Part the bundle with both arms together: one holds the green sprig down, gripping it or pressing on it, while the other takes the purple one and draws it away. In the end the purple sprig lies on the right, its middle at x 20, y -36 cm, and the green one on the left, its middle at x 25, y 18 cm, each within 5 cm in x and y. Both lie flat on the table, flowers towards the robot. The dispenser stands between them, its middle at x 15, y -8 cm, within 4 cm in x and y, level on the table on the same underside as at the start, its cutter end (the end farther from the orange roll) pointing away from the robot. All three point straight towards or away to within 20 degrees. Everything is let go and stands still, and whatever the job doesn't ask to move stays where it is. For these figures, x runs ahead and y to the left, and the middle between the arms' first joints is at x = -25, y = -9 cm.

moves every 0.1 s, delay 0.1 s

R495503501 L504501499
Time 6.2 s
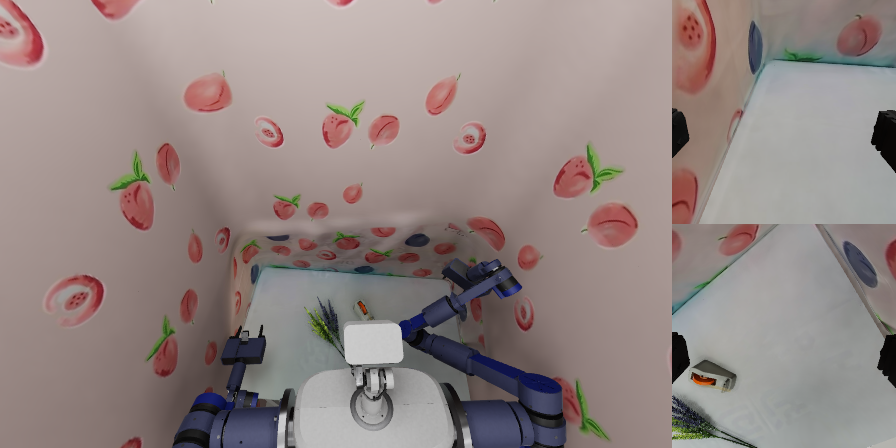C549 R611746382499596529576520438082e559739334 L405788359497536593600500503082e413769203

R494504500e499505496 L506500499e504500499
R492505500500499500500 L507500499500501501500
R494504500e501506496 L506500500e504500500
R493505500 L507500499
R495504500e501505497 L505500499e505499499
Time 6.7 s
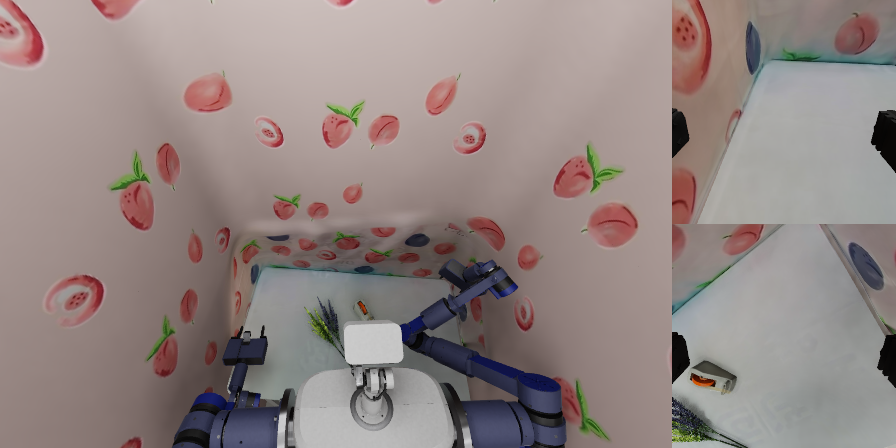C549 R608747383500596530577519439082e559742332 L407789358497536593600502503082e415768203

R493505500499499501500 L506500499500500501500
R490507501499497500500 L510500499500501503500
R493505500e499506495 L507500499e502499499
R492505500500498500500 L507500499500501502500
R489507501500497499500 L510501498500502504500
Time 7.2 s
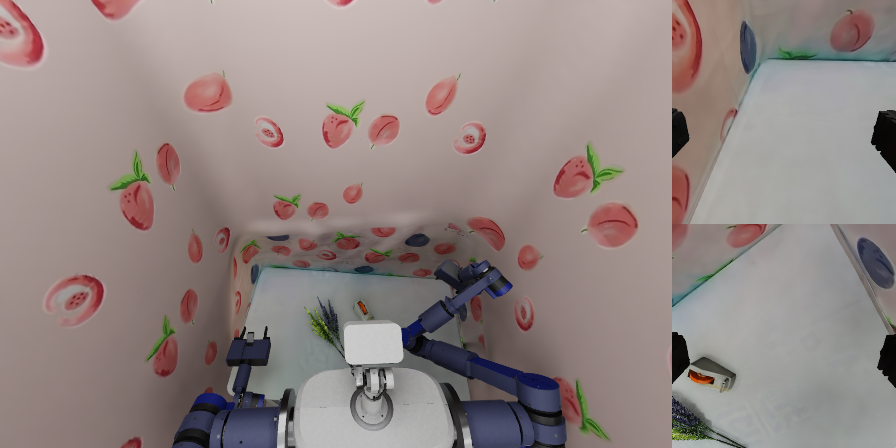C549 R605750384499596529580518443082e559745329 L411789358496536593600506502082e419767202

R493505500e499506495 L507500499e503499499
R493505500500498500500 L506500499500501501500
R490507500500496499500 L509500499500502504500
R488508501499494499500 L511501498500503507500
R488509501499494499500 L511501498499503507500
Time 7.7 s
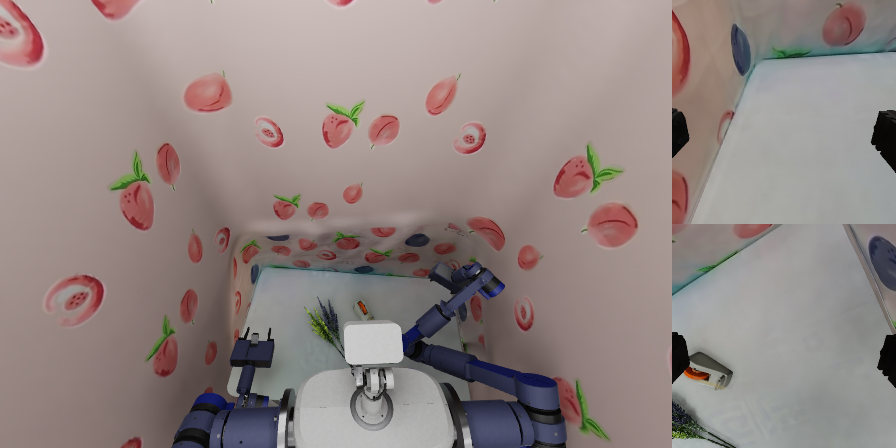C549 R600753385499596529584516449082e558749325 L415790357497535593599515498082e421766201

R489508501500494499500 L510501498499503507500
R489508501500494499500 L510501498499503508500
R488508501499494498500 L511501498499503508500
R488508501499494498500 L511500498498503508500
R489508500500494499500 L510501498498503508500
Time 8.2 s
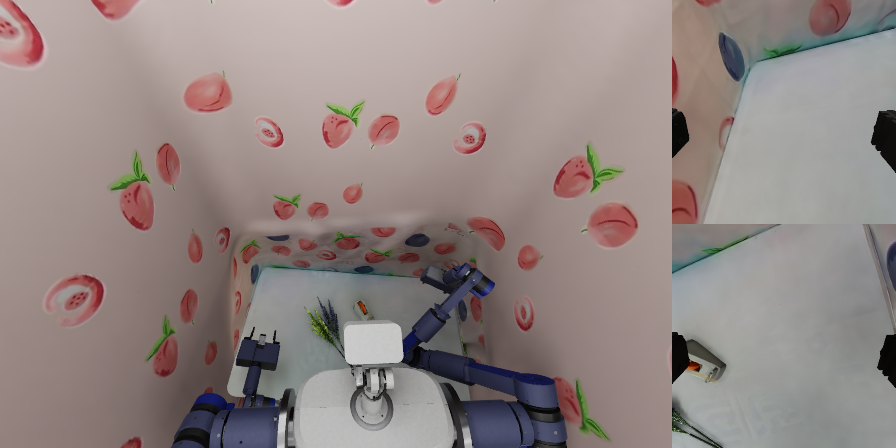C549 R594757386500596529591513460082e557752320 L420791356496538592595530491082e423766200

R489507500500494499500 L510502498498504508500
R488507500500494499500e506511493 L510501497497504509500
R488508500500494499500e507512493 L510500498496504509500
R489509500499494498500 L511501498496504508500
R488508500499494498500 L511501498496503508500
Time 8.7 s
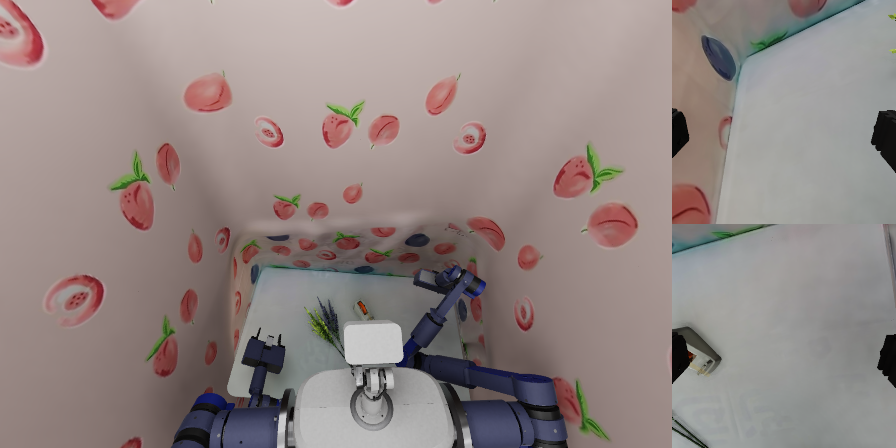C549 R588762387499596529595510472082e558756316 L426792354496544590588545482082e422766201

R488507500500494498500 L510500498496503509500
R488507500500494499500 L510500498496504508500
R489507500500494499500e507509495 L510501498496504508500
R489507500499494498500e509511496 L510500498496505508500
R489508500499495498500 L511500498496505508500
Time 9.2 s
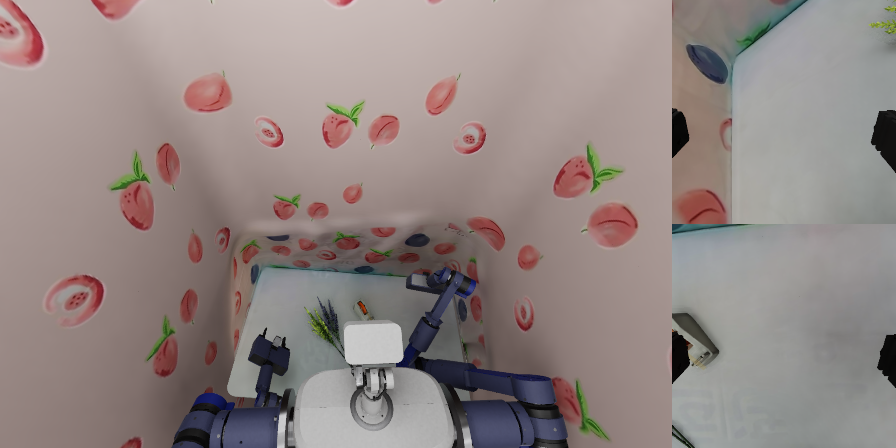C549 R582765387499596530599506484082e559760312 L431793353495551586577557471082e420769205

R488507500500495499500 L510501498496504508500
R488507499500494499500 L510500498496504508500
R488507499500494498500 L510500498495505508500
R489507499500494498500e507508496 L510501498495505508500
R489507499499494499500e508508497 L511500499496505507500
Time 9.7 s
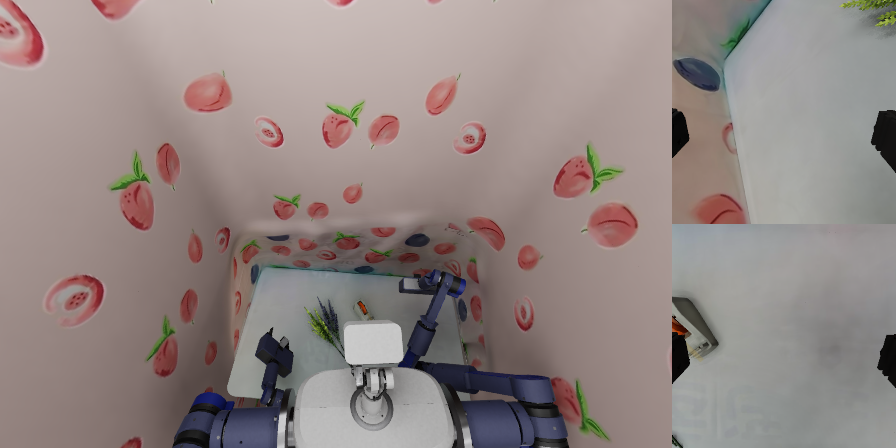C549 R575769388499595530600502497082e561763309 L436794351494558581564565459082e419773210

R489507500499494499500 L511500498496505507500
R488506499500494499500 L510500498496505508500
R488507498500494498500 L510501498496505507500
R488507499500494498500 L510501498495505507500
R488506499500494498500 L510500498495506507500
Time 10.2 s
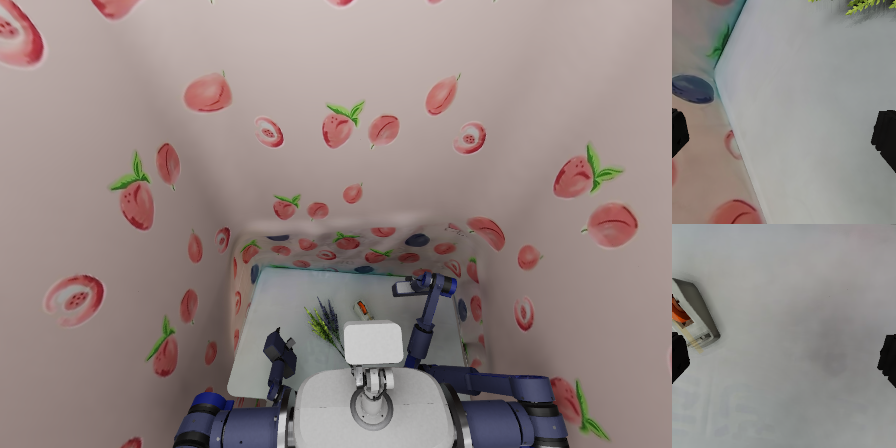C549 R569773387499596530600499509082e563766306 L441795350492564577548570447082e419776216

R488506499499494498500e507506498 L511499498496506507500
R488506499499494499500e508506499 L511501497496505507500
R489506499500495499500 L510501498496506507500
R488506498500495498500 L510501498495506507500
R489506498500494498500 L510500498495506507500
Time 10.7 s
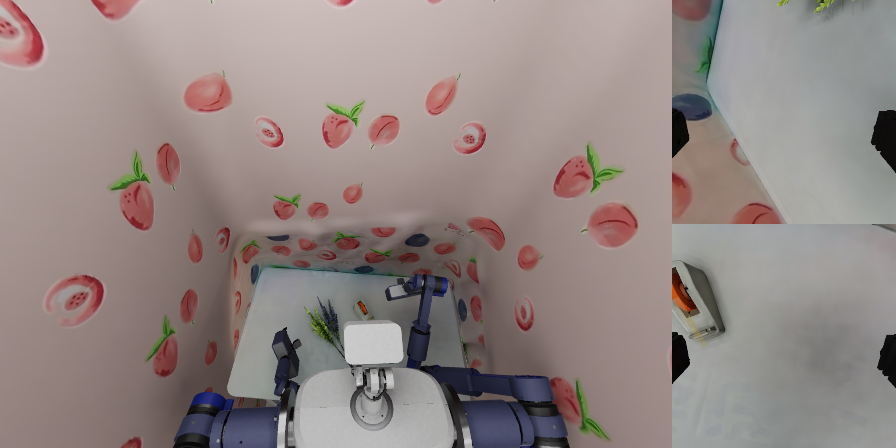C549 R562776387499596529598495521082e565768305 L446796349491569571532570436082e422780223

R488506498500494499500 L511500498496506506500
R488506498499494499500 L510501497496506506500
R488506499498494498500 L510501497495506507500
R488505499498494498500 L510500498495506506500
R489505498499494498500e505502502 L511500498495507506500
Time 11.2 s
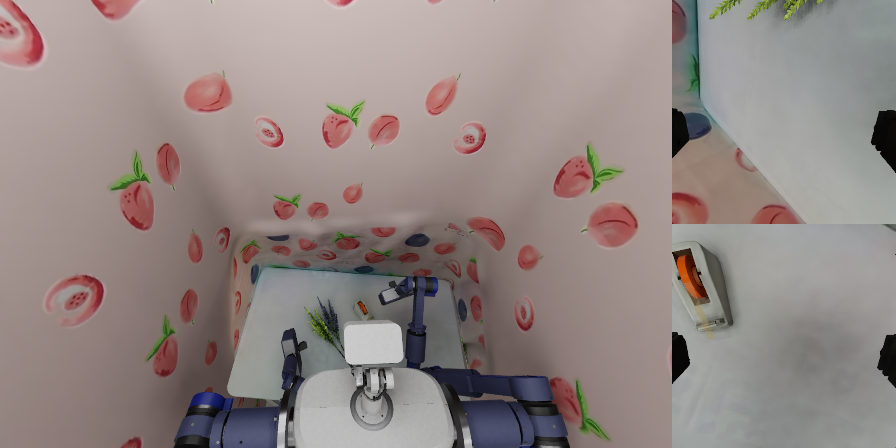C549 R556780386499596527594492533082e566769303 L451797348490575566515566427082e426783230

R489505498498494498500e506502503 L511501498495507506500
R489505498497494498500 L510500498496507506500
R488505498497495498500 L510500497496507506500
R488505497497495498500 L510501497495506506500
R488505497498495499500 L510501498495507506500
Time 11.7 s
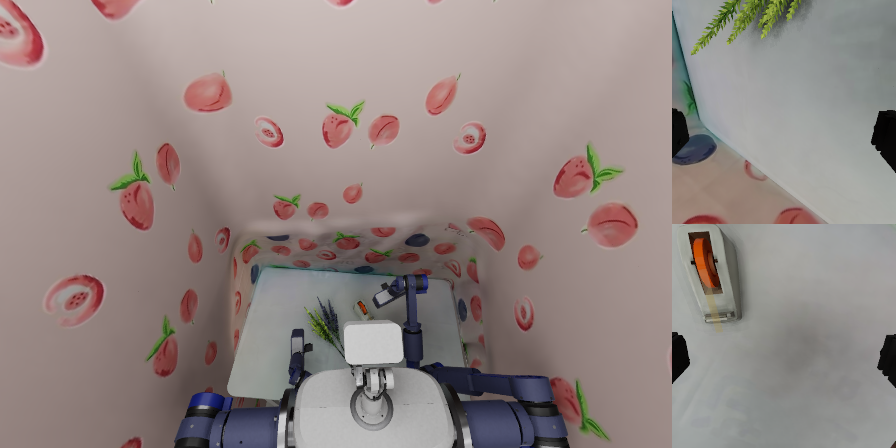C549 R550784385500597523589489545082e567769304 L456798346489580559496559420082e430785237

R488505498498495499500 L511500498495507505500
R488505497497496499500 L510500497495507505500
R488504497497497499500 L510500498495507505500
R487504498497498499495 L510501498495507505500
R487504498497499500495 L510501497495508506500
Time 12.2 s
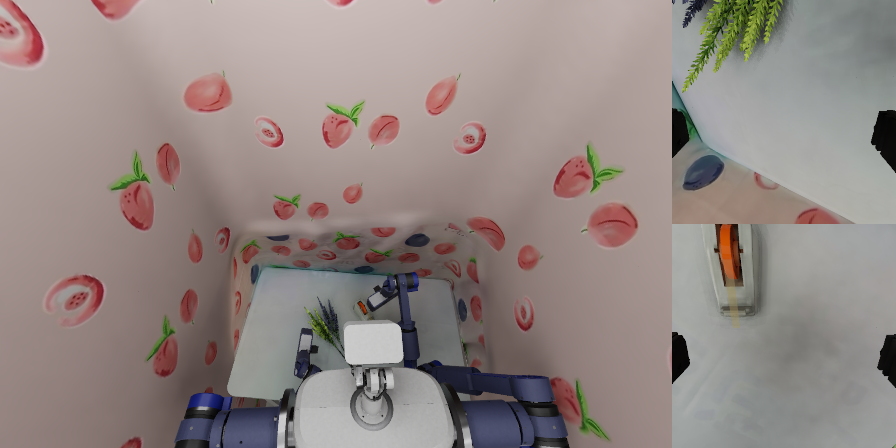C549 R543787383501598518585489552080e566768305 L462799345488584552479549416082e435786244

R488504497498499500500e501498504 L510500497495508505494
R488504497498500500500e502499505 L510500498495507505494
R489505498497500500500 L510501498495507505495
R488505498497500500500 L510500498495508505500
R487504498497501499494 L510500497495508505500
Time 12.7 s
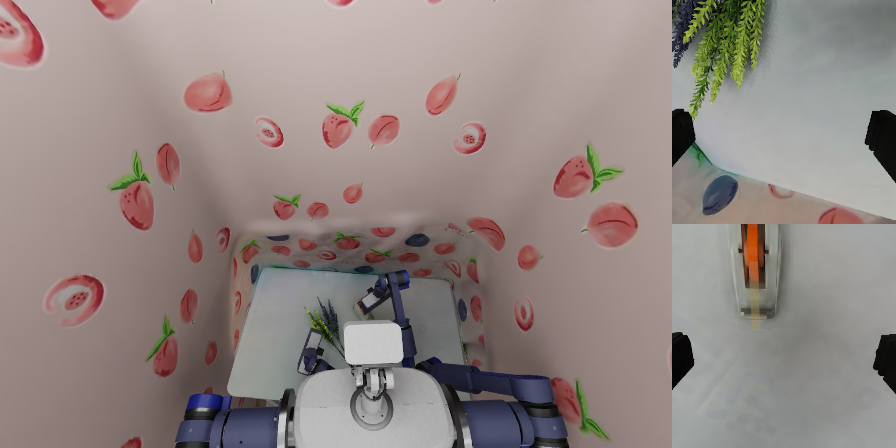C549 R537790382501599514584492554079e565767306 L467800344487588545461537416076e439786251

R487504498497501500494 L510501497495508504500
R488504497498501500495 L510501498495508504500
R488504497498501500500e502498506 L510500498495508504500
R488504497497500500500e503498508 L510500498495508504494
R489504498497500499500 L509501498495508504494
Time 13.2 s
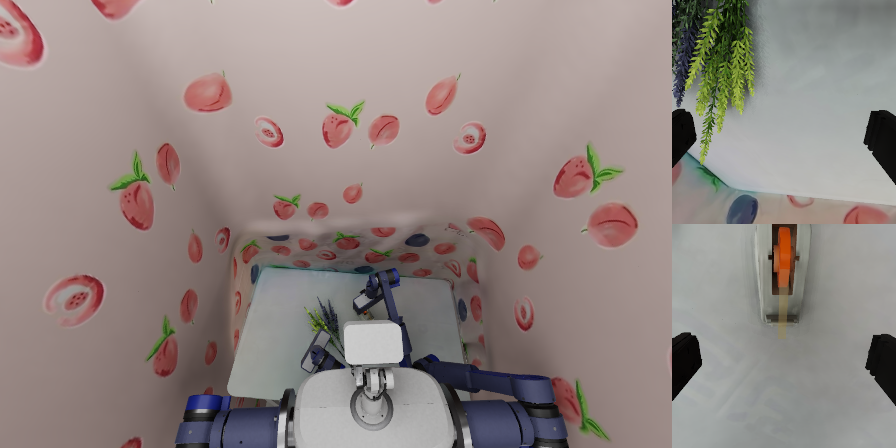C549 R530793381502600509584493554072e563765308 L472801343486592538446525420073e443786258

R488504497 L509501498495508504495
R487504497498501500500 L510500497495508504500e512497506
R488505497497501500494e501496507 L510500497495508504500e513496505
R488504497497500500495e503496509 L510501498495507503500
R489504497497500500494 L509501498495506502494
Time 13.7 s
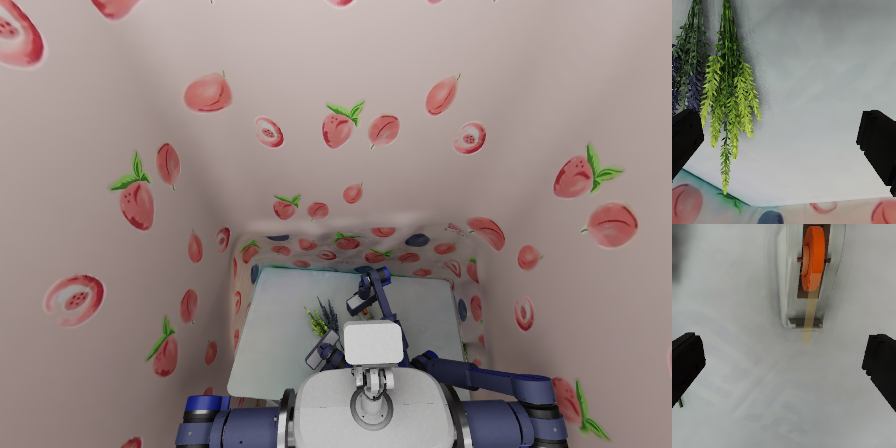C549 R524796379503600505584495554067e562763310 L478802341485594531432513427069e448784262

R488505497497501500495 L510500498495506502494
R487505497497501499500 L510500498496506503500
R488504496e501496507 L509501498496505502500
R488504496498500500500e504497508 L509501498496503501500
R489505497497500500500 L510500499497503501500
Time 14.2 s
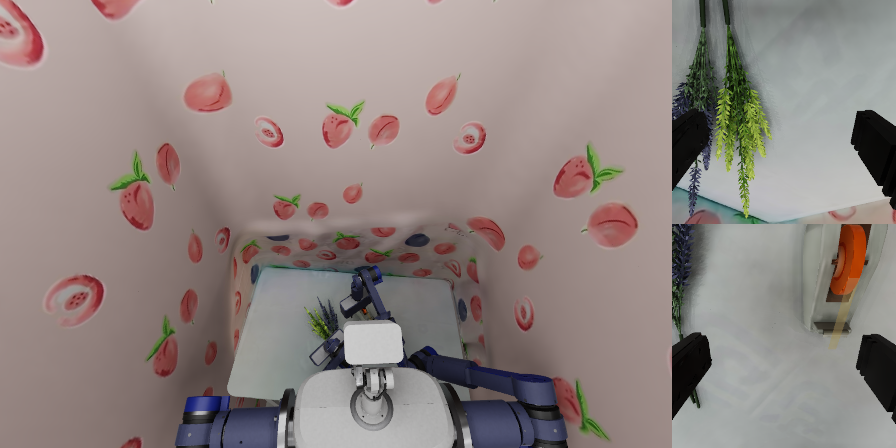C549 R518800377504600499584497554063e561760312 L483803340485596524426505433064e452783266

R488504496497501500500 L510501499498503501500
R488504496497501500500 L509501498498502501500
R488504496498500500493e501495508 L509501499498501501492
R488504495498500500493e504496509 L510501500499501501492
R489505496498500499500 L510501499
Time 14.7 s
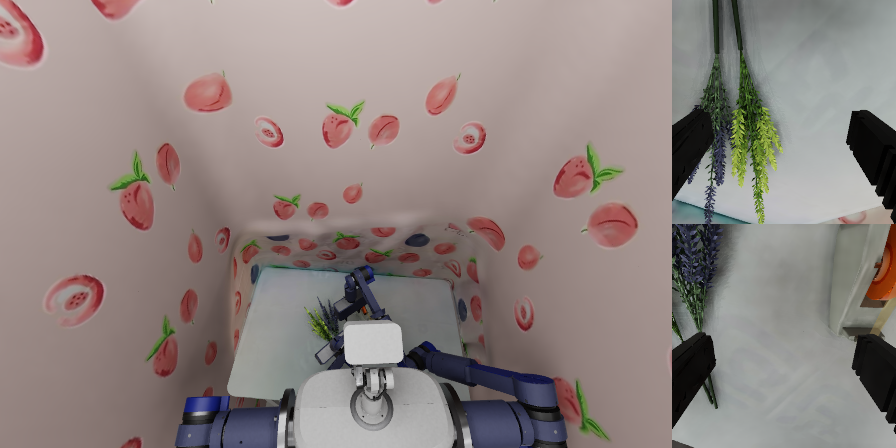C549 R512803375505600495584499554058e560758315 L488804340484597520423500436057e455781268

R489505496498501499500 L509501499
R489504495498501500495 L509501501
R489504495499500500495e502497506 L509501503
R488505495e503497507 L509502503
R490505496499500500500 L509502503
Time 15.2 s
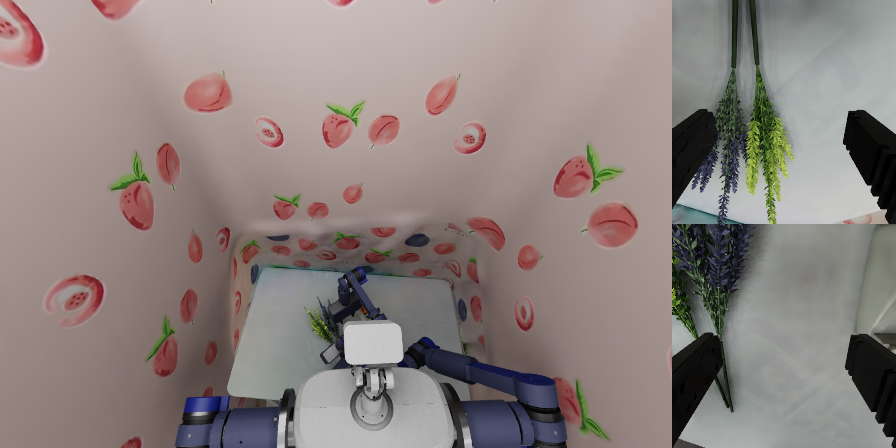C549 R506806372506600492584499554053e559756316 L493805341483597520423500436057e458780269

R490505495 L507503503500500500494
R489504494 L505504504500500500494
R490504494 L504504504e495502510
R491503495e504498506 L504504503e494502511
R493503496e506499508 L503504503
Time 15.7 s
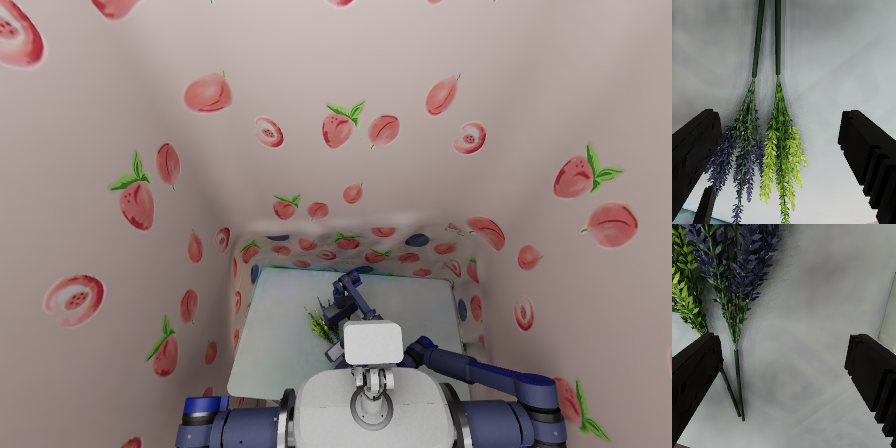C549 R501810369505599491584501554053e558754317 L497808343484597520423501436052e458779272

R495503498 L501504502
R494502496 L500504502
R495502496 L499504501
R495501497 L499503501e493503507
R495501497e504498506 L499503501e492503509
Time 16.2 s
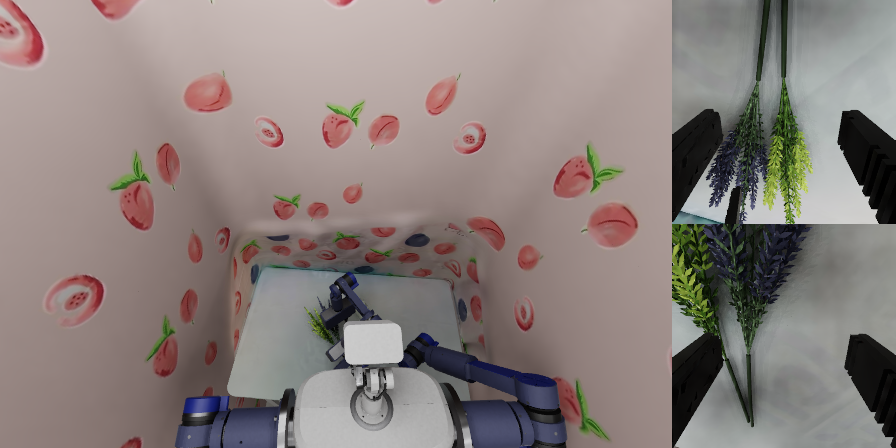C549 R499811368506599491584500554053e559754318 L498810344485597520423501436052e457780273

R495501497e506498508 L498503501
R497501498 L499503501
R497501498 L499502500
R497500498 L499502500
R497500498 L499502500
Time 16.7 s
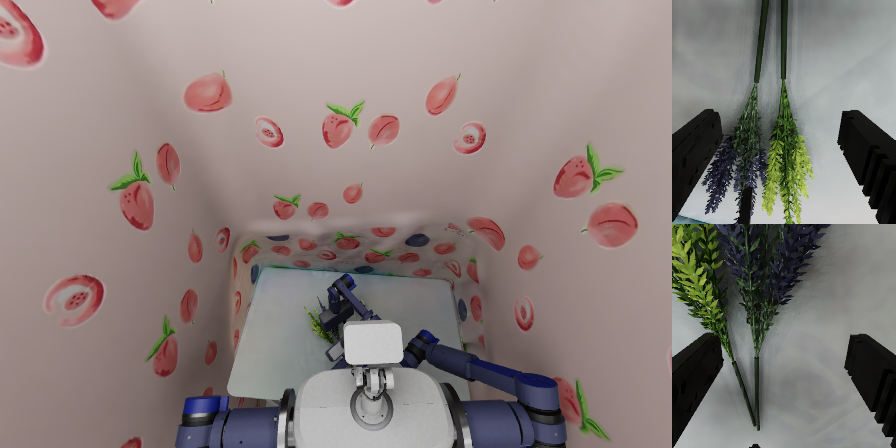C549 R497813367506599491584500554053e561754320 L497812344484597520423501436052e455781275

R497500498 L499501501e494502508
R497499498e504497507 L499501501e493502509
R497500498e505497508
L499501500
R498499499
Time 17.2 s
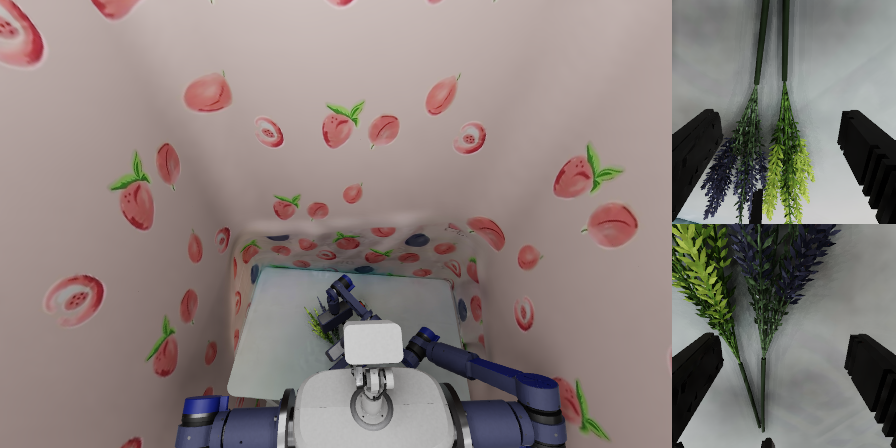C549 R496814365506599491584500555053e561753321 L497813345484597520423501436052e453781276

R497500498 L499501500
R497500498
R497499499 L499501500
R497499499e504497506 L499501501e494501507
R498500498e505498507 L499501501e494501508
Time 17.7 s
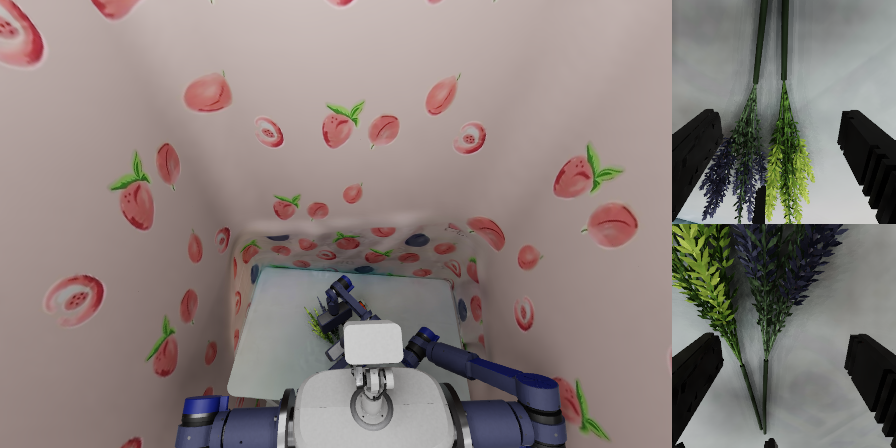C549 R495814364505599491584501554053e562753321 L497814345485597520423501436052e452782276

R499499499 L499501501
R498500498
R497499499 L499500500
R498498500
hold
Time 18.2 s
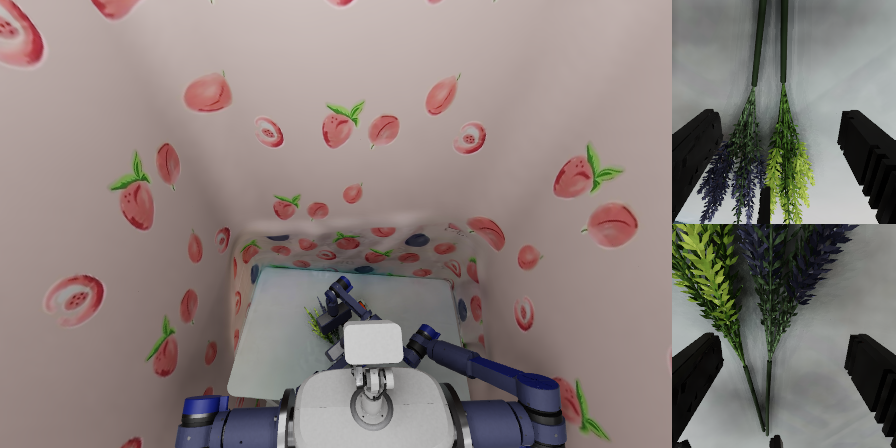C549 R495815364506599491584500554053e562753322 L497814345484597520423501436052e451782277

hold
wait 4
R501505498500501500492 L499506500500500500487
R502511497500501500492 L498511501500500500487
R501512497500501500488 L497512501500501500479
R502511497500501500491 L497512500500501500483
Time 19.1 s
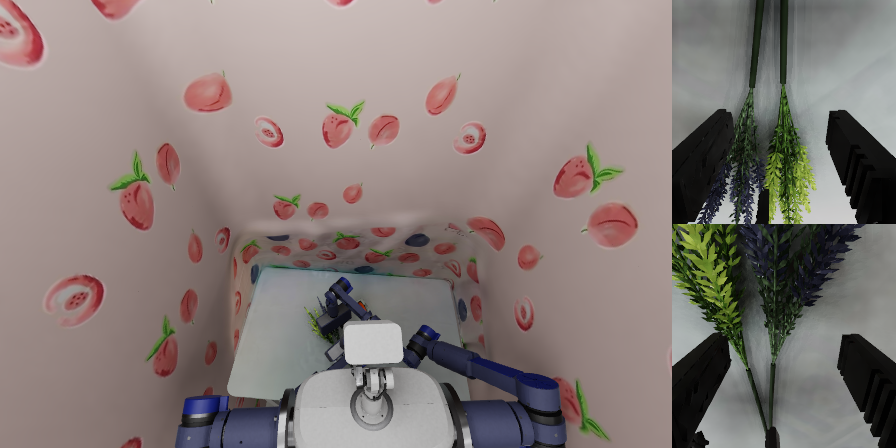C549 R495817363505599491585500553042e563754321 L496817345484597521423501437032e449783277

R501507498 L498507500500500500492
R501507499500501500494 L498506501500500500490
R501508499500501500495 L498509501500501500491
R501508499e505501504 L498508500500501500495
R501507499e506500505 L498507500e493502504
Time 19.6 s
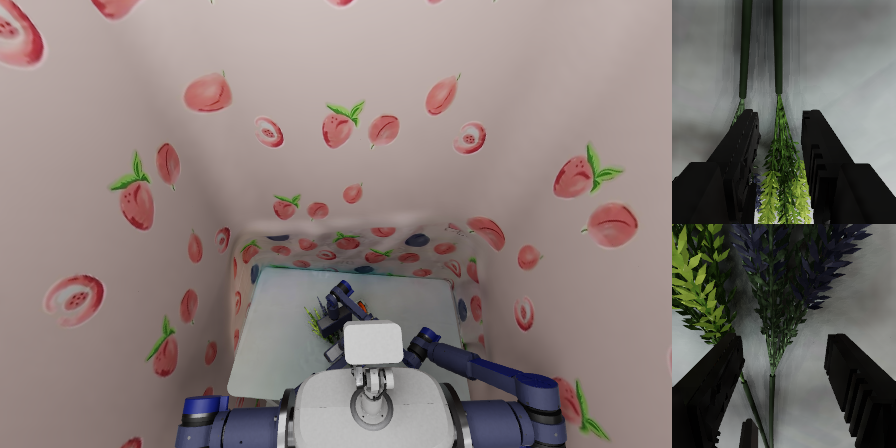C549 R495822362505599491585500552035e564755321 L495822346485597521422501437018e447784276

R501507499 L498507501e494501505
R501506499 L498506502
R501505500 L499505501
R500505499 L499505501
R500505499 L499505501
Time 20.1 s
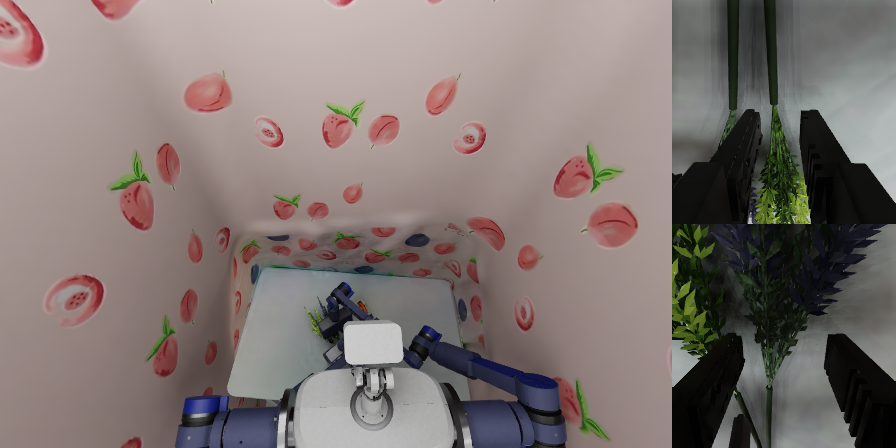C549 R496825362505599491585500552035e565756321 L494825346485597521422501438017e445784277

R500505500 L500505501
R500504500 L499504501
R501504500 L499503500
R501503500 L500503500
R500502499e504498505 L500503501
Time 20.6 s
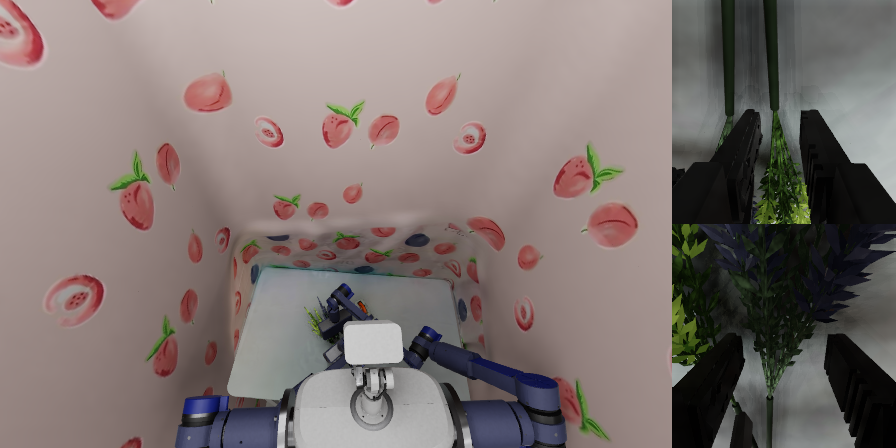C549 R496827362505599491586500552035e565756321 L494827347485596521422501438017e444785277

R500502500e504498506 L499503501
R501502501 L499502500
R500502500 L500502500
R500503500 L500502500
R500503500 L499502500
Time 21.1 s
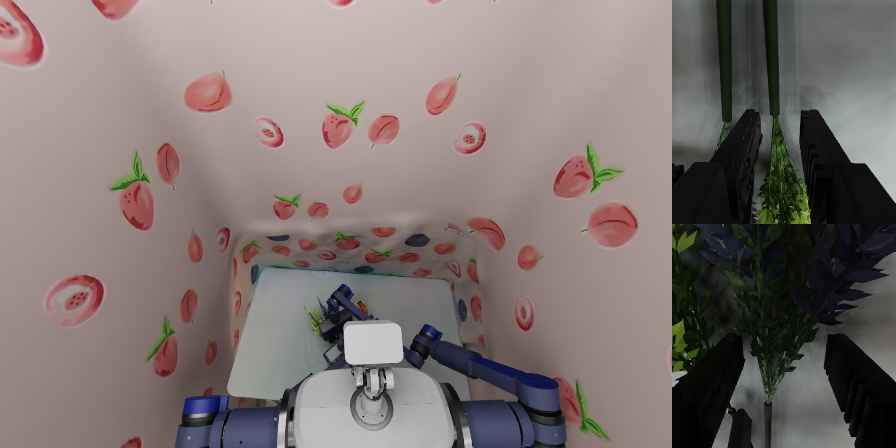C549 R496828362505599491585500552035e566756322 L494828347485596521422501438017e443785277

R500502500 L499503501
R500502500 L500502501
R500503500 L500502500
R500503499 L500503500
R500502499 L499502501
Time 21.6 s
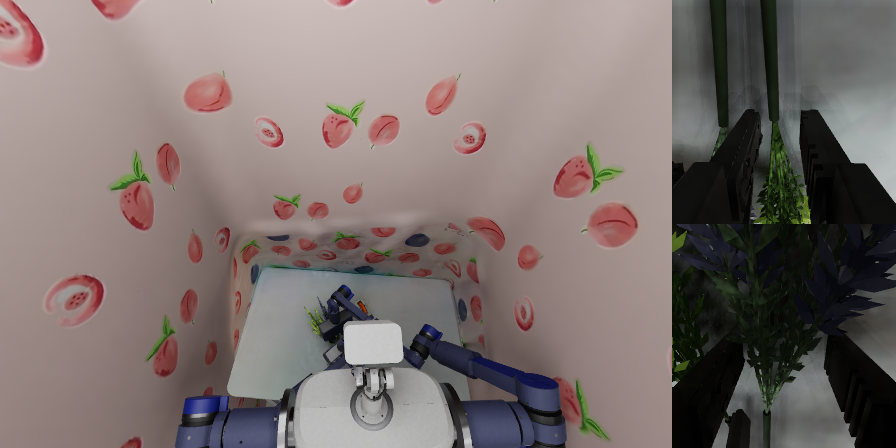C549 R496830362505599491586500552035e566756322 L494829347485596521422501438017e443785277

R500502500 L499502500
R501501500500500500465e503498504 L500502500500500500483
R500500500500500500465e503498504 L500501500500500500483
R500500501500500500479
R500500500500500500491
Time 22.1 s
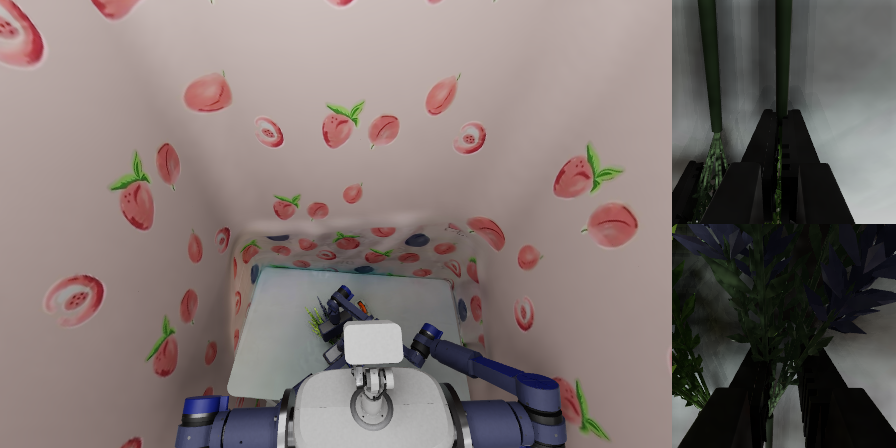C549 R496830362505599491586500552010e567756323 L494830347485596521422501438001e443785276

R500500500500500500491
R500500500500500500491
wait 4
R504499504
R508497508
R509496509
R509496509
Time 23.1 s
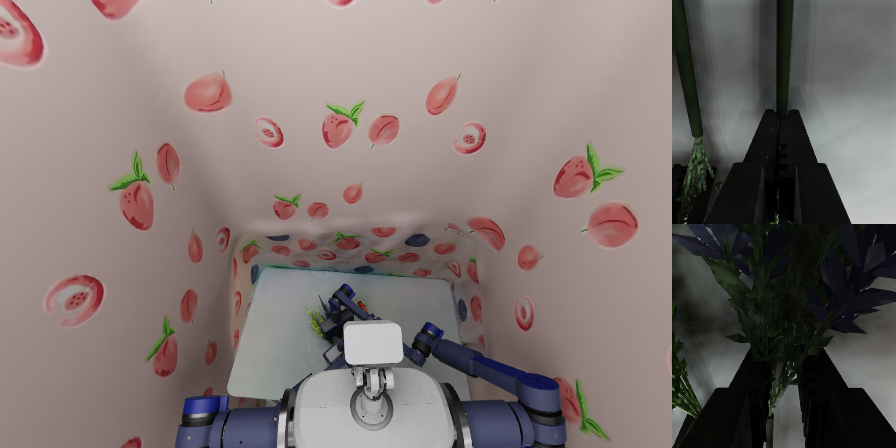C549 R498830364505599491586500552010e569756324 L494830347485596521422501438001e443785276

R509495509
R509494509
R512491512
R515488515
R521482521
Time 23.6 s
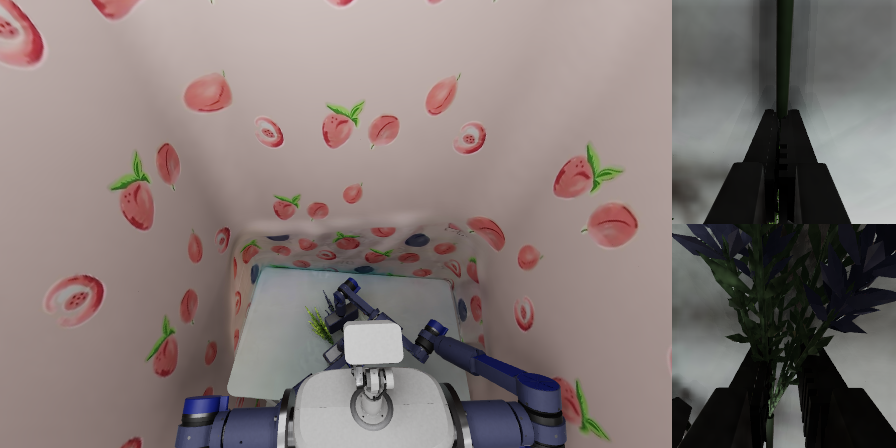C549 R504825370505599491586500552010e573755328 L494830347485596521422501438001e443785276

R527478525
R530477525
R532477524
R530478522500504500491
R529479521500509500491
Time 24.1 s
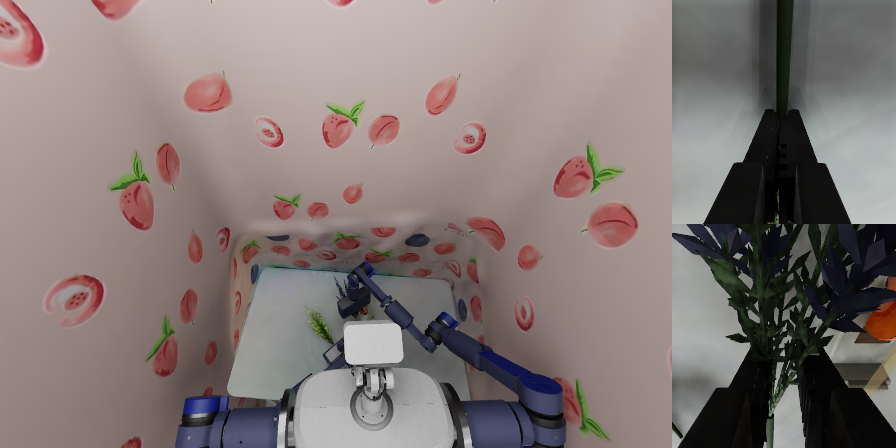C549 R519813383505599491587500550010e581754335 L494830347485596521422501438001e443785276

R521485515500514500491
R514490510500517500491
R510492508500518500491
R509493507500518500491e496505495
R508494505500518500491e495505494
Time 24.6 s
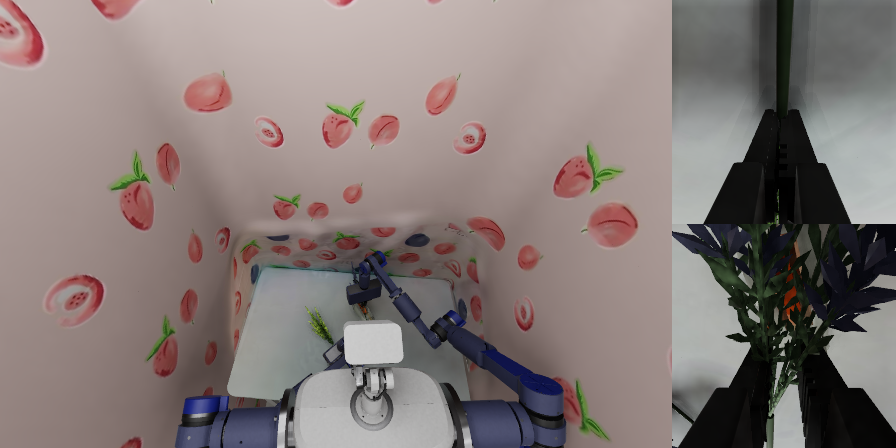C549 R528806390502600490598500520010e585754337 L494830347485596521422501438001e443785276

R507495504500519500491
R508495505500518500491
R509495505500518500491
R509495504500518500491
R509496504500518500491
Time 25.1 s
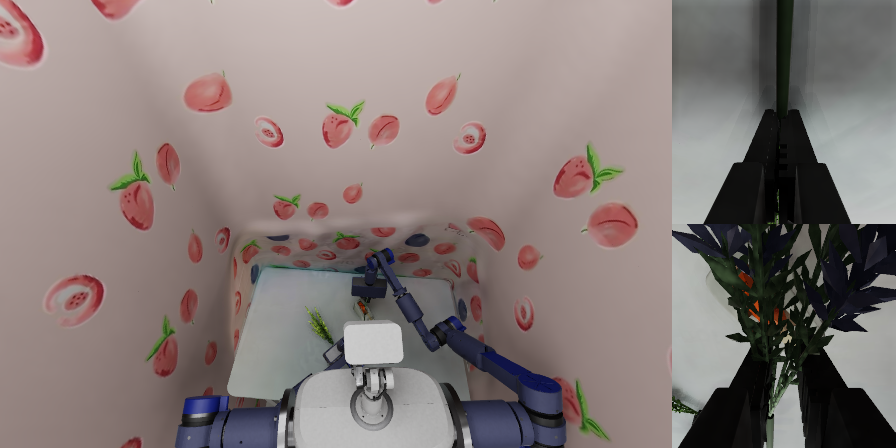C549 R531803393498600491599501484010e585757335 L494830347485596521422501438001e443785276

R510497504500518500491
R511497503500518500491
R511499502500518500491
R511500501499518500491
R511500500499518500491e495508490
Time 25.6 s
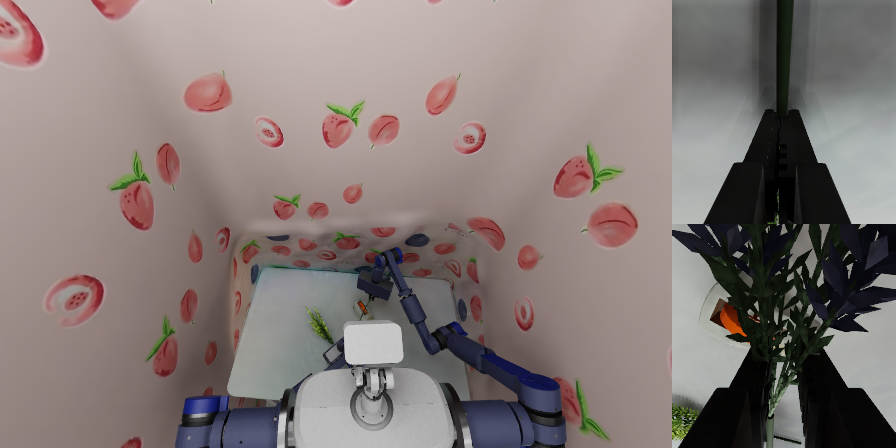C549 R537802394494599491587501450010e585760332 L494830347485596521422501438001e443785276

R511501500500518500491e494509489
R510502498500518500491
R511502498500518500491
R511503497500518500491
R511504496500518500491
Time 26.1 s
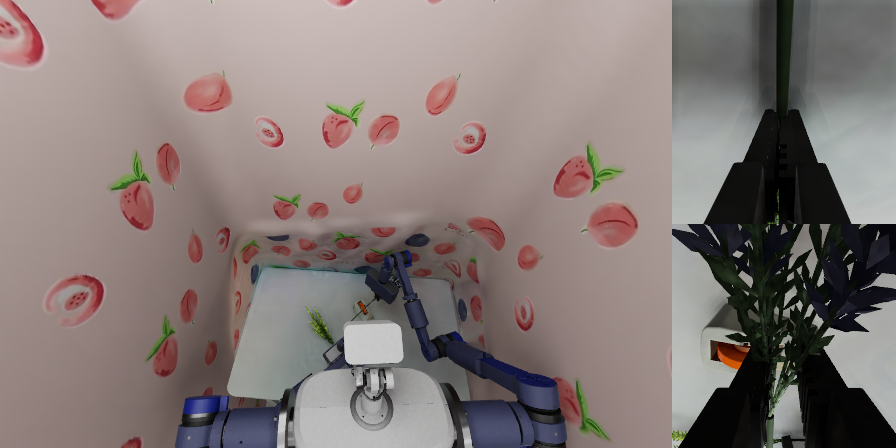C549 R544803394492600494563501423010e584764327 L494830347485596521422501438001e443785276

R510504497500518500491
R509505497500518500491
R509505496500518500491
R510505495500518500491e488506485
R510505496500518500491e487505485
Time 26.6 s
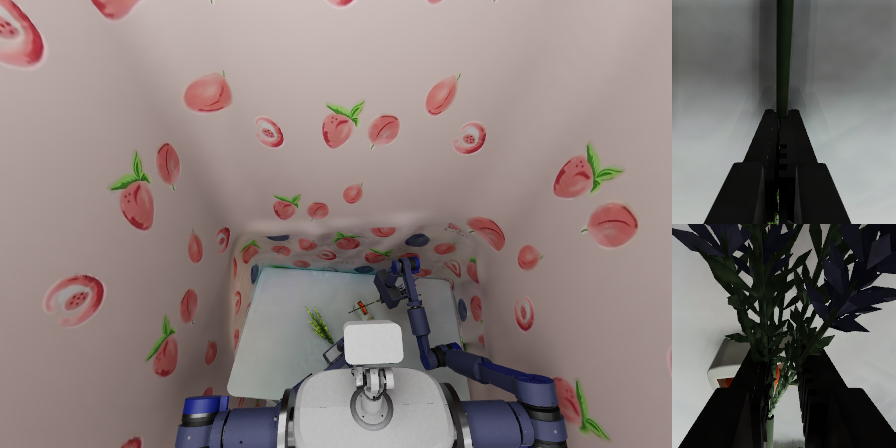C549 R549805392491600497533501405010e582769320 L494830347485596521422501438001e443785276

R508505496499518501491
R509505496500518500491
R510504496500518500491
R509504496500518500491
R509505496500518500491
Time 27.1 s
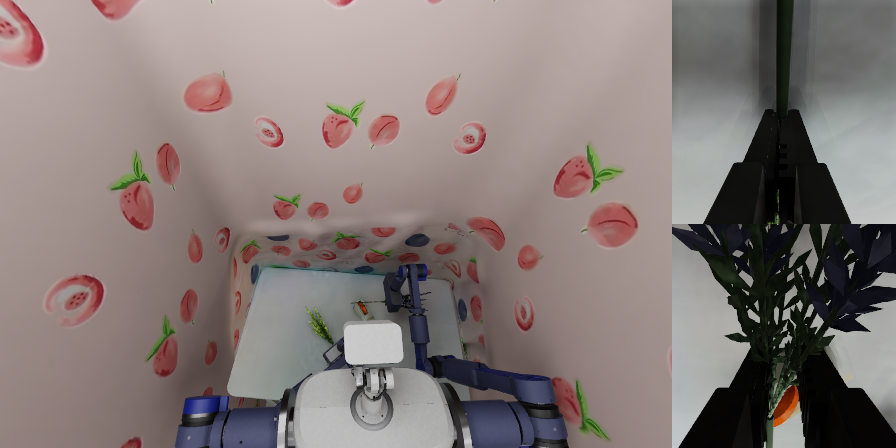C549 R554807391490600501497501400010e577771313 L494830347485596521422501438001e443785276

R509505496500518500491e485501486
R510505496500518500491e484500486
R508504496500518501491
R509505496500518500491
R510505496500518500491
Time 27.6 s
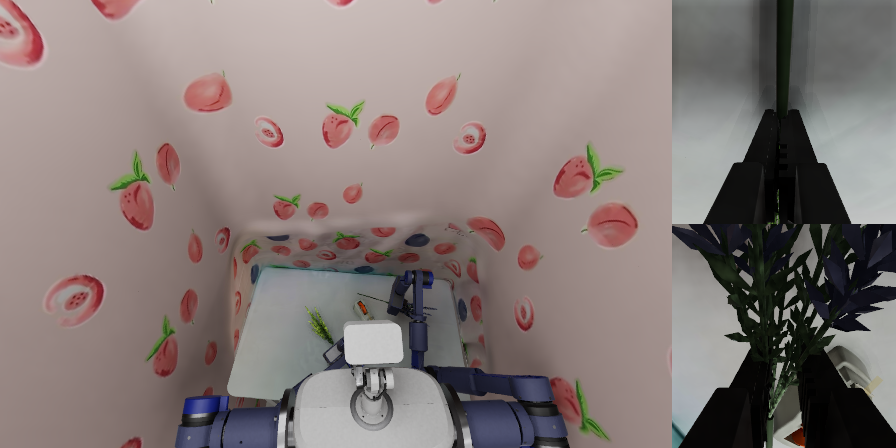C549 R559810389491599505462501407009e572772306 L494830347485596521422501438001e443785276

R510504496500518500491
R509505496500518500491
R509505496500518500491
R509504496500518500491
R509504496500518500491e500503493
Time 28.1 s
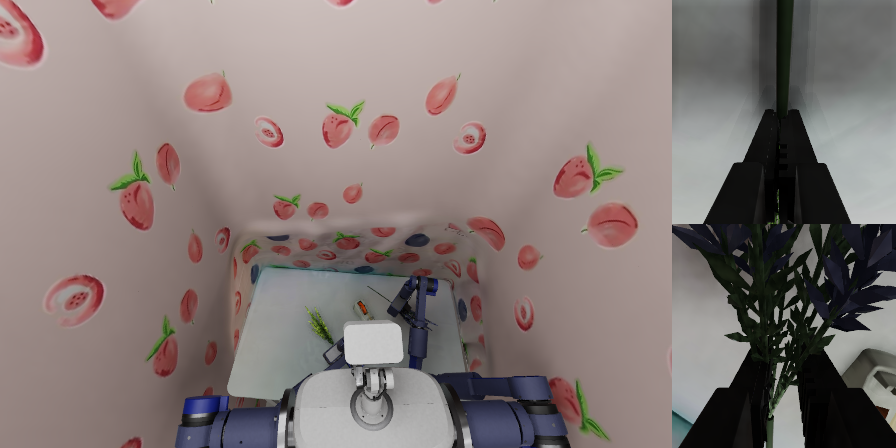C549 R565812387493599508432501427009e568772301 L494830347485596521422501438001e443785276

R510505496500518500491e502504494
R511505496500518500491
R510505496500518500491
R509505496500518500491
R509505496500518500491e502503495
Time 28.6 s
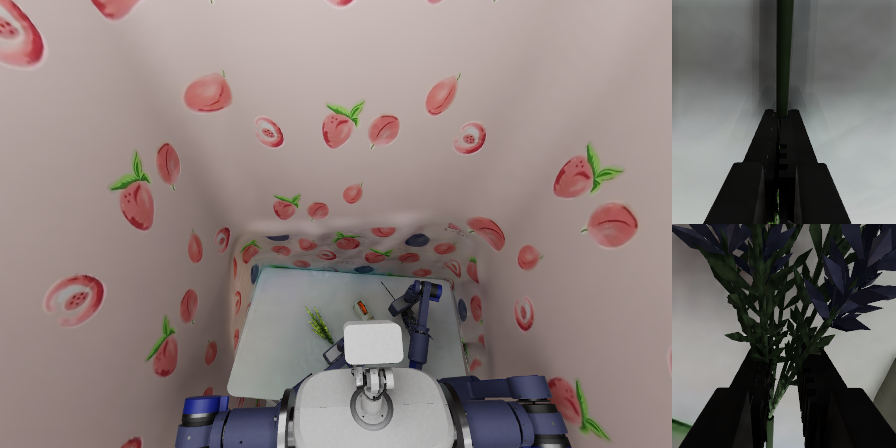C549 R570815386496599510410501455009e566773297 L494830347485596521422501438001e443785276

R510505496500517500491e503504496
R512505496500515500491
R511505496500513500491
R511507496500510500491
R510508496500507500491
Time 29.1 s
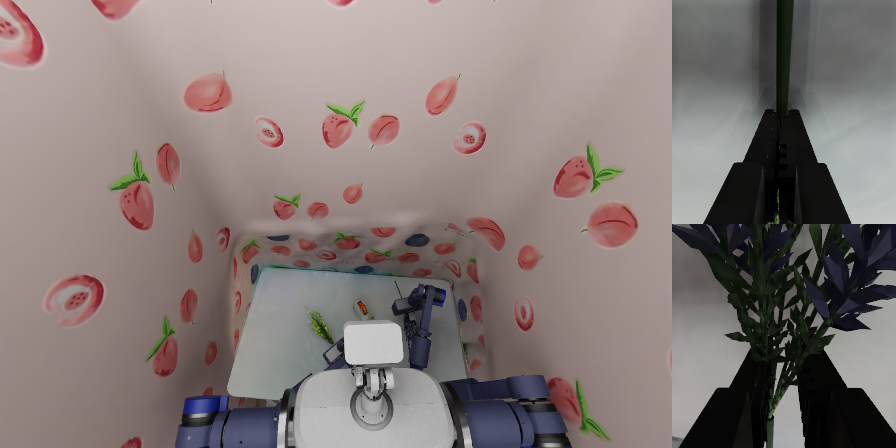C549 R576818384499599511402501481009e565773294 L494830347485596521422501438001e443785276

R505505498500504500491
R504505499
R505507498
R504506498500501500491e495498498
R504506498e495497499
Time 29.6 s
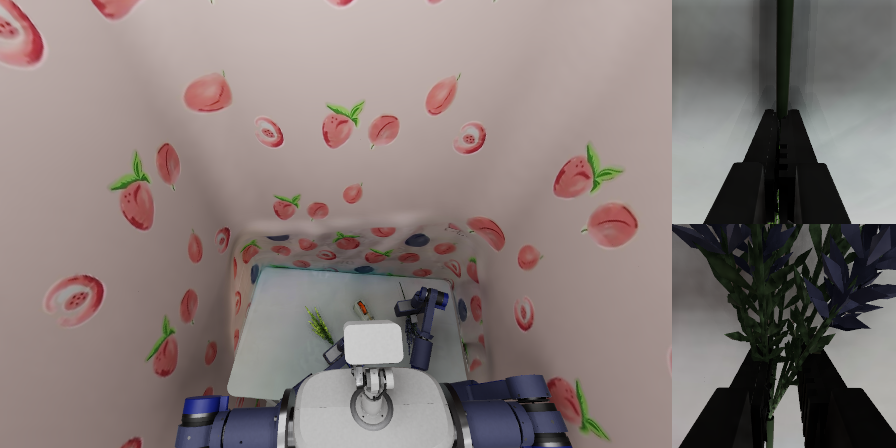C549 R580821383499599511401501486009e565774293 L494830347485596521422501438001e443785276

R502506498
R503506499
R503506499
R502506499
R501505500
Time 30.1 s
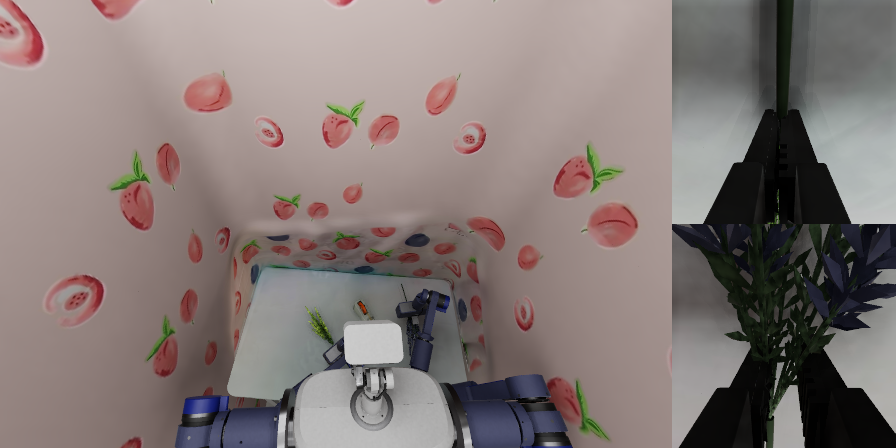C549 R581824382499599512401501487009e564774291 L494830347485596521422501438001e443785276

R500504500
R500504499
R501504499
R501503500
R501502500
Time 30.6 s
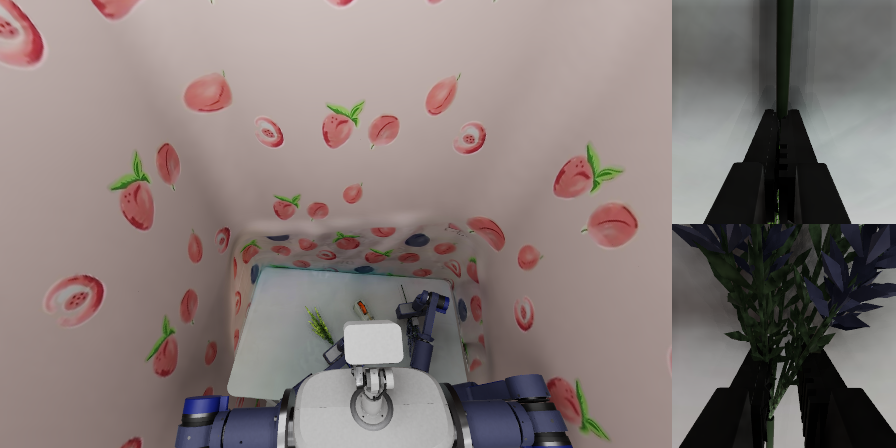C549 R581826382499599511401501486009e565774291 L494830347485596521422501438001e443785276

R500503500
R500503500
R500502500
R500502500e496497501
R500503500e496497501
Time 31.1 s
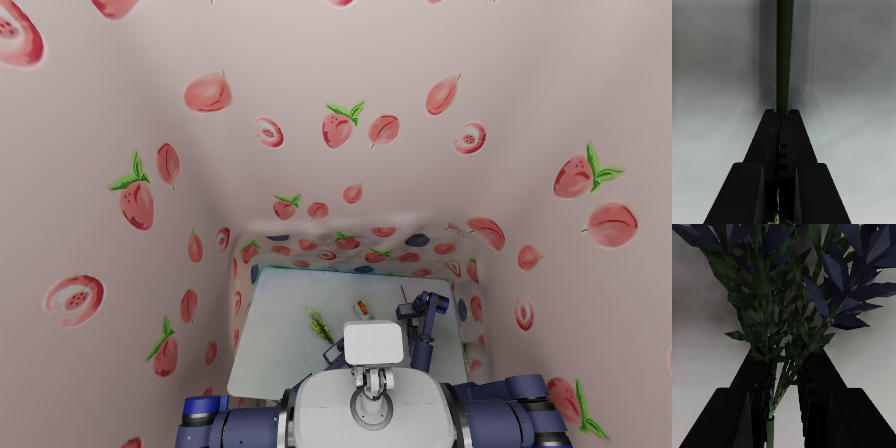C549 R581827382499599512401501486009e565774291 L494830347485596521422501438001e443785276

R500502500
R500502500
R500502500
R500502500
R500503500
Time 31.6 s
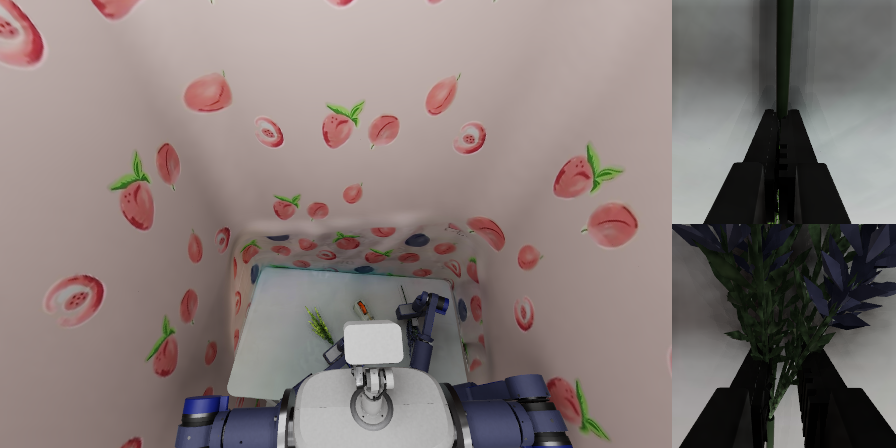C549 R581828382499599512401501486009e564774290 L494830347485596521422501438001e443785276

R500503500
hold
R500500500500500500529
R500500500500500500529
R500500500500500500519
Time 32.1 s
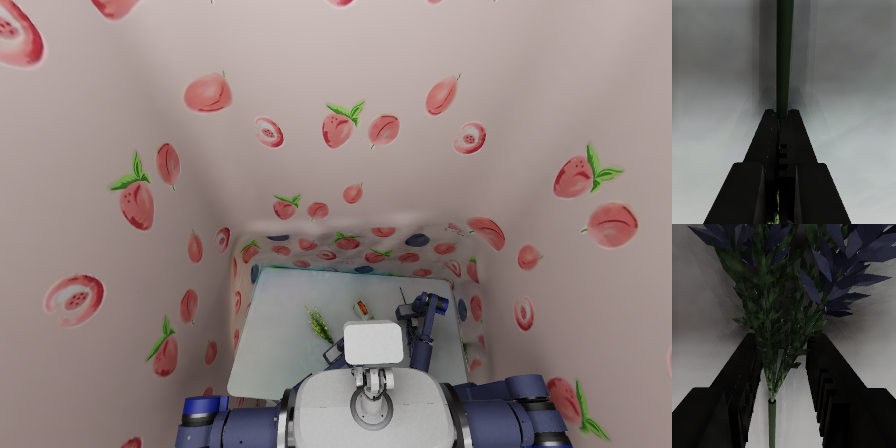C549 R581829382499599512401501486035e564774290 L494830347485596521422501438001e443785277

hold
hold
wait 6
L493487508500499500500
L486475517
L481475523500492500500
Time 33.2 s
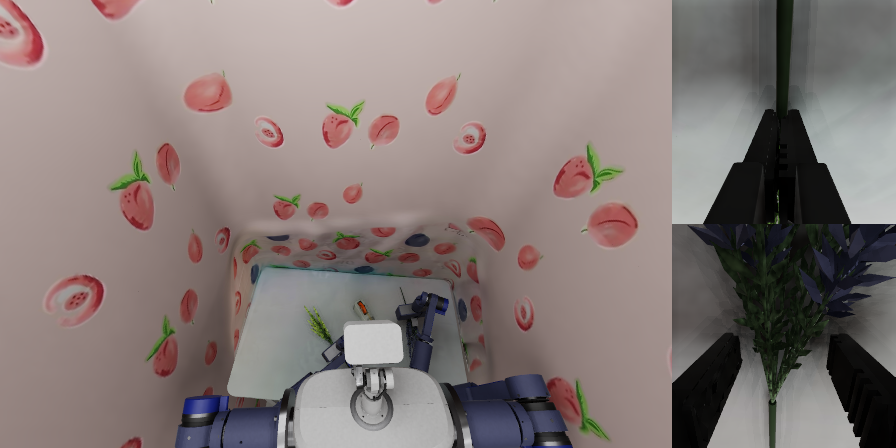C549 R581829382499599512401501486037e564774290 L490825350484597521422501437001e443784279

L479478525500485500500
L479477525500485500500
L479477525500486500500
L488487515500492500500
L498497504
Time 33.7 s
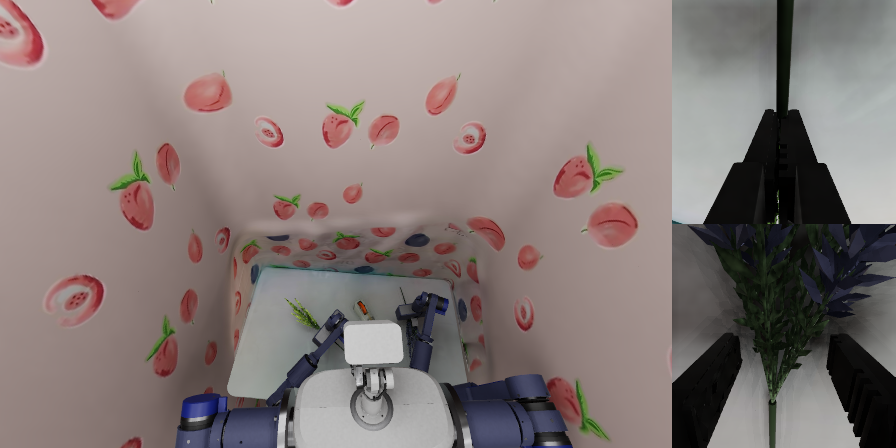C549 R581829382499599512401501486037e564774290 L479815362480597516440501420001e445782288

hold
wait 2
R500494500 L497500503
R500489500 L495501506500499500500
R500487500 L494501507500497500500
R499486500 L494501507500496500500
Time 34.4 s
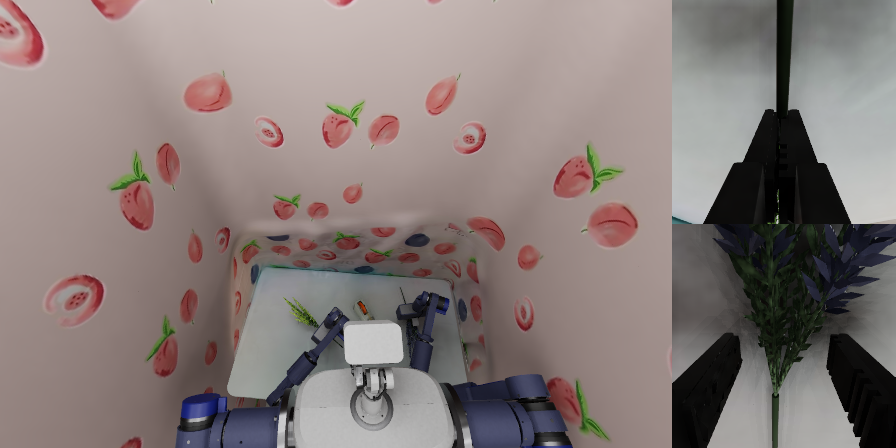C549 R581826382499599511401501487037e564773291 L478815363479597515441500419001e445781290

R498487500 L494501507500495500500
R498487501 L494501507500493500500
R496487501 L494501507501491500500
R494488501 L494501507500490500500
R492489501499500500500 L494501507500490500500
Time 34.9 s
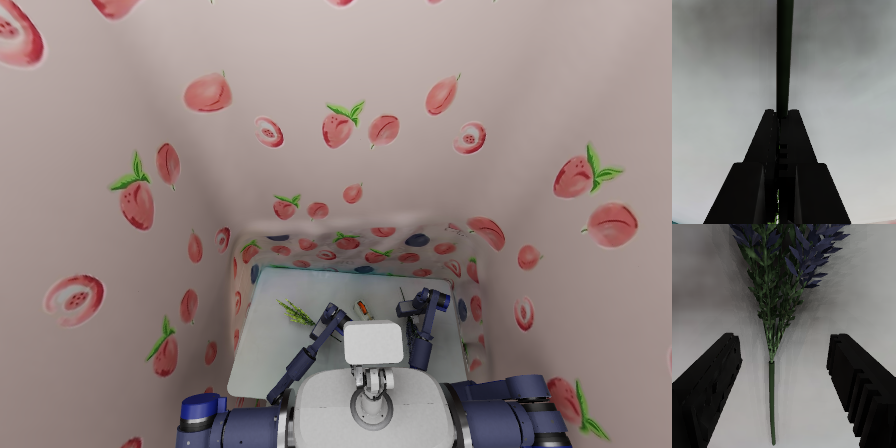C549 R580819382499599511401501486037e562772293 L474816367478597512454500411001e445781293

R491490502 L494500507500489500500
R490492502499496500500 L494500507500488500500
R489493502499492499500 L495500507500488500500
R489494502500487499500e511506503 L495501506500488500500
R488496502500483499500e517510503 L494501507500488500500e498497511
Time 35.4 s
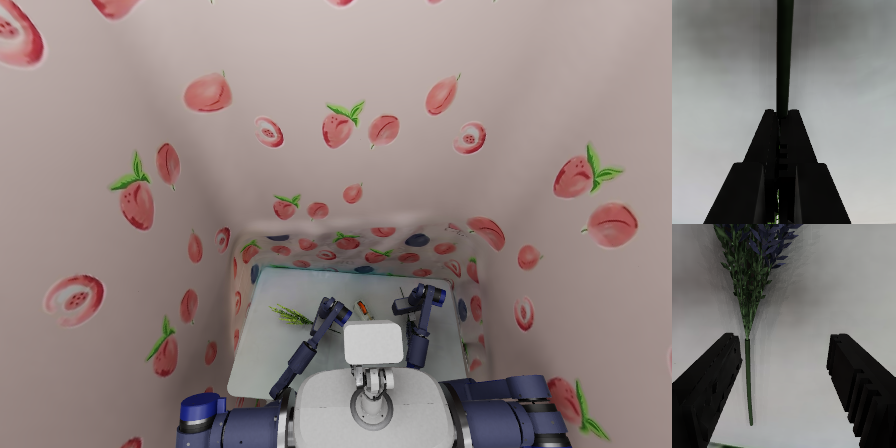C549 R574815383499600510403501478037e562771295 L471817370476597507473500404001e447779296

R491498502499482498500 L494501507500488500500e496496512
R492498502499482498500 L494500507500488500500
R492498502500482498500 L494500507500488500500
R492498501500481498500e516508504 L493501507500488500500
R492498501500482498500e517507505 L494501507500488500500
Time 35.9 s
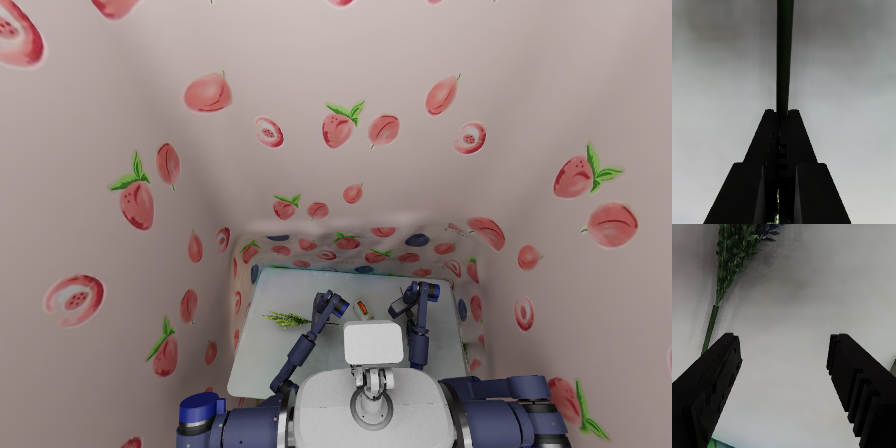C549 R568813384499600509419504442037e569774297 L467818374475597501500500400001e448776302

R493498502500482498500 L494501507500488500500
R492499502499481499500 L494500507500489500500
R492499502500482499500 L495500507500488500500e496496512
R492498501500482498505 L495501507500488500500e495496513
R492498501499482498505 L493501507500489500500
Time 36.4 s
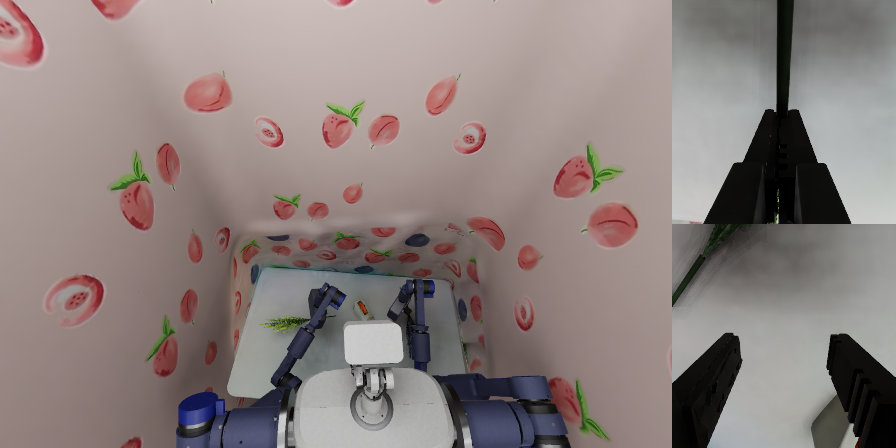C549 R564813384499600508445506417040e576776301 L465818378475597495523500403001e448774306

R492498502500482499500 L494501507500488500500
R493498502500482499500 L494501507500488500500
R493498501499482499505e502498505 L494500507500488500500
R492498502500482499505e500498505 L494500507500488500500
R491498501500482499505 L494500507500488500500
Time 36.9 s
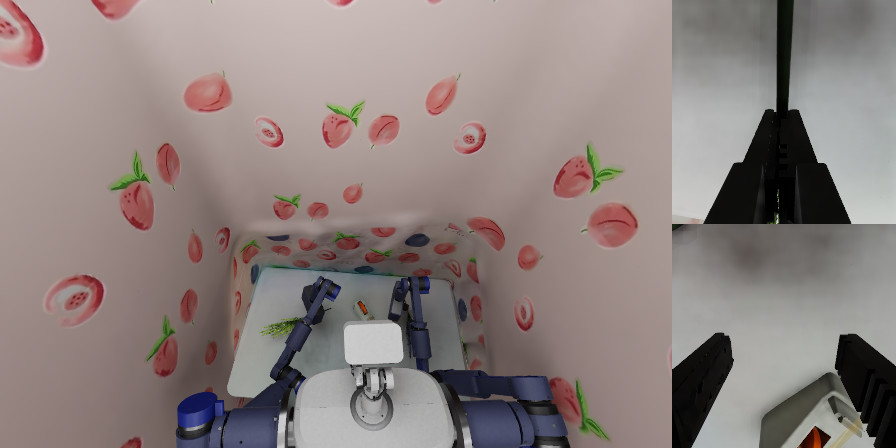C549 R559812385499600507477506403046e579777304 L461819381477597489545500411001e447772311

R492498501499481499500 L495501507500488500500e493495512
R492499502500482498500 L494501508500488500500e492495512
R492499502500482498500 L493500508500488500500
R492498501499482499506 L494500507500488500500
R493498502500482499506e500497505 L494501507500489500500
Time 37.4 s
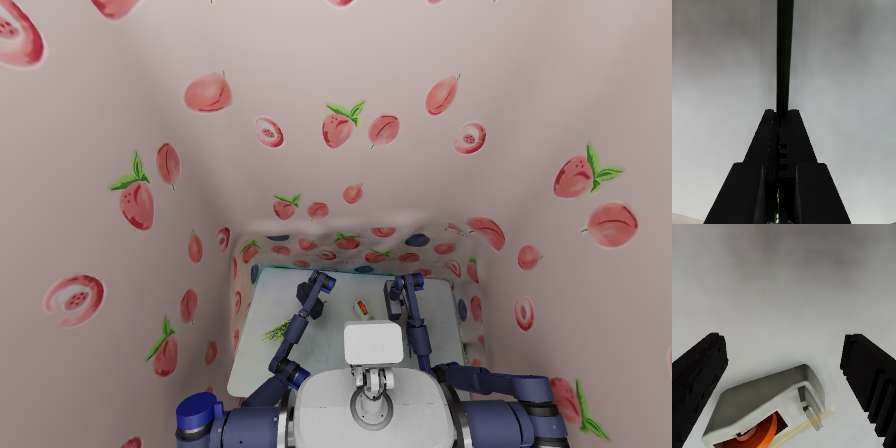C549 R555811385499600506514506401053e583776308 L458819384481597483565500424001e446769316

R492498502500482499505e499497504 L494501507500488500500
R491498501499482499500 L494501507500488500500
R492498502500481499500 L494501507500488500500
R493498502500482499500 L494500507500488500500
R492498501499482499506 L494500507500488500500e492495510
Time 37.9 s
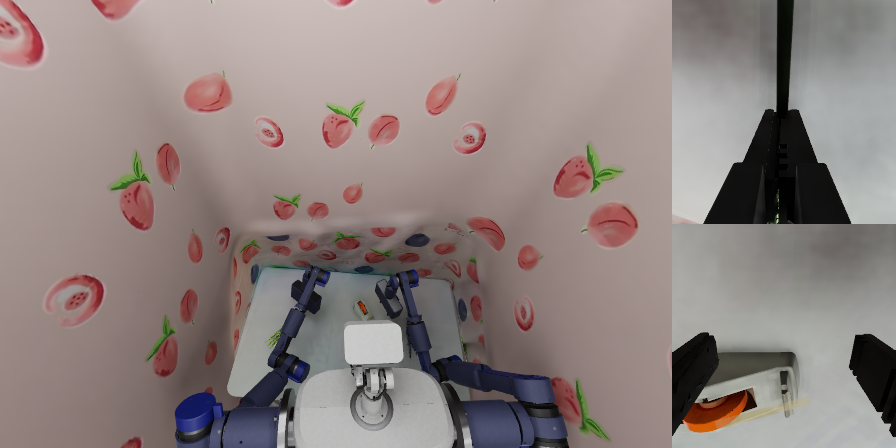C549 R550810386500600505548505412057e584775312 L454820388485597479581500442001e444767321

R492498501499482499506 L494501508500488500500e491496510
R492498502500482500505 L493501508500489500500
R492498502500482500500e499497505 L494501507500488500500
R493498502500482499500e498496505 L494501507500488500500
R492498501499482499500 L495500507500488500500
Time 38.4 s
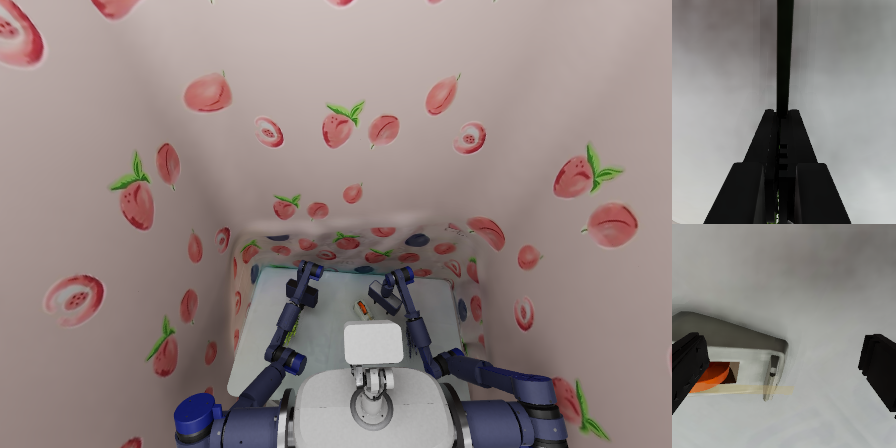C549 R546809386500600504576503435065e587773316 L451821392490597476593500462001e441764325

R492498501499482499505 L494500507500488500500
R492498502500482499505 L494501507500488499500
R492499502500482500505 L494501508500488500500
R492498502500482500500 L494501508500488500500
R492498502500482499500 L494500507500489500500
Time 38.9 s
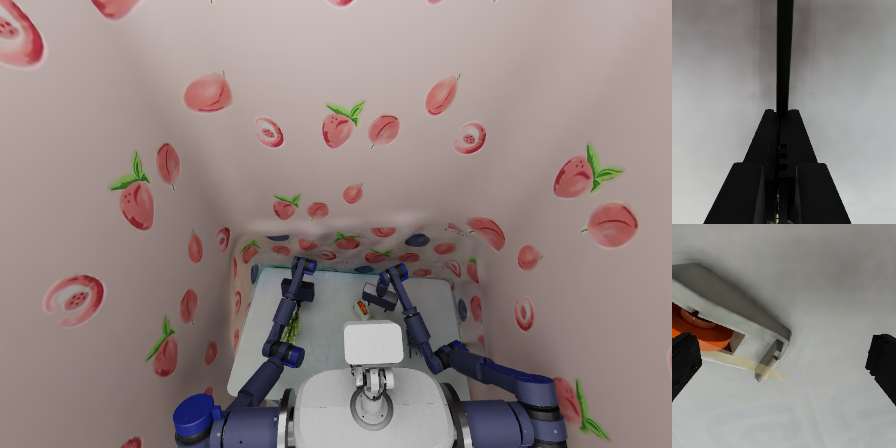C549 R541808387499600502594501466073e588770321 L448821396496597474599500486001e439762329

R492498502499481499500 L494501507500489500500
R492498502499481500506 L494502507500490500500
R492498502500482500506e498496505 L494502507500491500500
R492498502500482499500e497495504 L495503507500493500500
R491498501500482500500 L495504506500494500500
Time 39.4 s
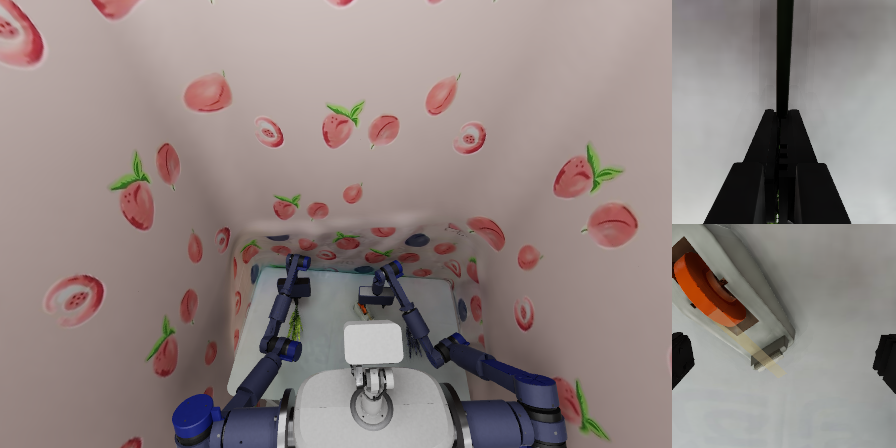C549 R537807388500600501600500502078e589767325 L445822399500596474600501503001e437760332

R492498502500482500500 L495505506500495500500
R492498502500483500500 L495505505
R495499501500490500500 L497503503
R496499501500492500500 L498504502500499500500
R494499501499489500500 L499505502
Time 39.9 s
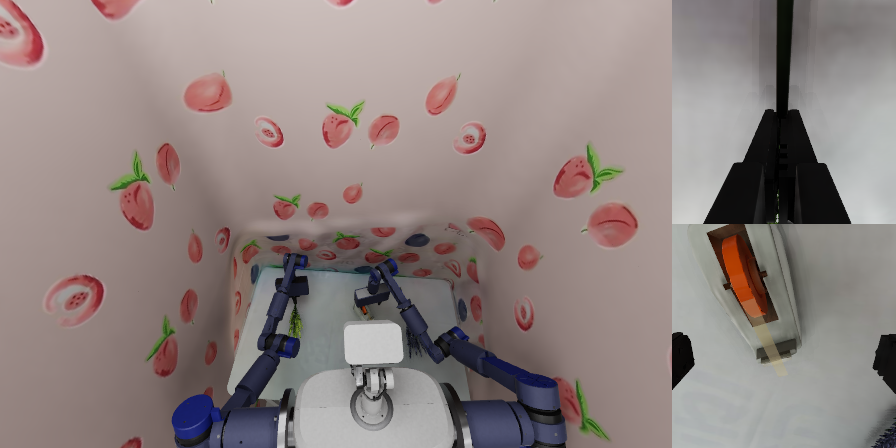C549 R533807388500600501596500529078e589765328 L443825401502596474600501508001e435758333

R494499501499489500500 L498505502
R497499501500493500500 L499503501
R497499501500496500500 L499502500
R496499501500495500500 L500503501
R496499501500494500500 L500503501
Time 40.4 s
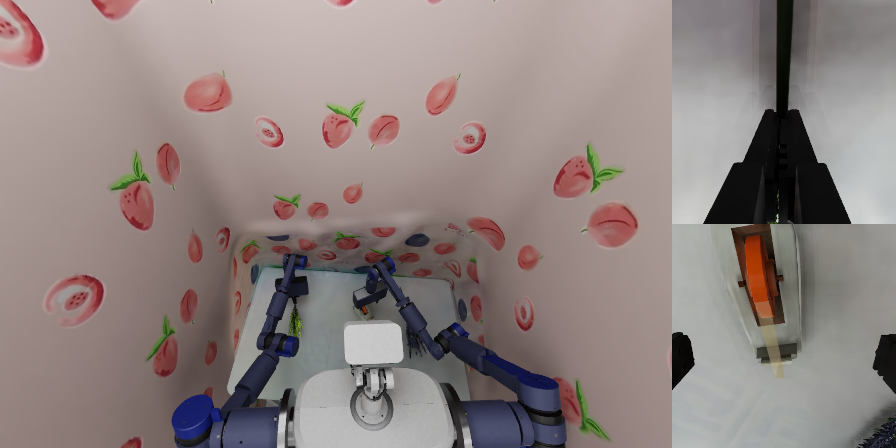C549 R532806389500600500591500542078e589763331 L442827402502596474600501509001e434758334

R496499501500495500500 L499503501
R496499501500496500500 L499503501
R496499501500496500500 L500502500
R497499500
R498499500500498500500 L500502500
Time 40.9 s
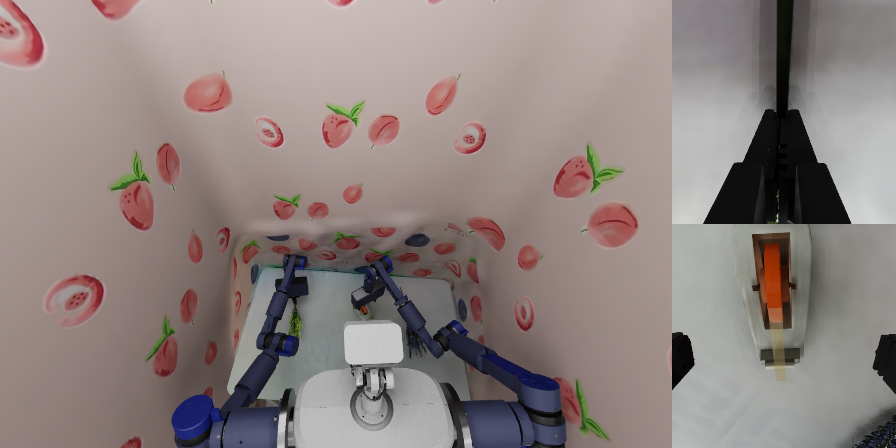C549 R530806389500600500588500548078e588761332 L442828402502596474600501509001e434758334

R497499501 L500502500
R497500501 L500502500
R498500500
R498499500500499500500 L499501500
R498499500 L500502500
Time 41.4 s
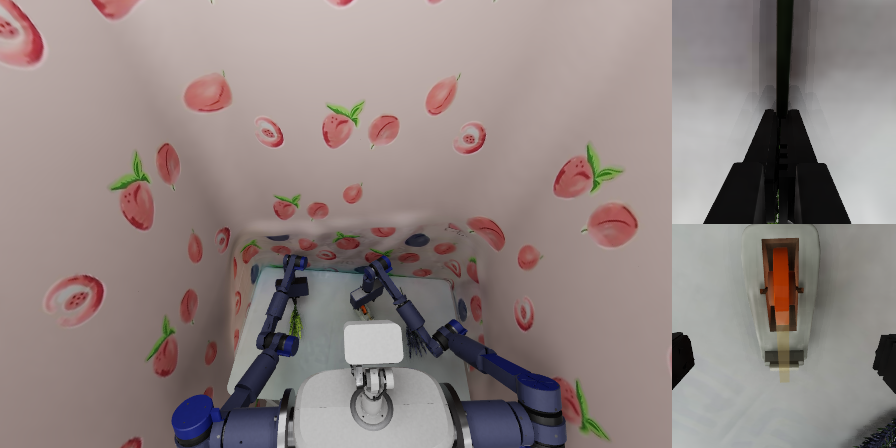C549 R528806389500600500587500550078e588760332 L442829402502597474600501509001e434758334

R497499501500499500500 L500502500
R497500501 L500502500
R498500500500499500500
R498499500 L500501500
R497499501500498500500 L500502500
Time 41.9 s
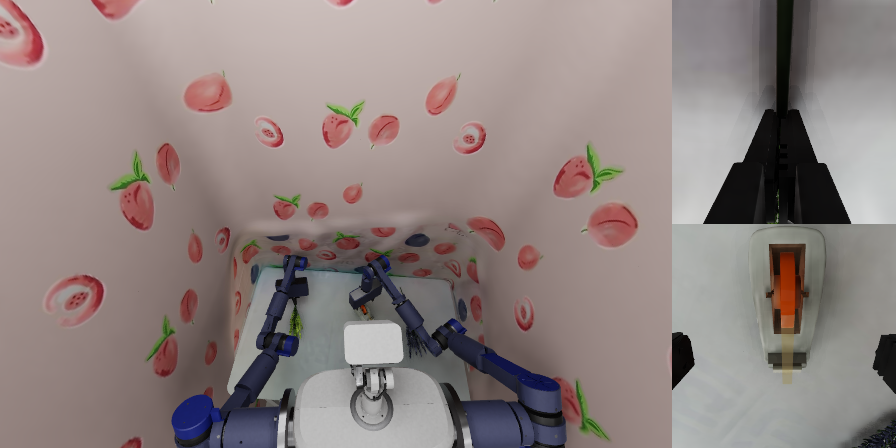C549 R527805389500600499586500551078e587760332 L442830402502597474600501509001e434758334

hold
hold
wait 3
R501504500 L500500500500500500523
R502508500 L499500500500500500523
R502509500 L499500500500500500513
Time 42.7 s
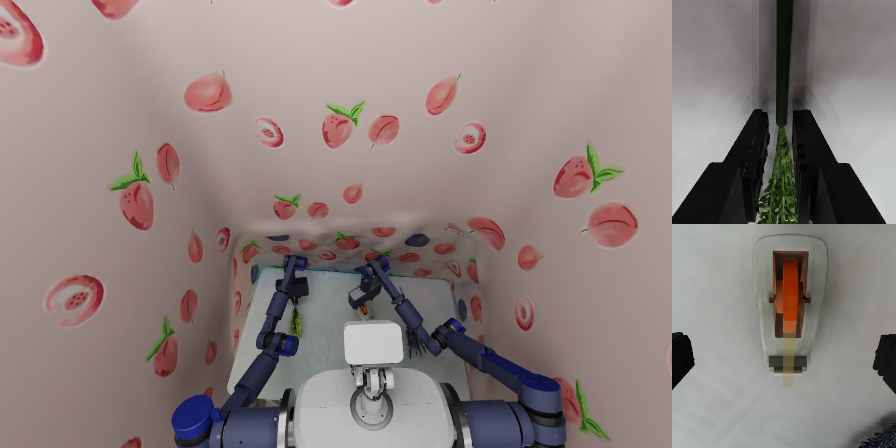C549 R527806390500600500585500553078e587760333 L442830402502597474600501509023e434758334

R502509500
R503509500 L500496500
R502509500500501500500 L500492500
R501509500 L500489500
R502509500 L500487500
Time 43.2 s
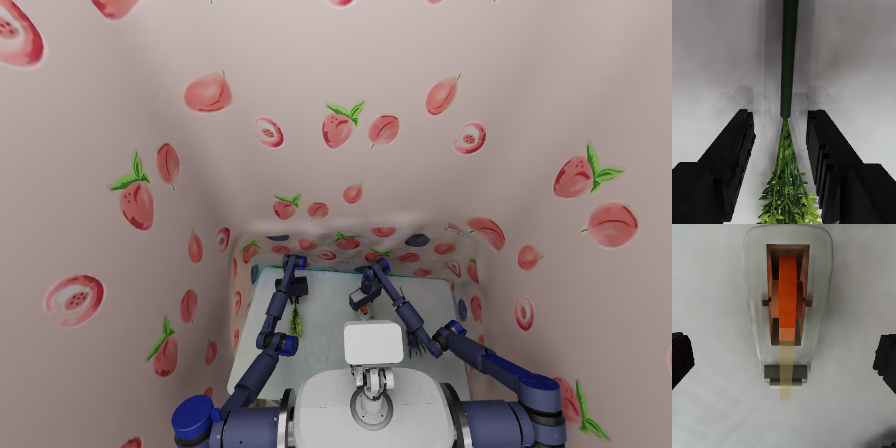C549 R527811390499600500585501553078e588761331 L441827402502597474600501509023e434758334

R501510500 L501487500
R501510500 L500487500
R501509500 L500487499
R500509500 L500487499
R500510500 L500487499
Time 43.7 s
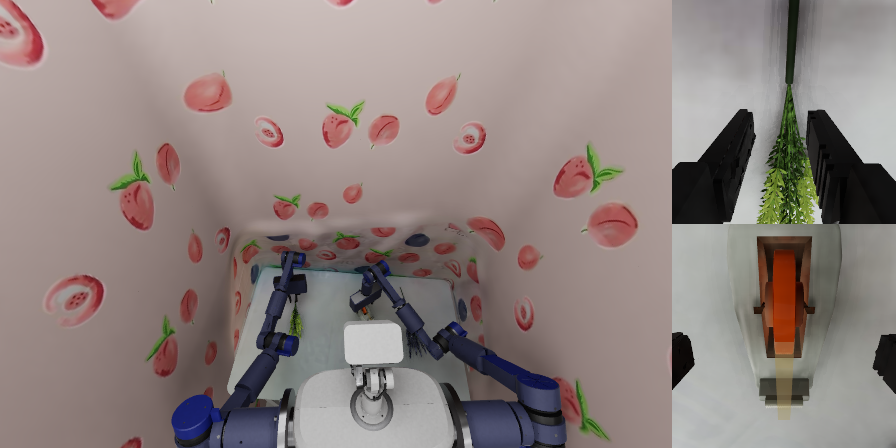C549 R528816390499600500585501552078e588762330 L441820402502596474600500509023e434758334

R500509500 L500487499
R500505500 L500493499
R501505500 L500494499
R500506500 L500491499
R500506500 L500491499
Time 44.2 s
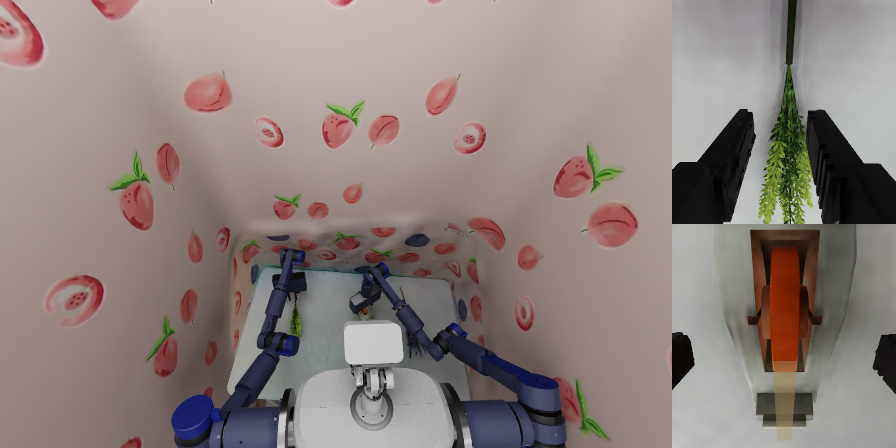C549 R528820390499600500585501552078e588763329 L441815401502596474600500509023e435757334

R500506500 L500492499
R501506500 L500493499
R500505500 L500493499
R500504500 L500494499
R500503499 L501495499
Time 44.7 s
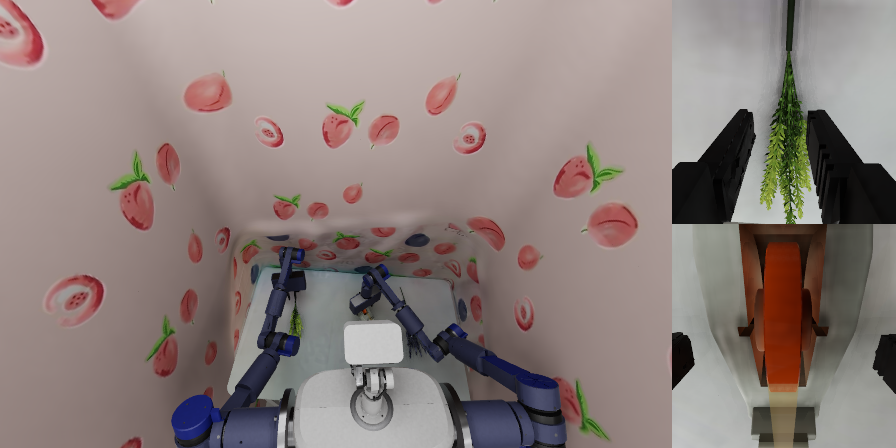C549 R528822390500600500585501552078e588764329 L441812401502596474600500509023e435757334

R500503500e497503496 L500495499
R500504500 L500495499
R500503499 L500496500
R500503500 L500497500
R500503501 L500496499
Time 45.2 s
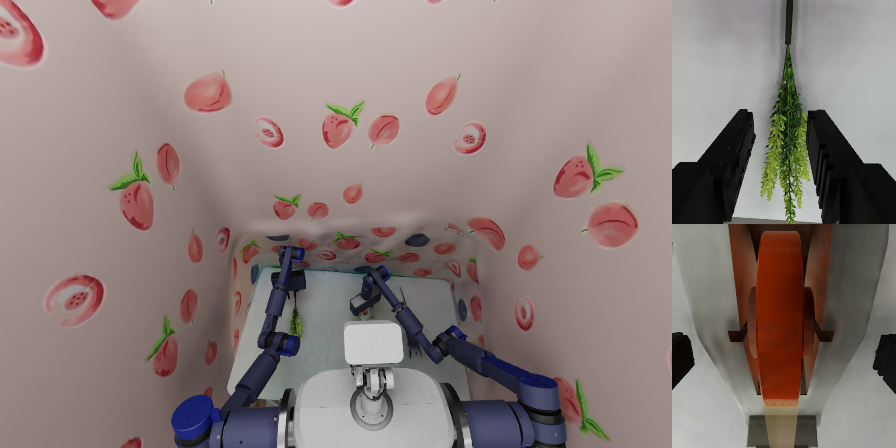C549 R528824390500600500585500552078e588765328 L441809400502596474600500509023e436757334

L500497499
R500501500 L500498500
R500502500 L500498500
R500502500 L500498499
R500502500 L500497499
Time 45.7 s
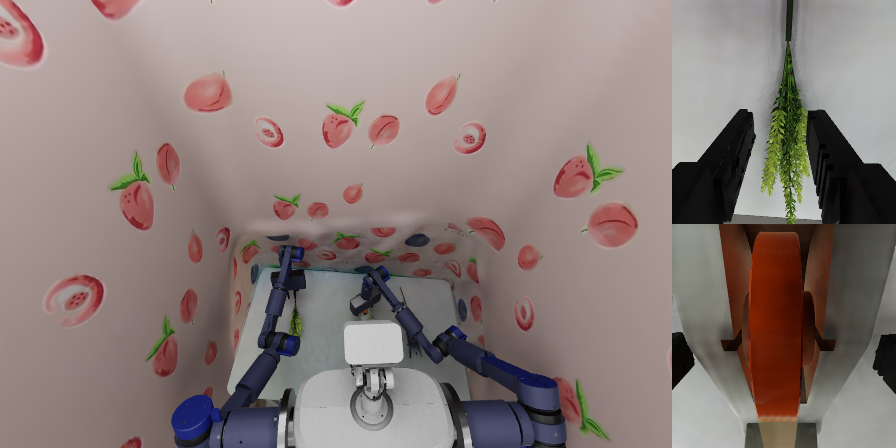C549 R528825390500600500585500552078e588765328 L441808400502596474600500509023e436757335

L500497500
R500502500 L500498500
L500498499
R500502499 L501498499
L500498500
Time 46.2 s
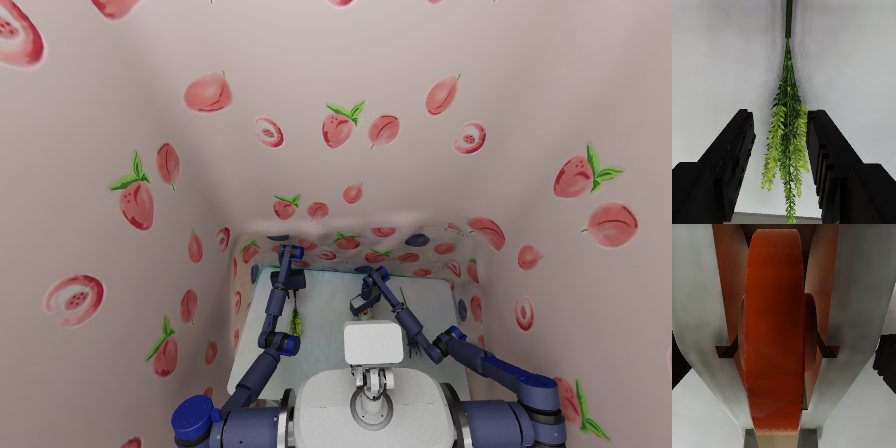C549 R528826390500600500585500552078e588765328 L441807400502596474600500509023e436757335

R500502500 L500497500
L500497499
R501501500
R500501500500500500460
R500500500500500500460
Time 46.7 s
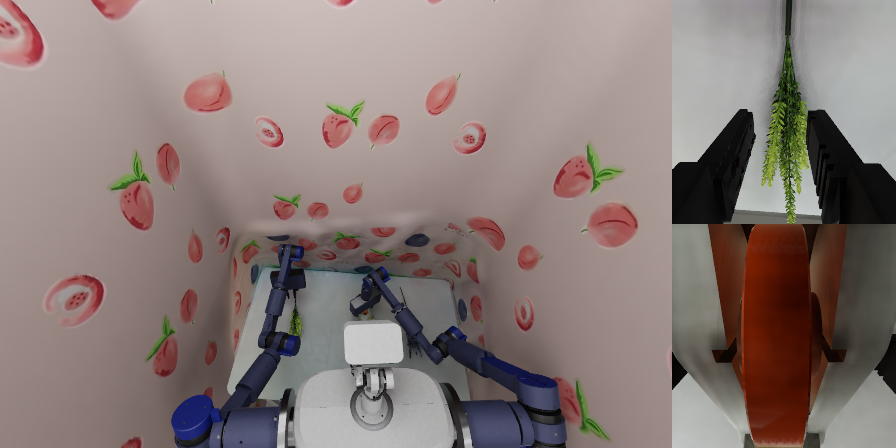C549 R528827390500600500585500552065e588765327 L441806400502596474600500509023e436757335

R501500500500500500460
R500500500500500500460
R500500500500500500460
R500500500500500500460
hold
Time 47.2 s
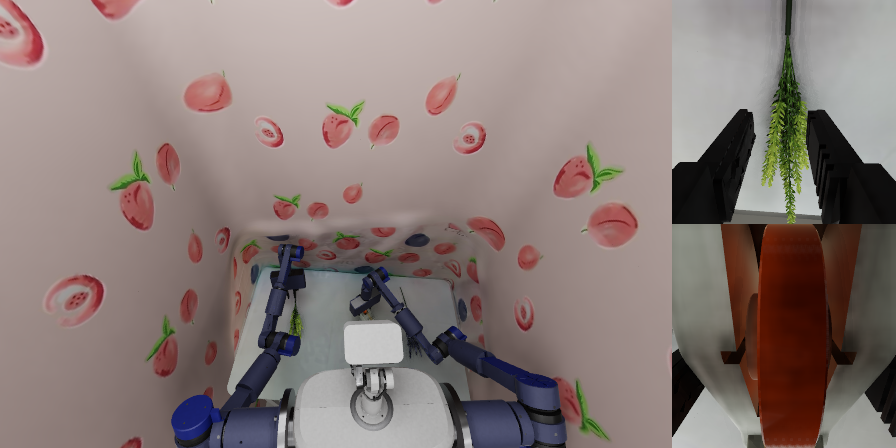C549 R528827390500600500585500552057e588765328 L441806400502596474600500509023e436757335

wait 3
R498490498500494500490
R496479495500488500490
R496485495500485500490
R496493496501482500490
R497496495500482500490
R497496495500482500490
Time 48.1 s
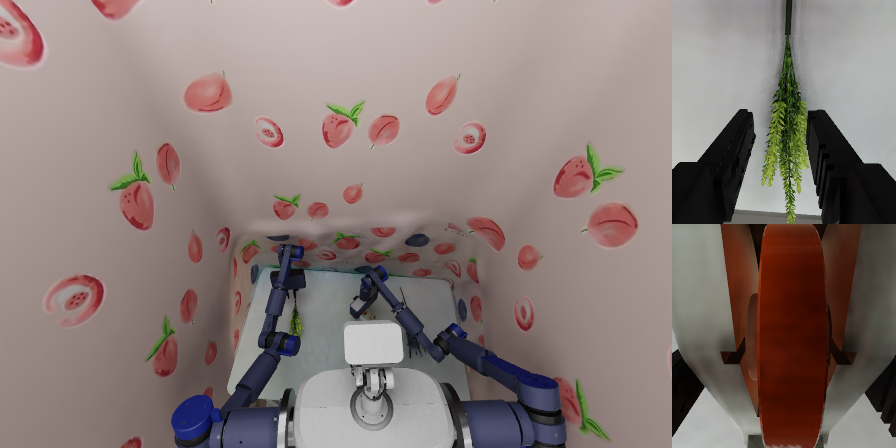C549 R526821387500600500566500575057e589764329 L441806400502596474600500509023e436757335

R496497495500482500490
R496498495500482500490
R496498495500482500490
R496498495500482500490e499500499
R496498495500482500490e499501499
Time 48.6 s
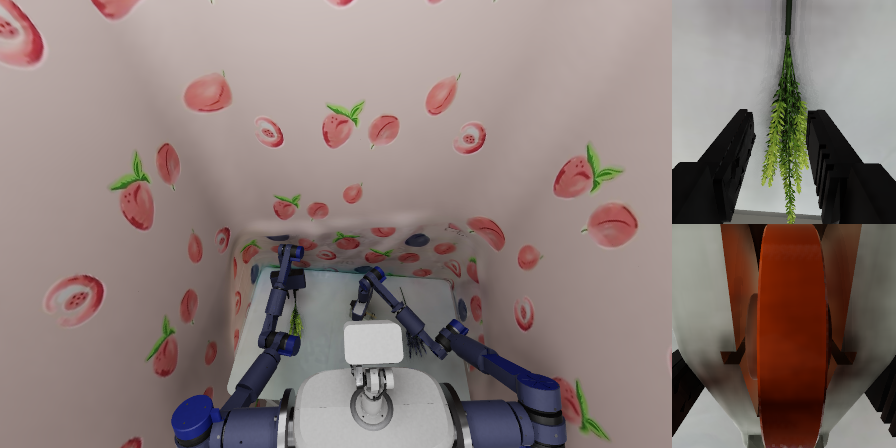C549 R524820384500600500534500594057e591763331 L441806400502596474600500509023e436757335

R496498495500483500490
R496499494500482500490
R496499495500482500490
R496498495500482500490
R496498495500482500490
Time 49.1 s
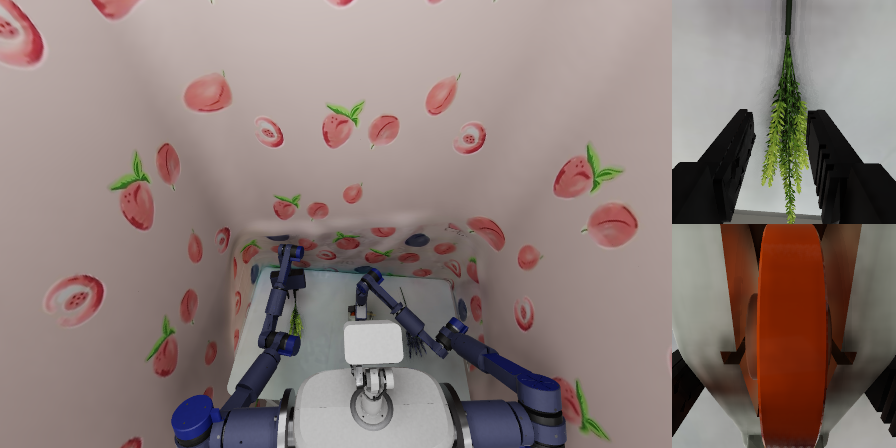C549 R522819381500600499500501600057e592762332 L441806400502596474600500509023e436757335

R496499495500482500490
R496499495500482500490
R496499495500482500490
R495500495500482500490e500501499
R495500495500482500490e499501499
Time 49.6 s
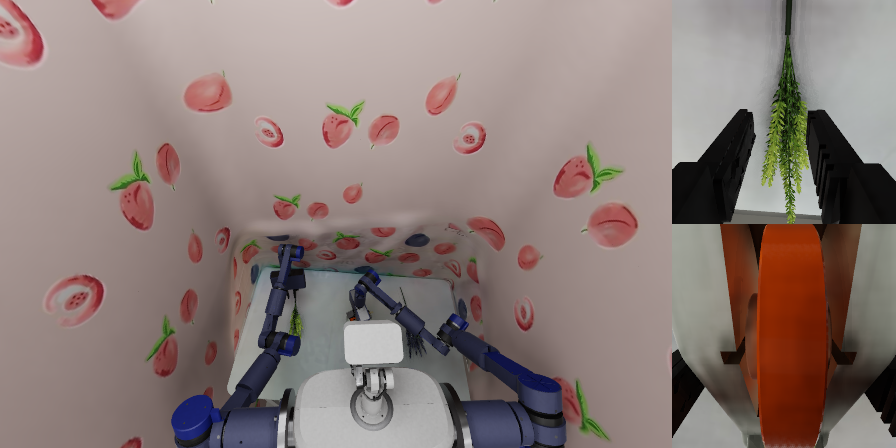C549 R520819378501600499464501593057e593760334 L441806400502596474600500509023e436757335

R495500494500483501490
R496500494500482501490
R496499495500482500490
R496500495500482500490
R495500495501482500490
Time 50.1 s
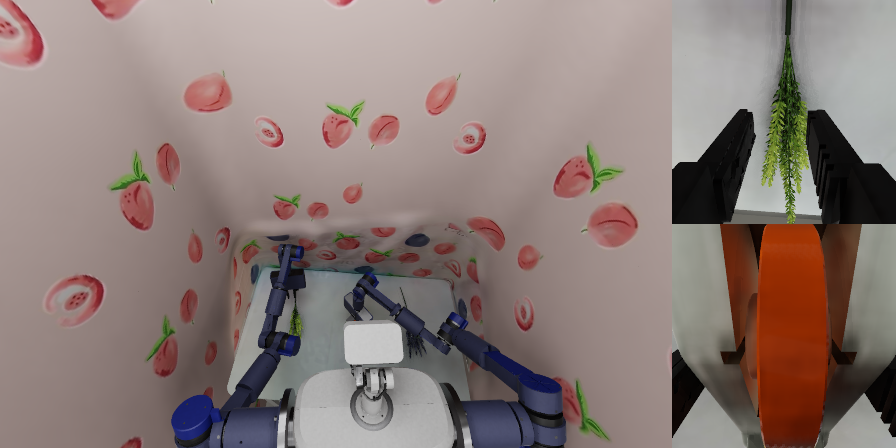C549 R518819375500600499434501575057e594759335 L441806400502596474600500509023e436757335

R495500495501482500490
R496501495500482500490
R496501495500483500490
R496501495500482500490
R496501495500482500490
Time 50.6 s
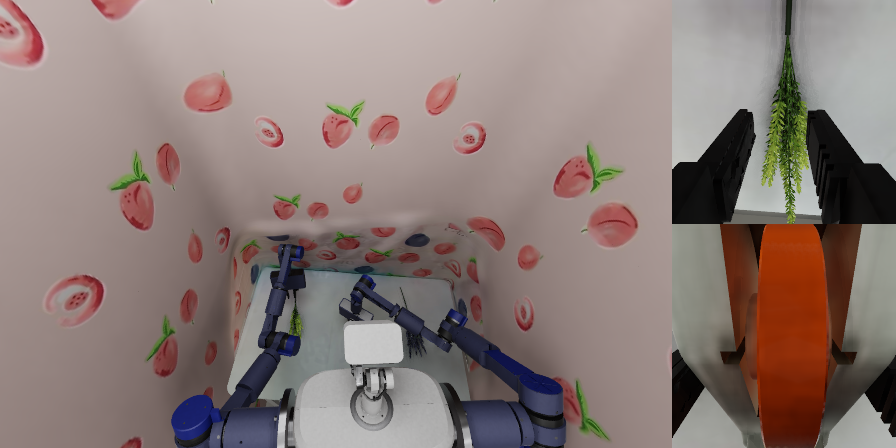C549 R516820372501600500412501547057e594758336 L441806400502596474600500509023e436757335

R496501495500482500490e498501499
R496501495500482500490e497501498
R495501494500483500490
R495502494500484500490
R496503495500487500490
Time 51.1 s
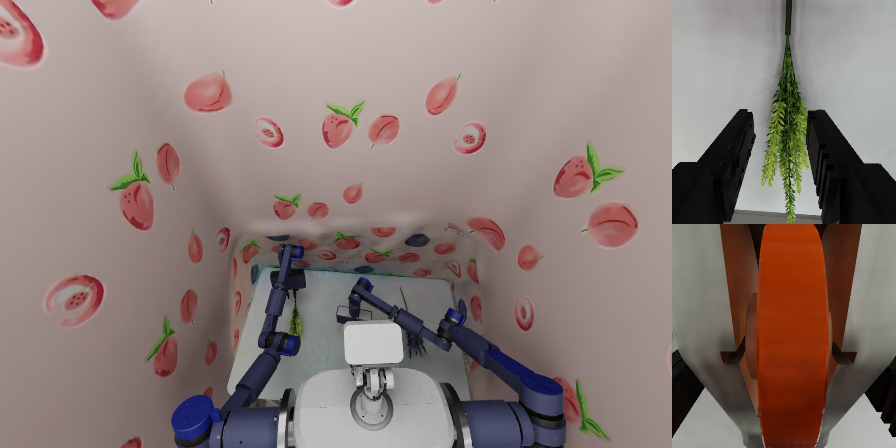C549 R514821369501600500401501514057e594757337 L441806400502596474600500509023e436757335

R497503496500489500490
R498502498500494500490
R498502498500498500490
R498504498
R498504498500498501490
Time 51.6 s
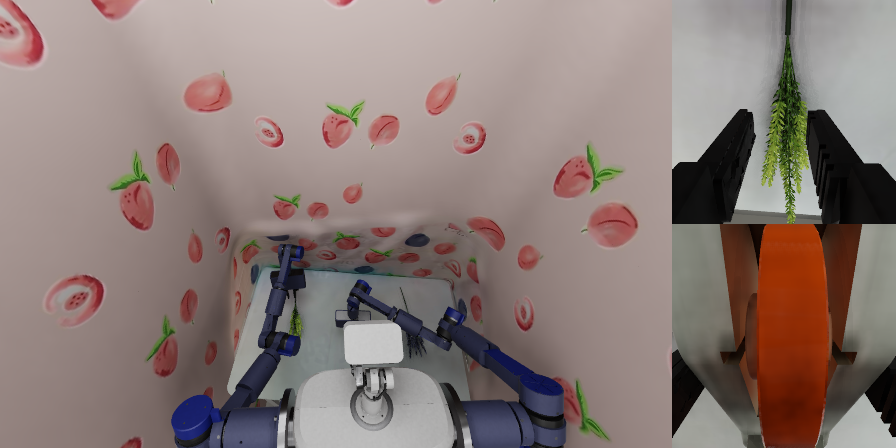C549 R513822368501600500400501504057e593757337 L441806400502596474600500509023e436757335

R498503498
R499503499500498500490
R499503499
R499502499
R499502499
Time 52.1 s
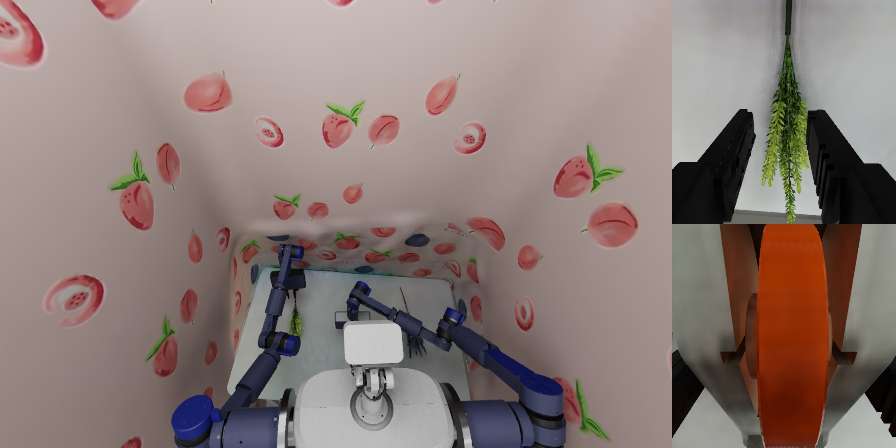C549 R512824367501600500400501501057e593757337 L441806400502596474600500509023e436757335

R499502500
R499502500
R499502499
R500502500
R500502500
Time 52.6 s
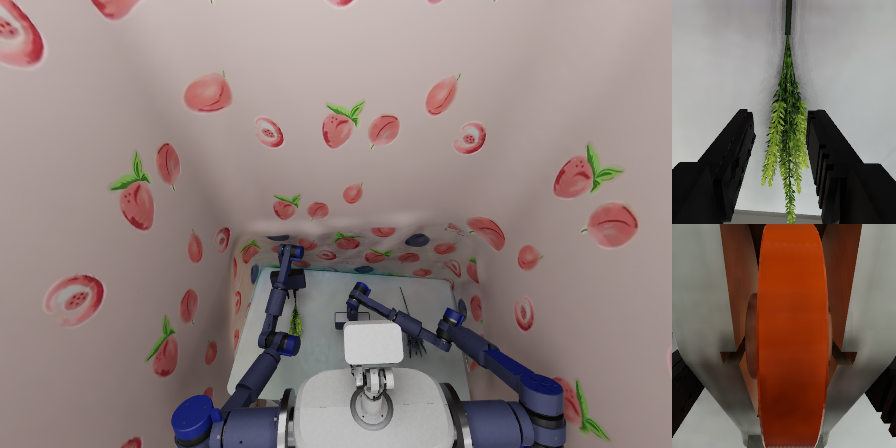C549 R512825367500600500400500501057e593758336 L441806400502596474600500509023e436757335

R499502500
R500503500
R500502500
R499502499
R499502499
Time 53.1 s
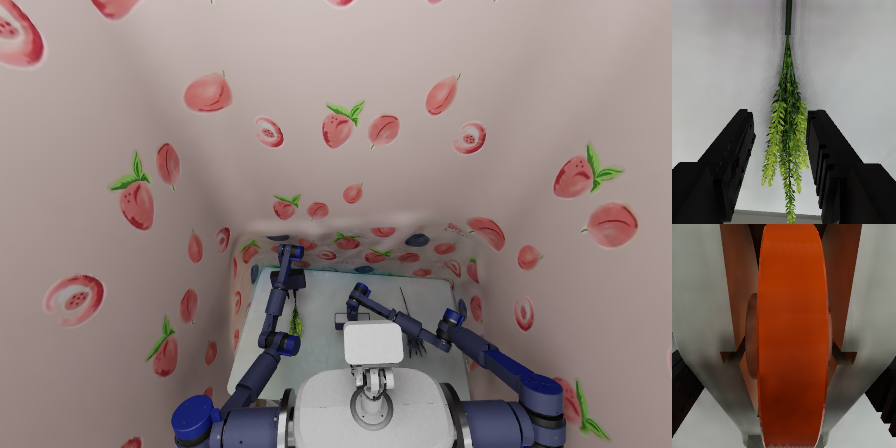C549 R512826367501600500400501501057e593758336 L441806400502596474600500509023e436757335

R500502500
hold
hold
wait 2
R499500500500500500526
R500500500500500500526
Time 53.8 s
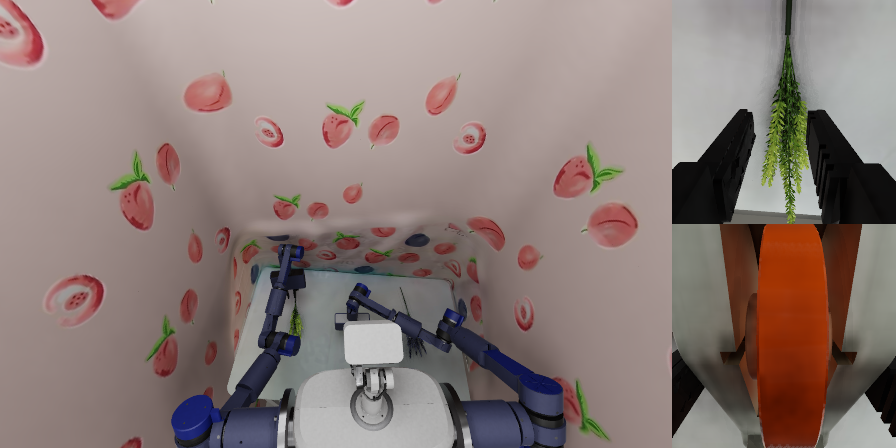C549 R511827367500600500400500500062e593758336 L441806400502596474600500509023e436757335

R500500500500500500519
hold
hold
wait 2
R500487500
R500475500
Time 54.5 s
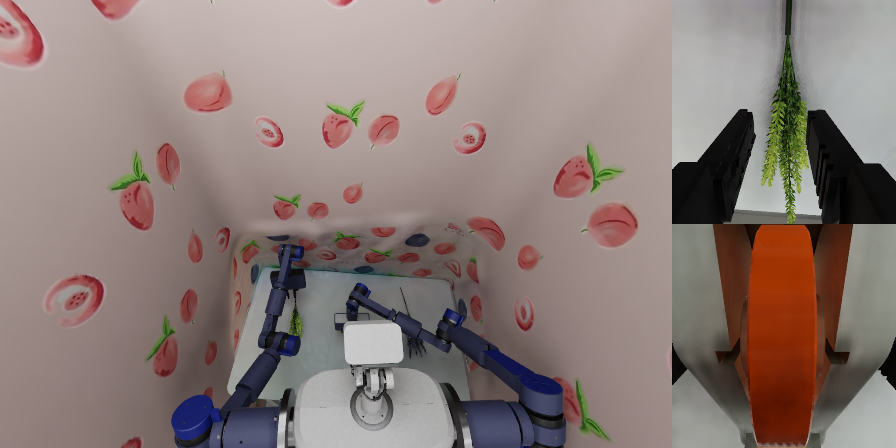C549 R511825366500600500400500500081e593757337 L441806400502596474600500509023e436757335

R500461501
R500451500
R500451500
R500454501
R500475501e494495502
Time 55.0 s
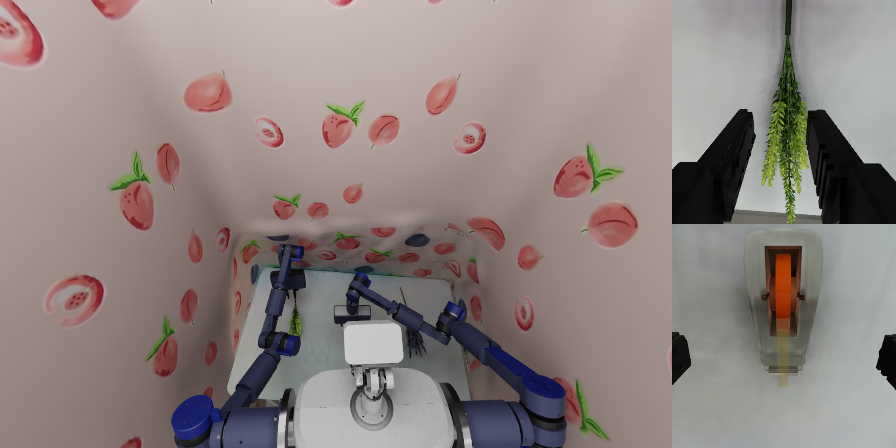C549 R511801366500600500400500501081e592752341 L441806400502596474600500509023e436757335

R500494501e496502497
hold
hold
hold
hold
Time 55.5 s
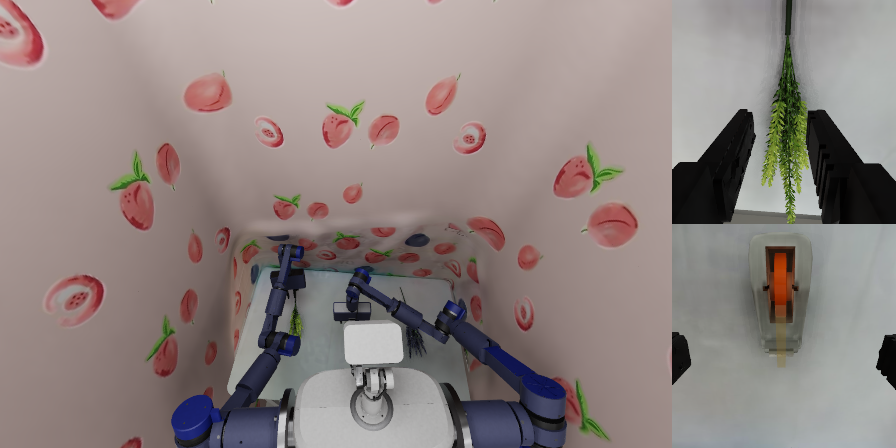C549 R511799367500600501400500501081e591751341 L441806400502596474600500509023e436757335

hold
hold
hold
hold
hold
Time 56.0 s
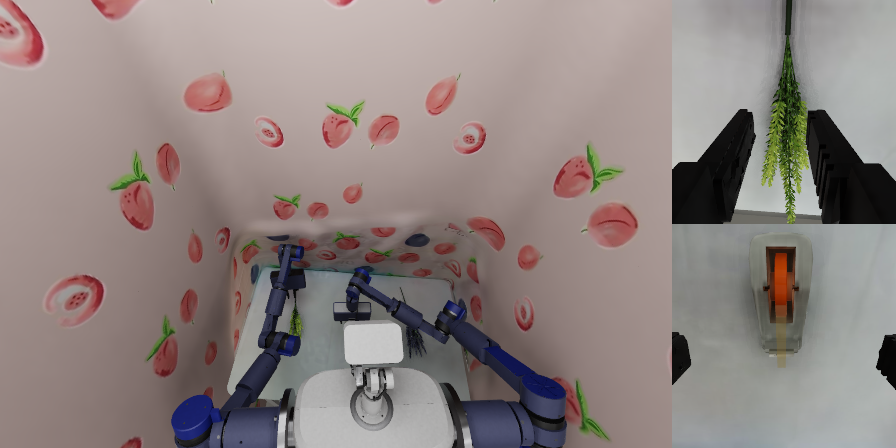C549 R511799367500600501400500501081e591751341 L441806400502596474600500509023e436757335

hold
hold
hold
hold
hold
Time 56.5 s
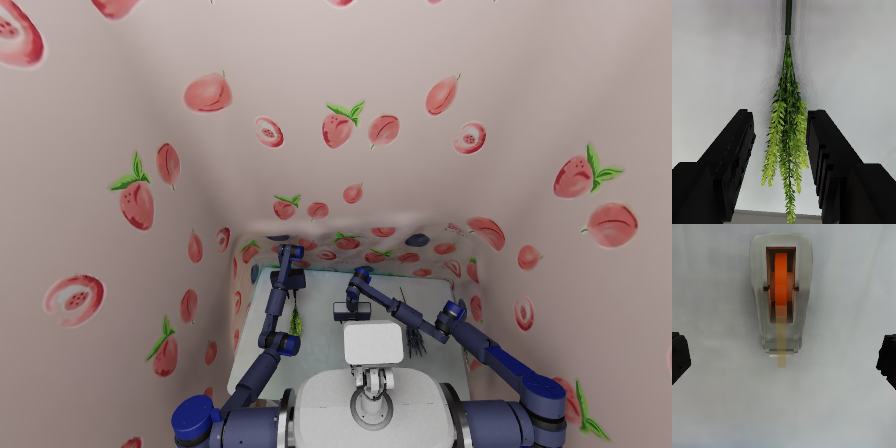C549 R511799367500600501400500501081e591751341 L441806400502596474600500509023e436757335

done
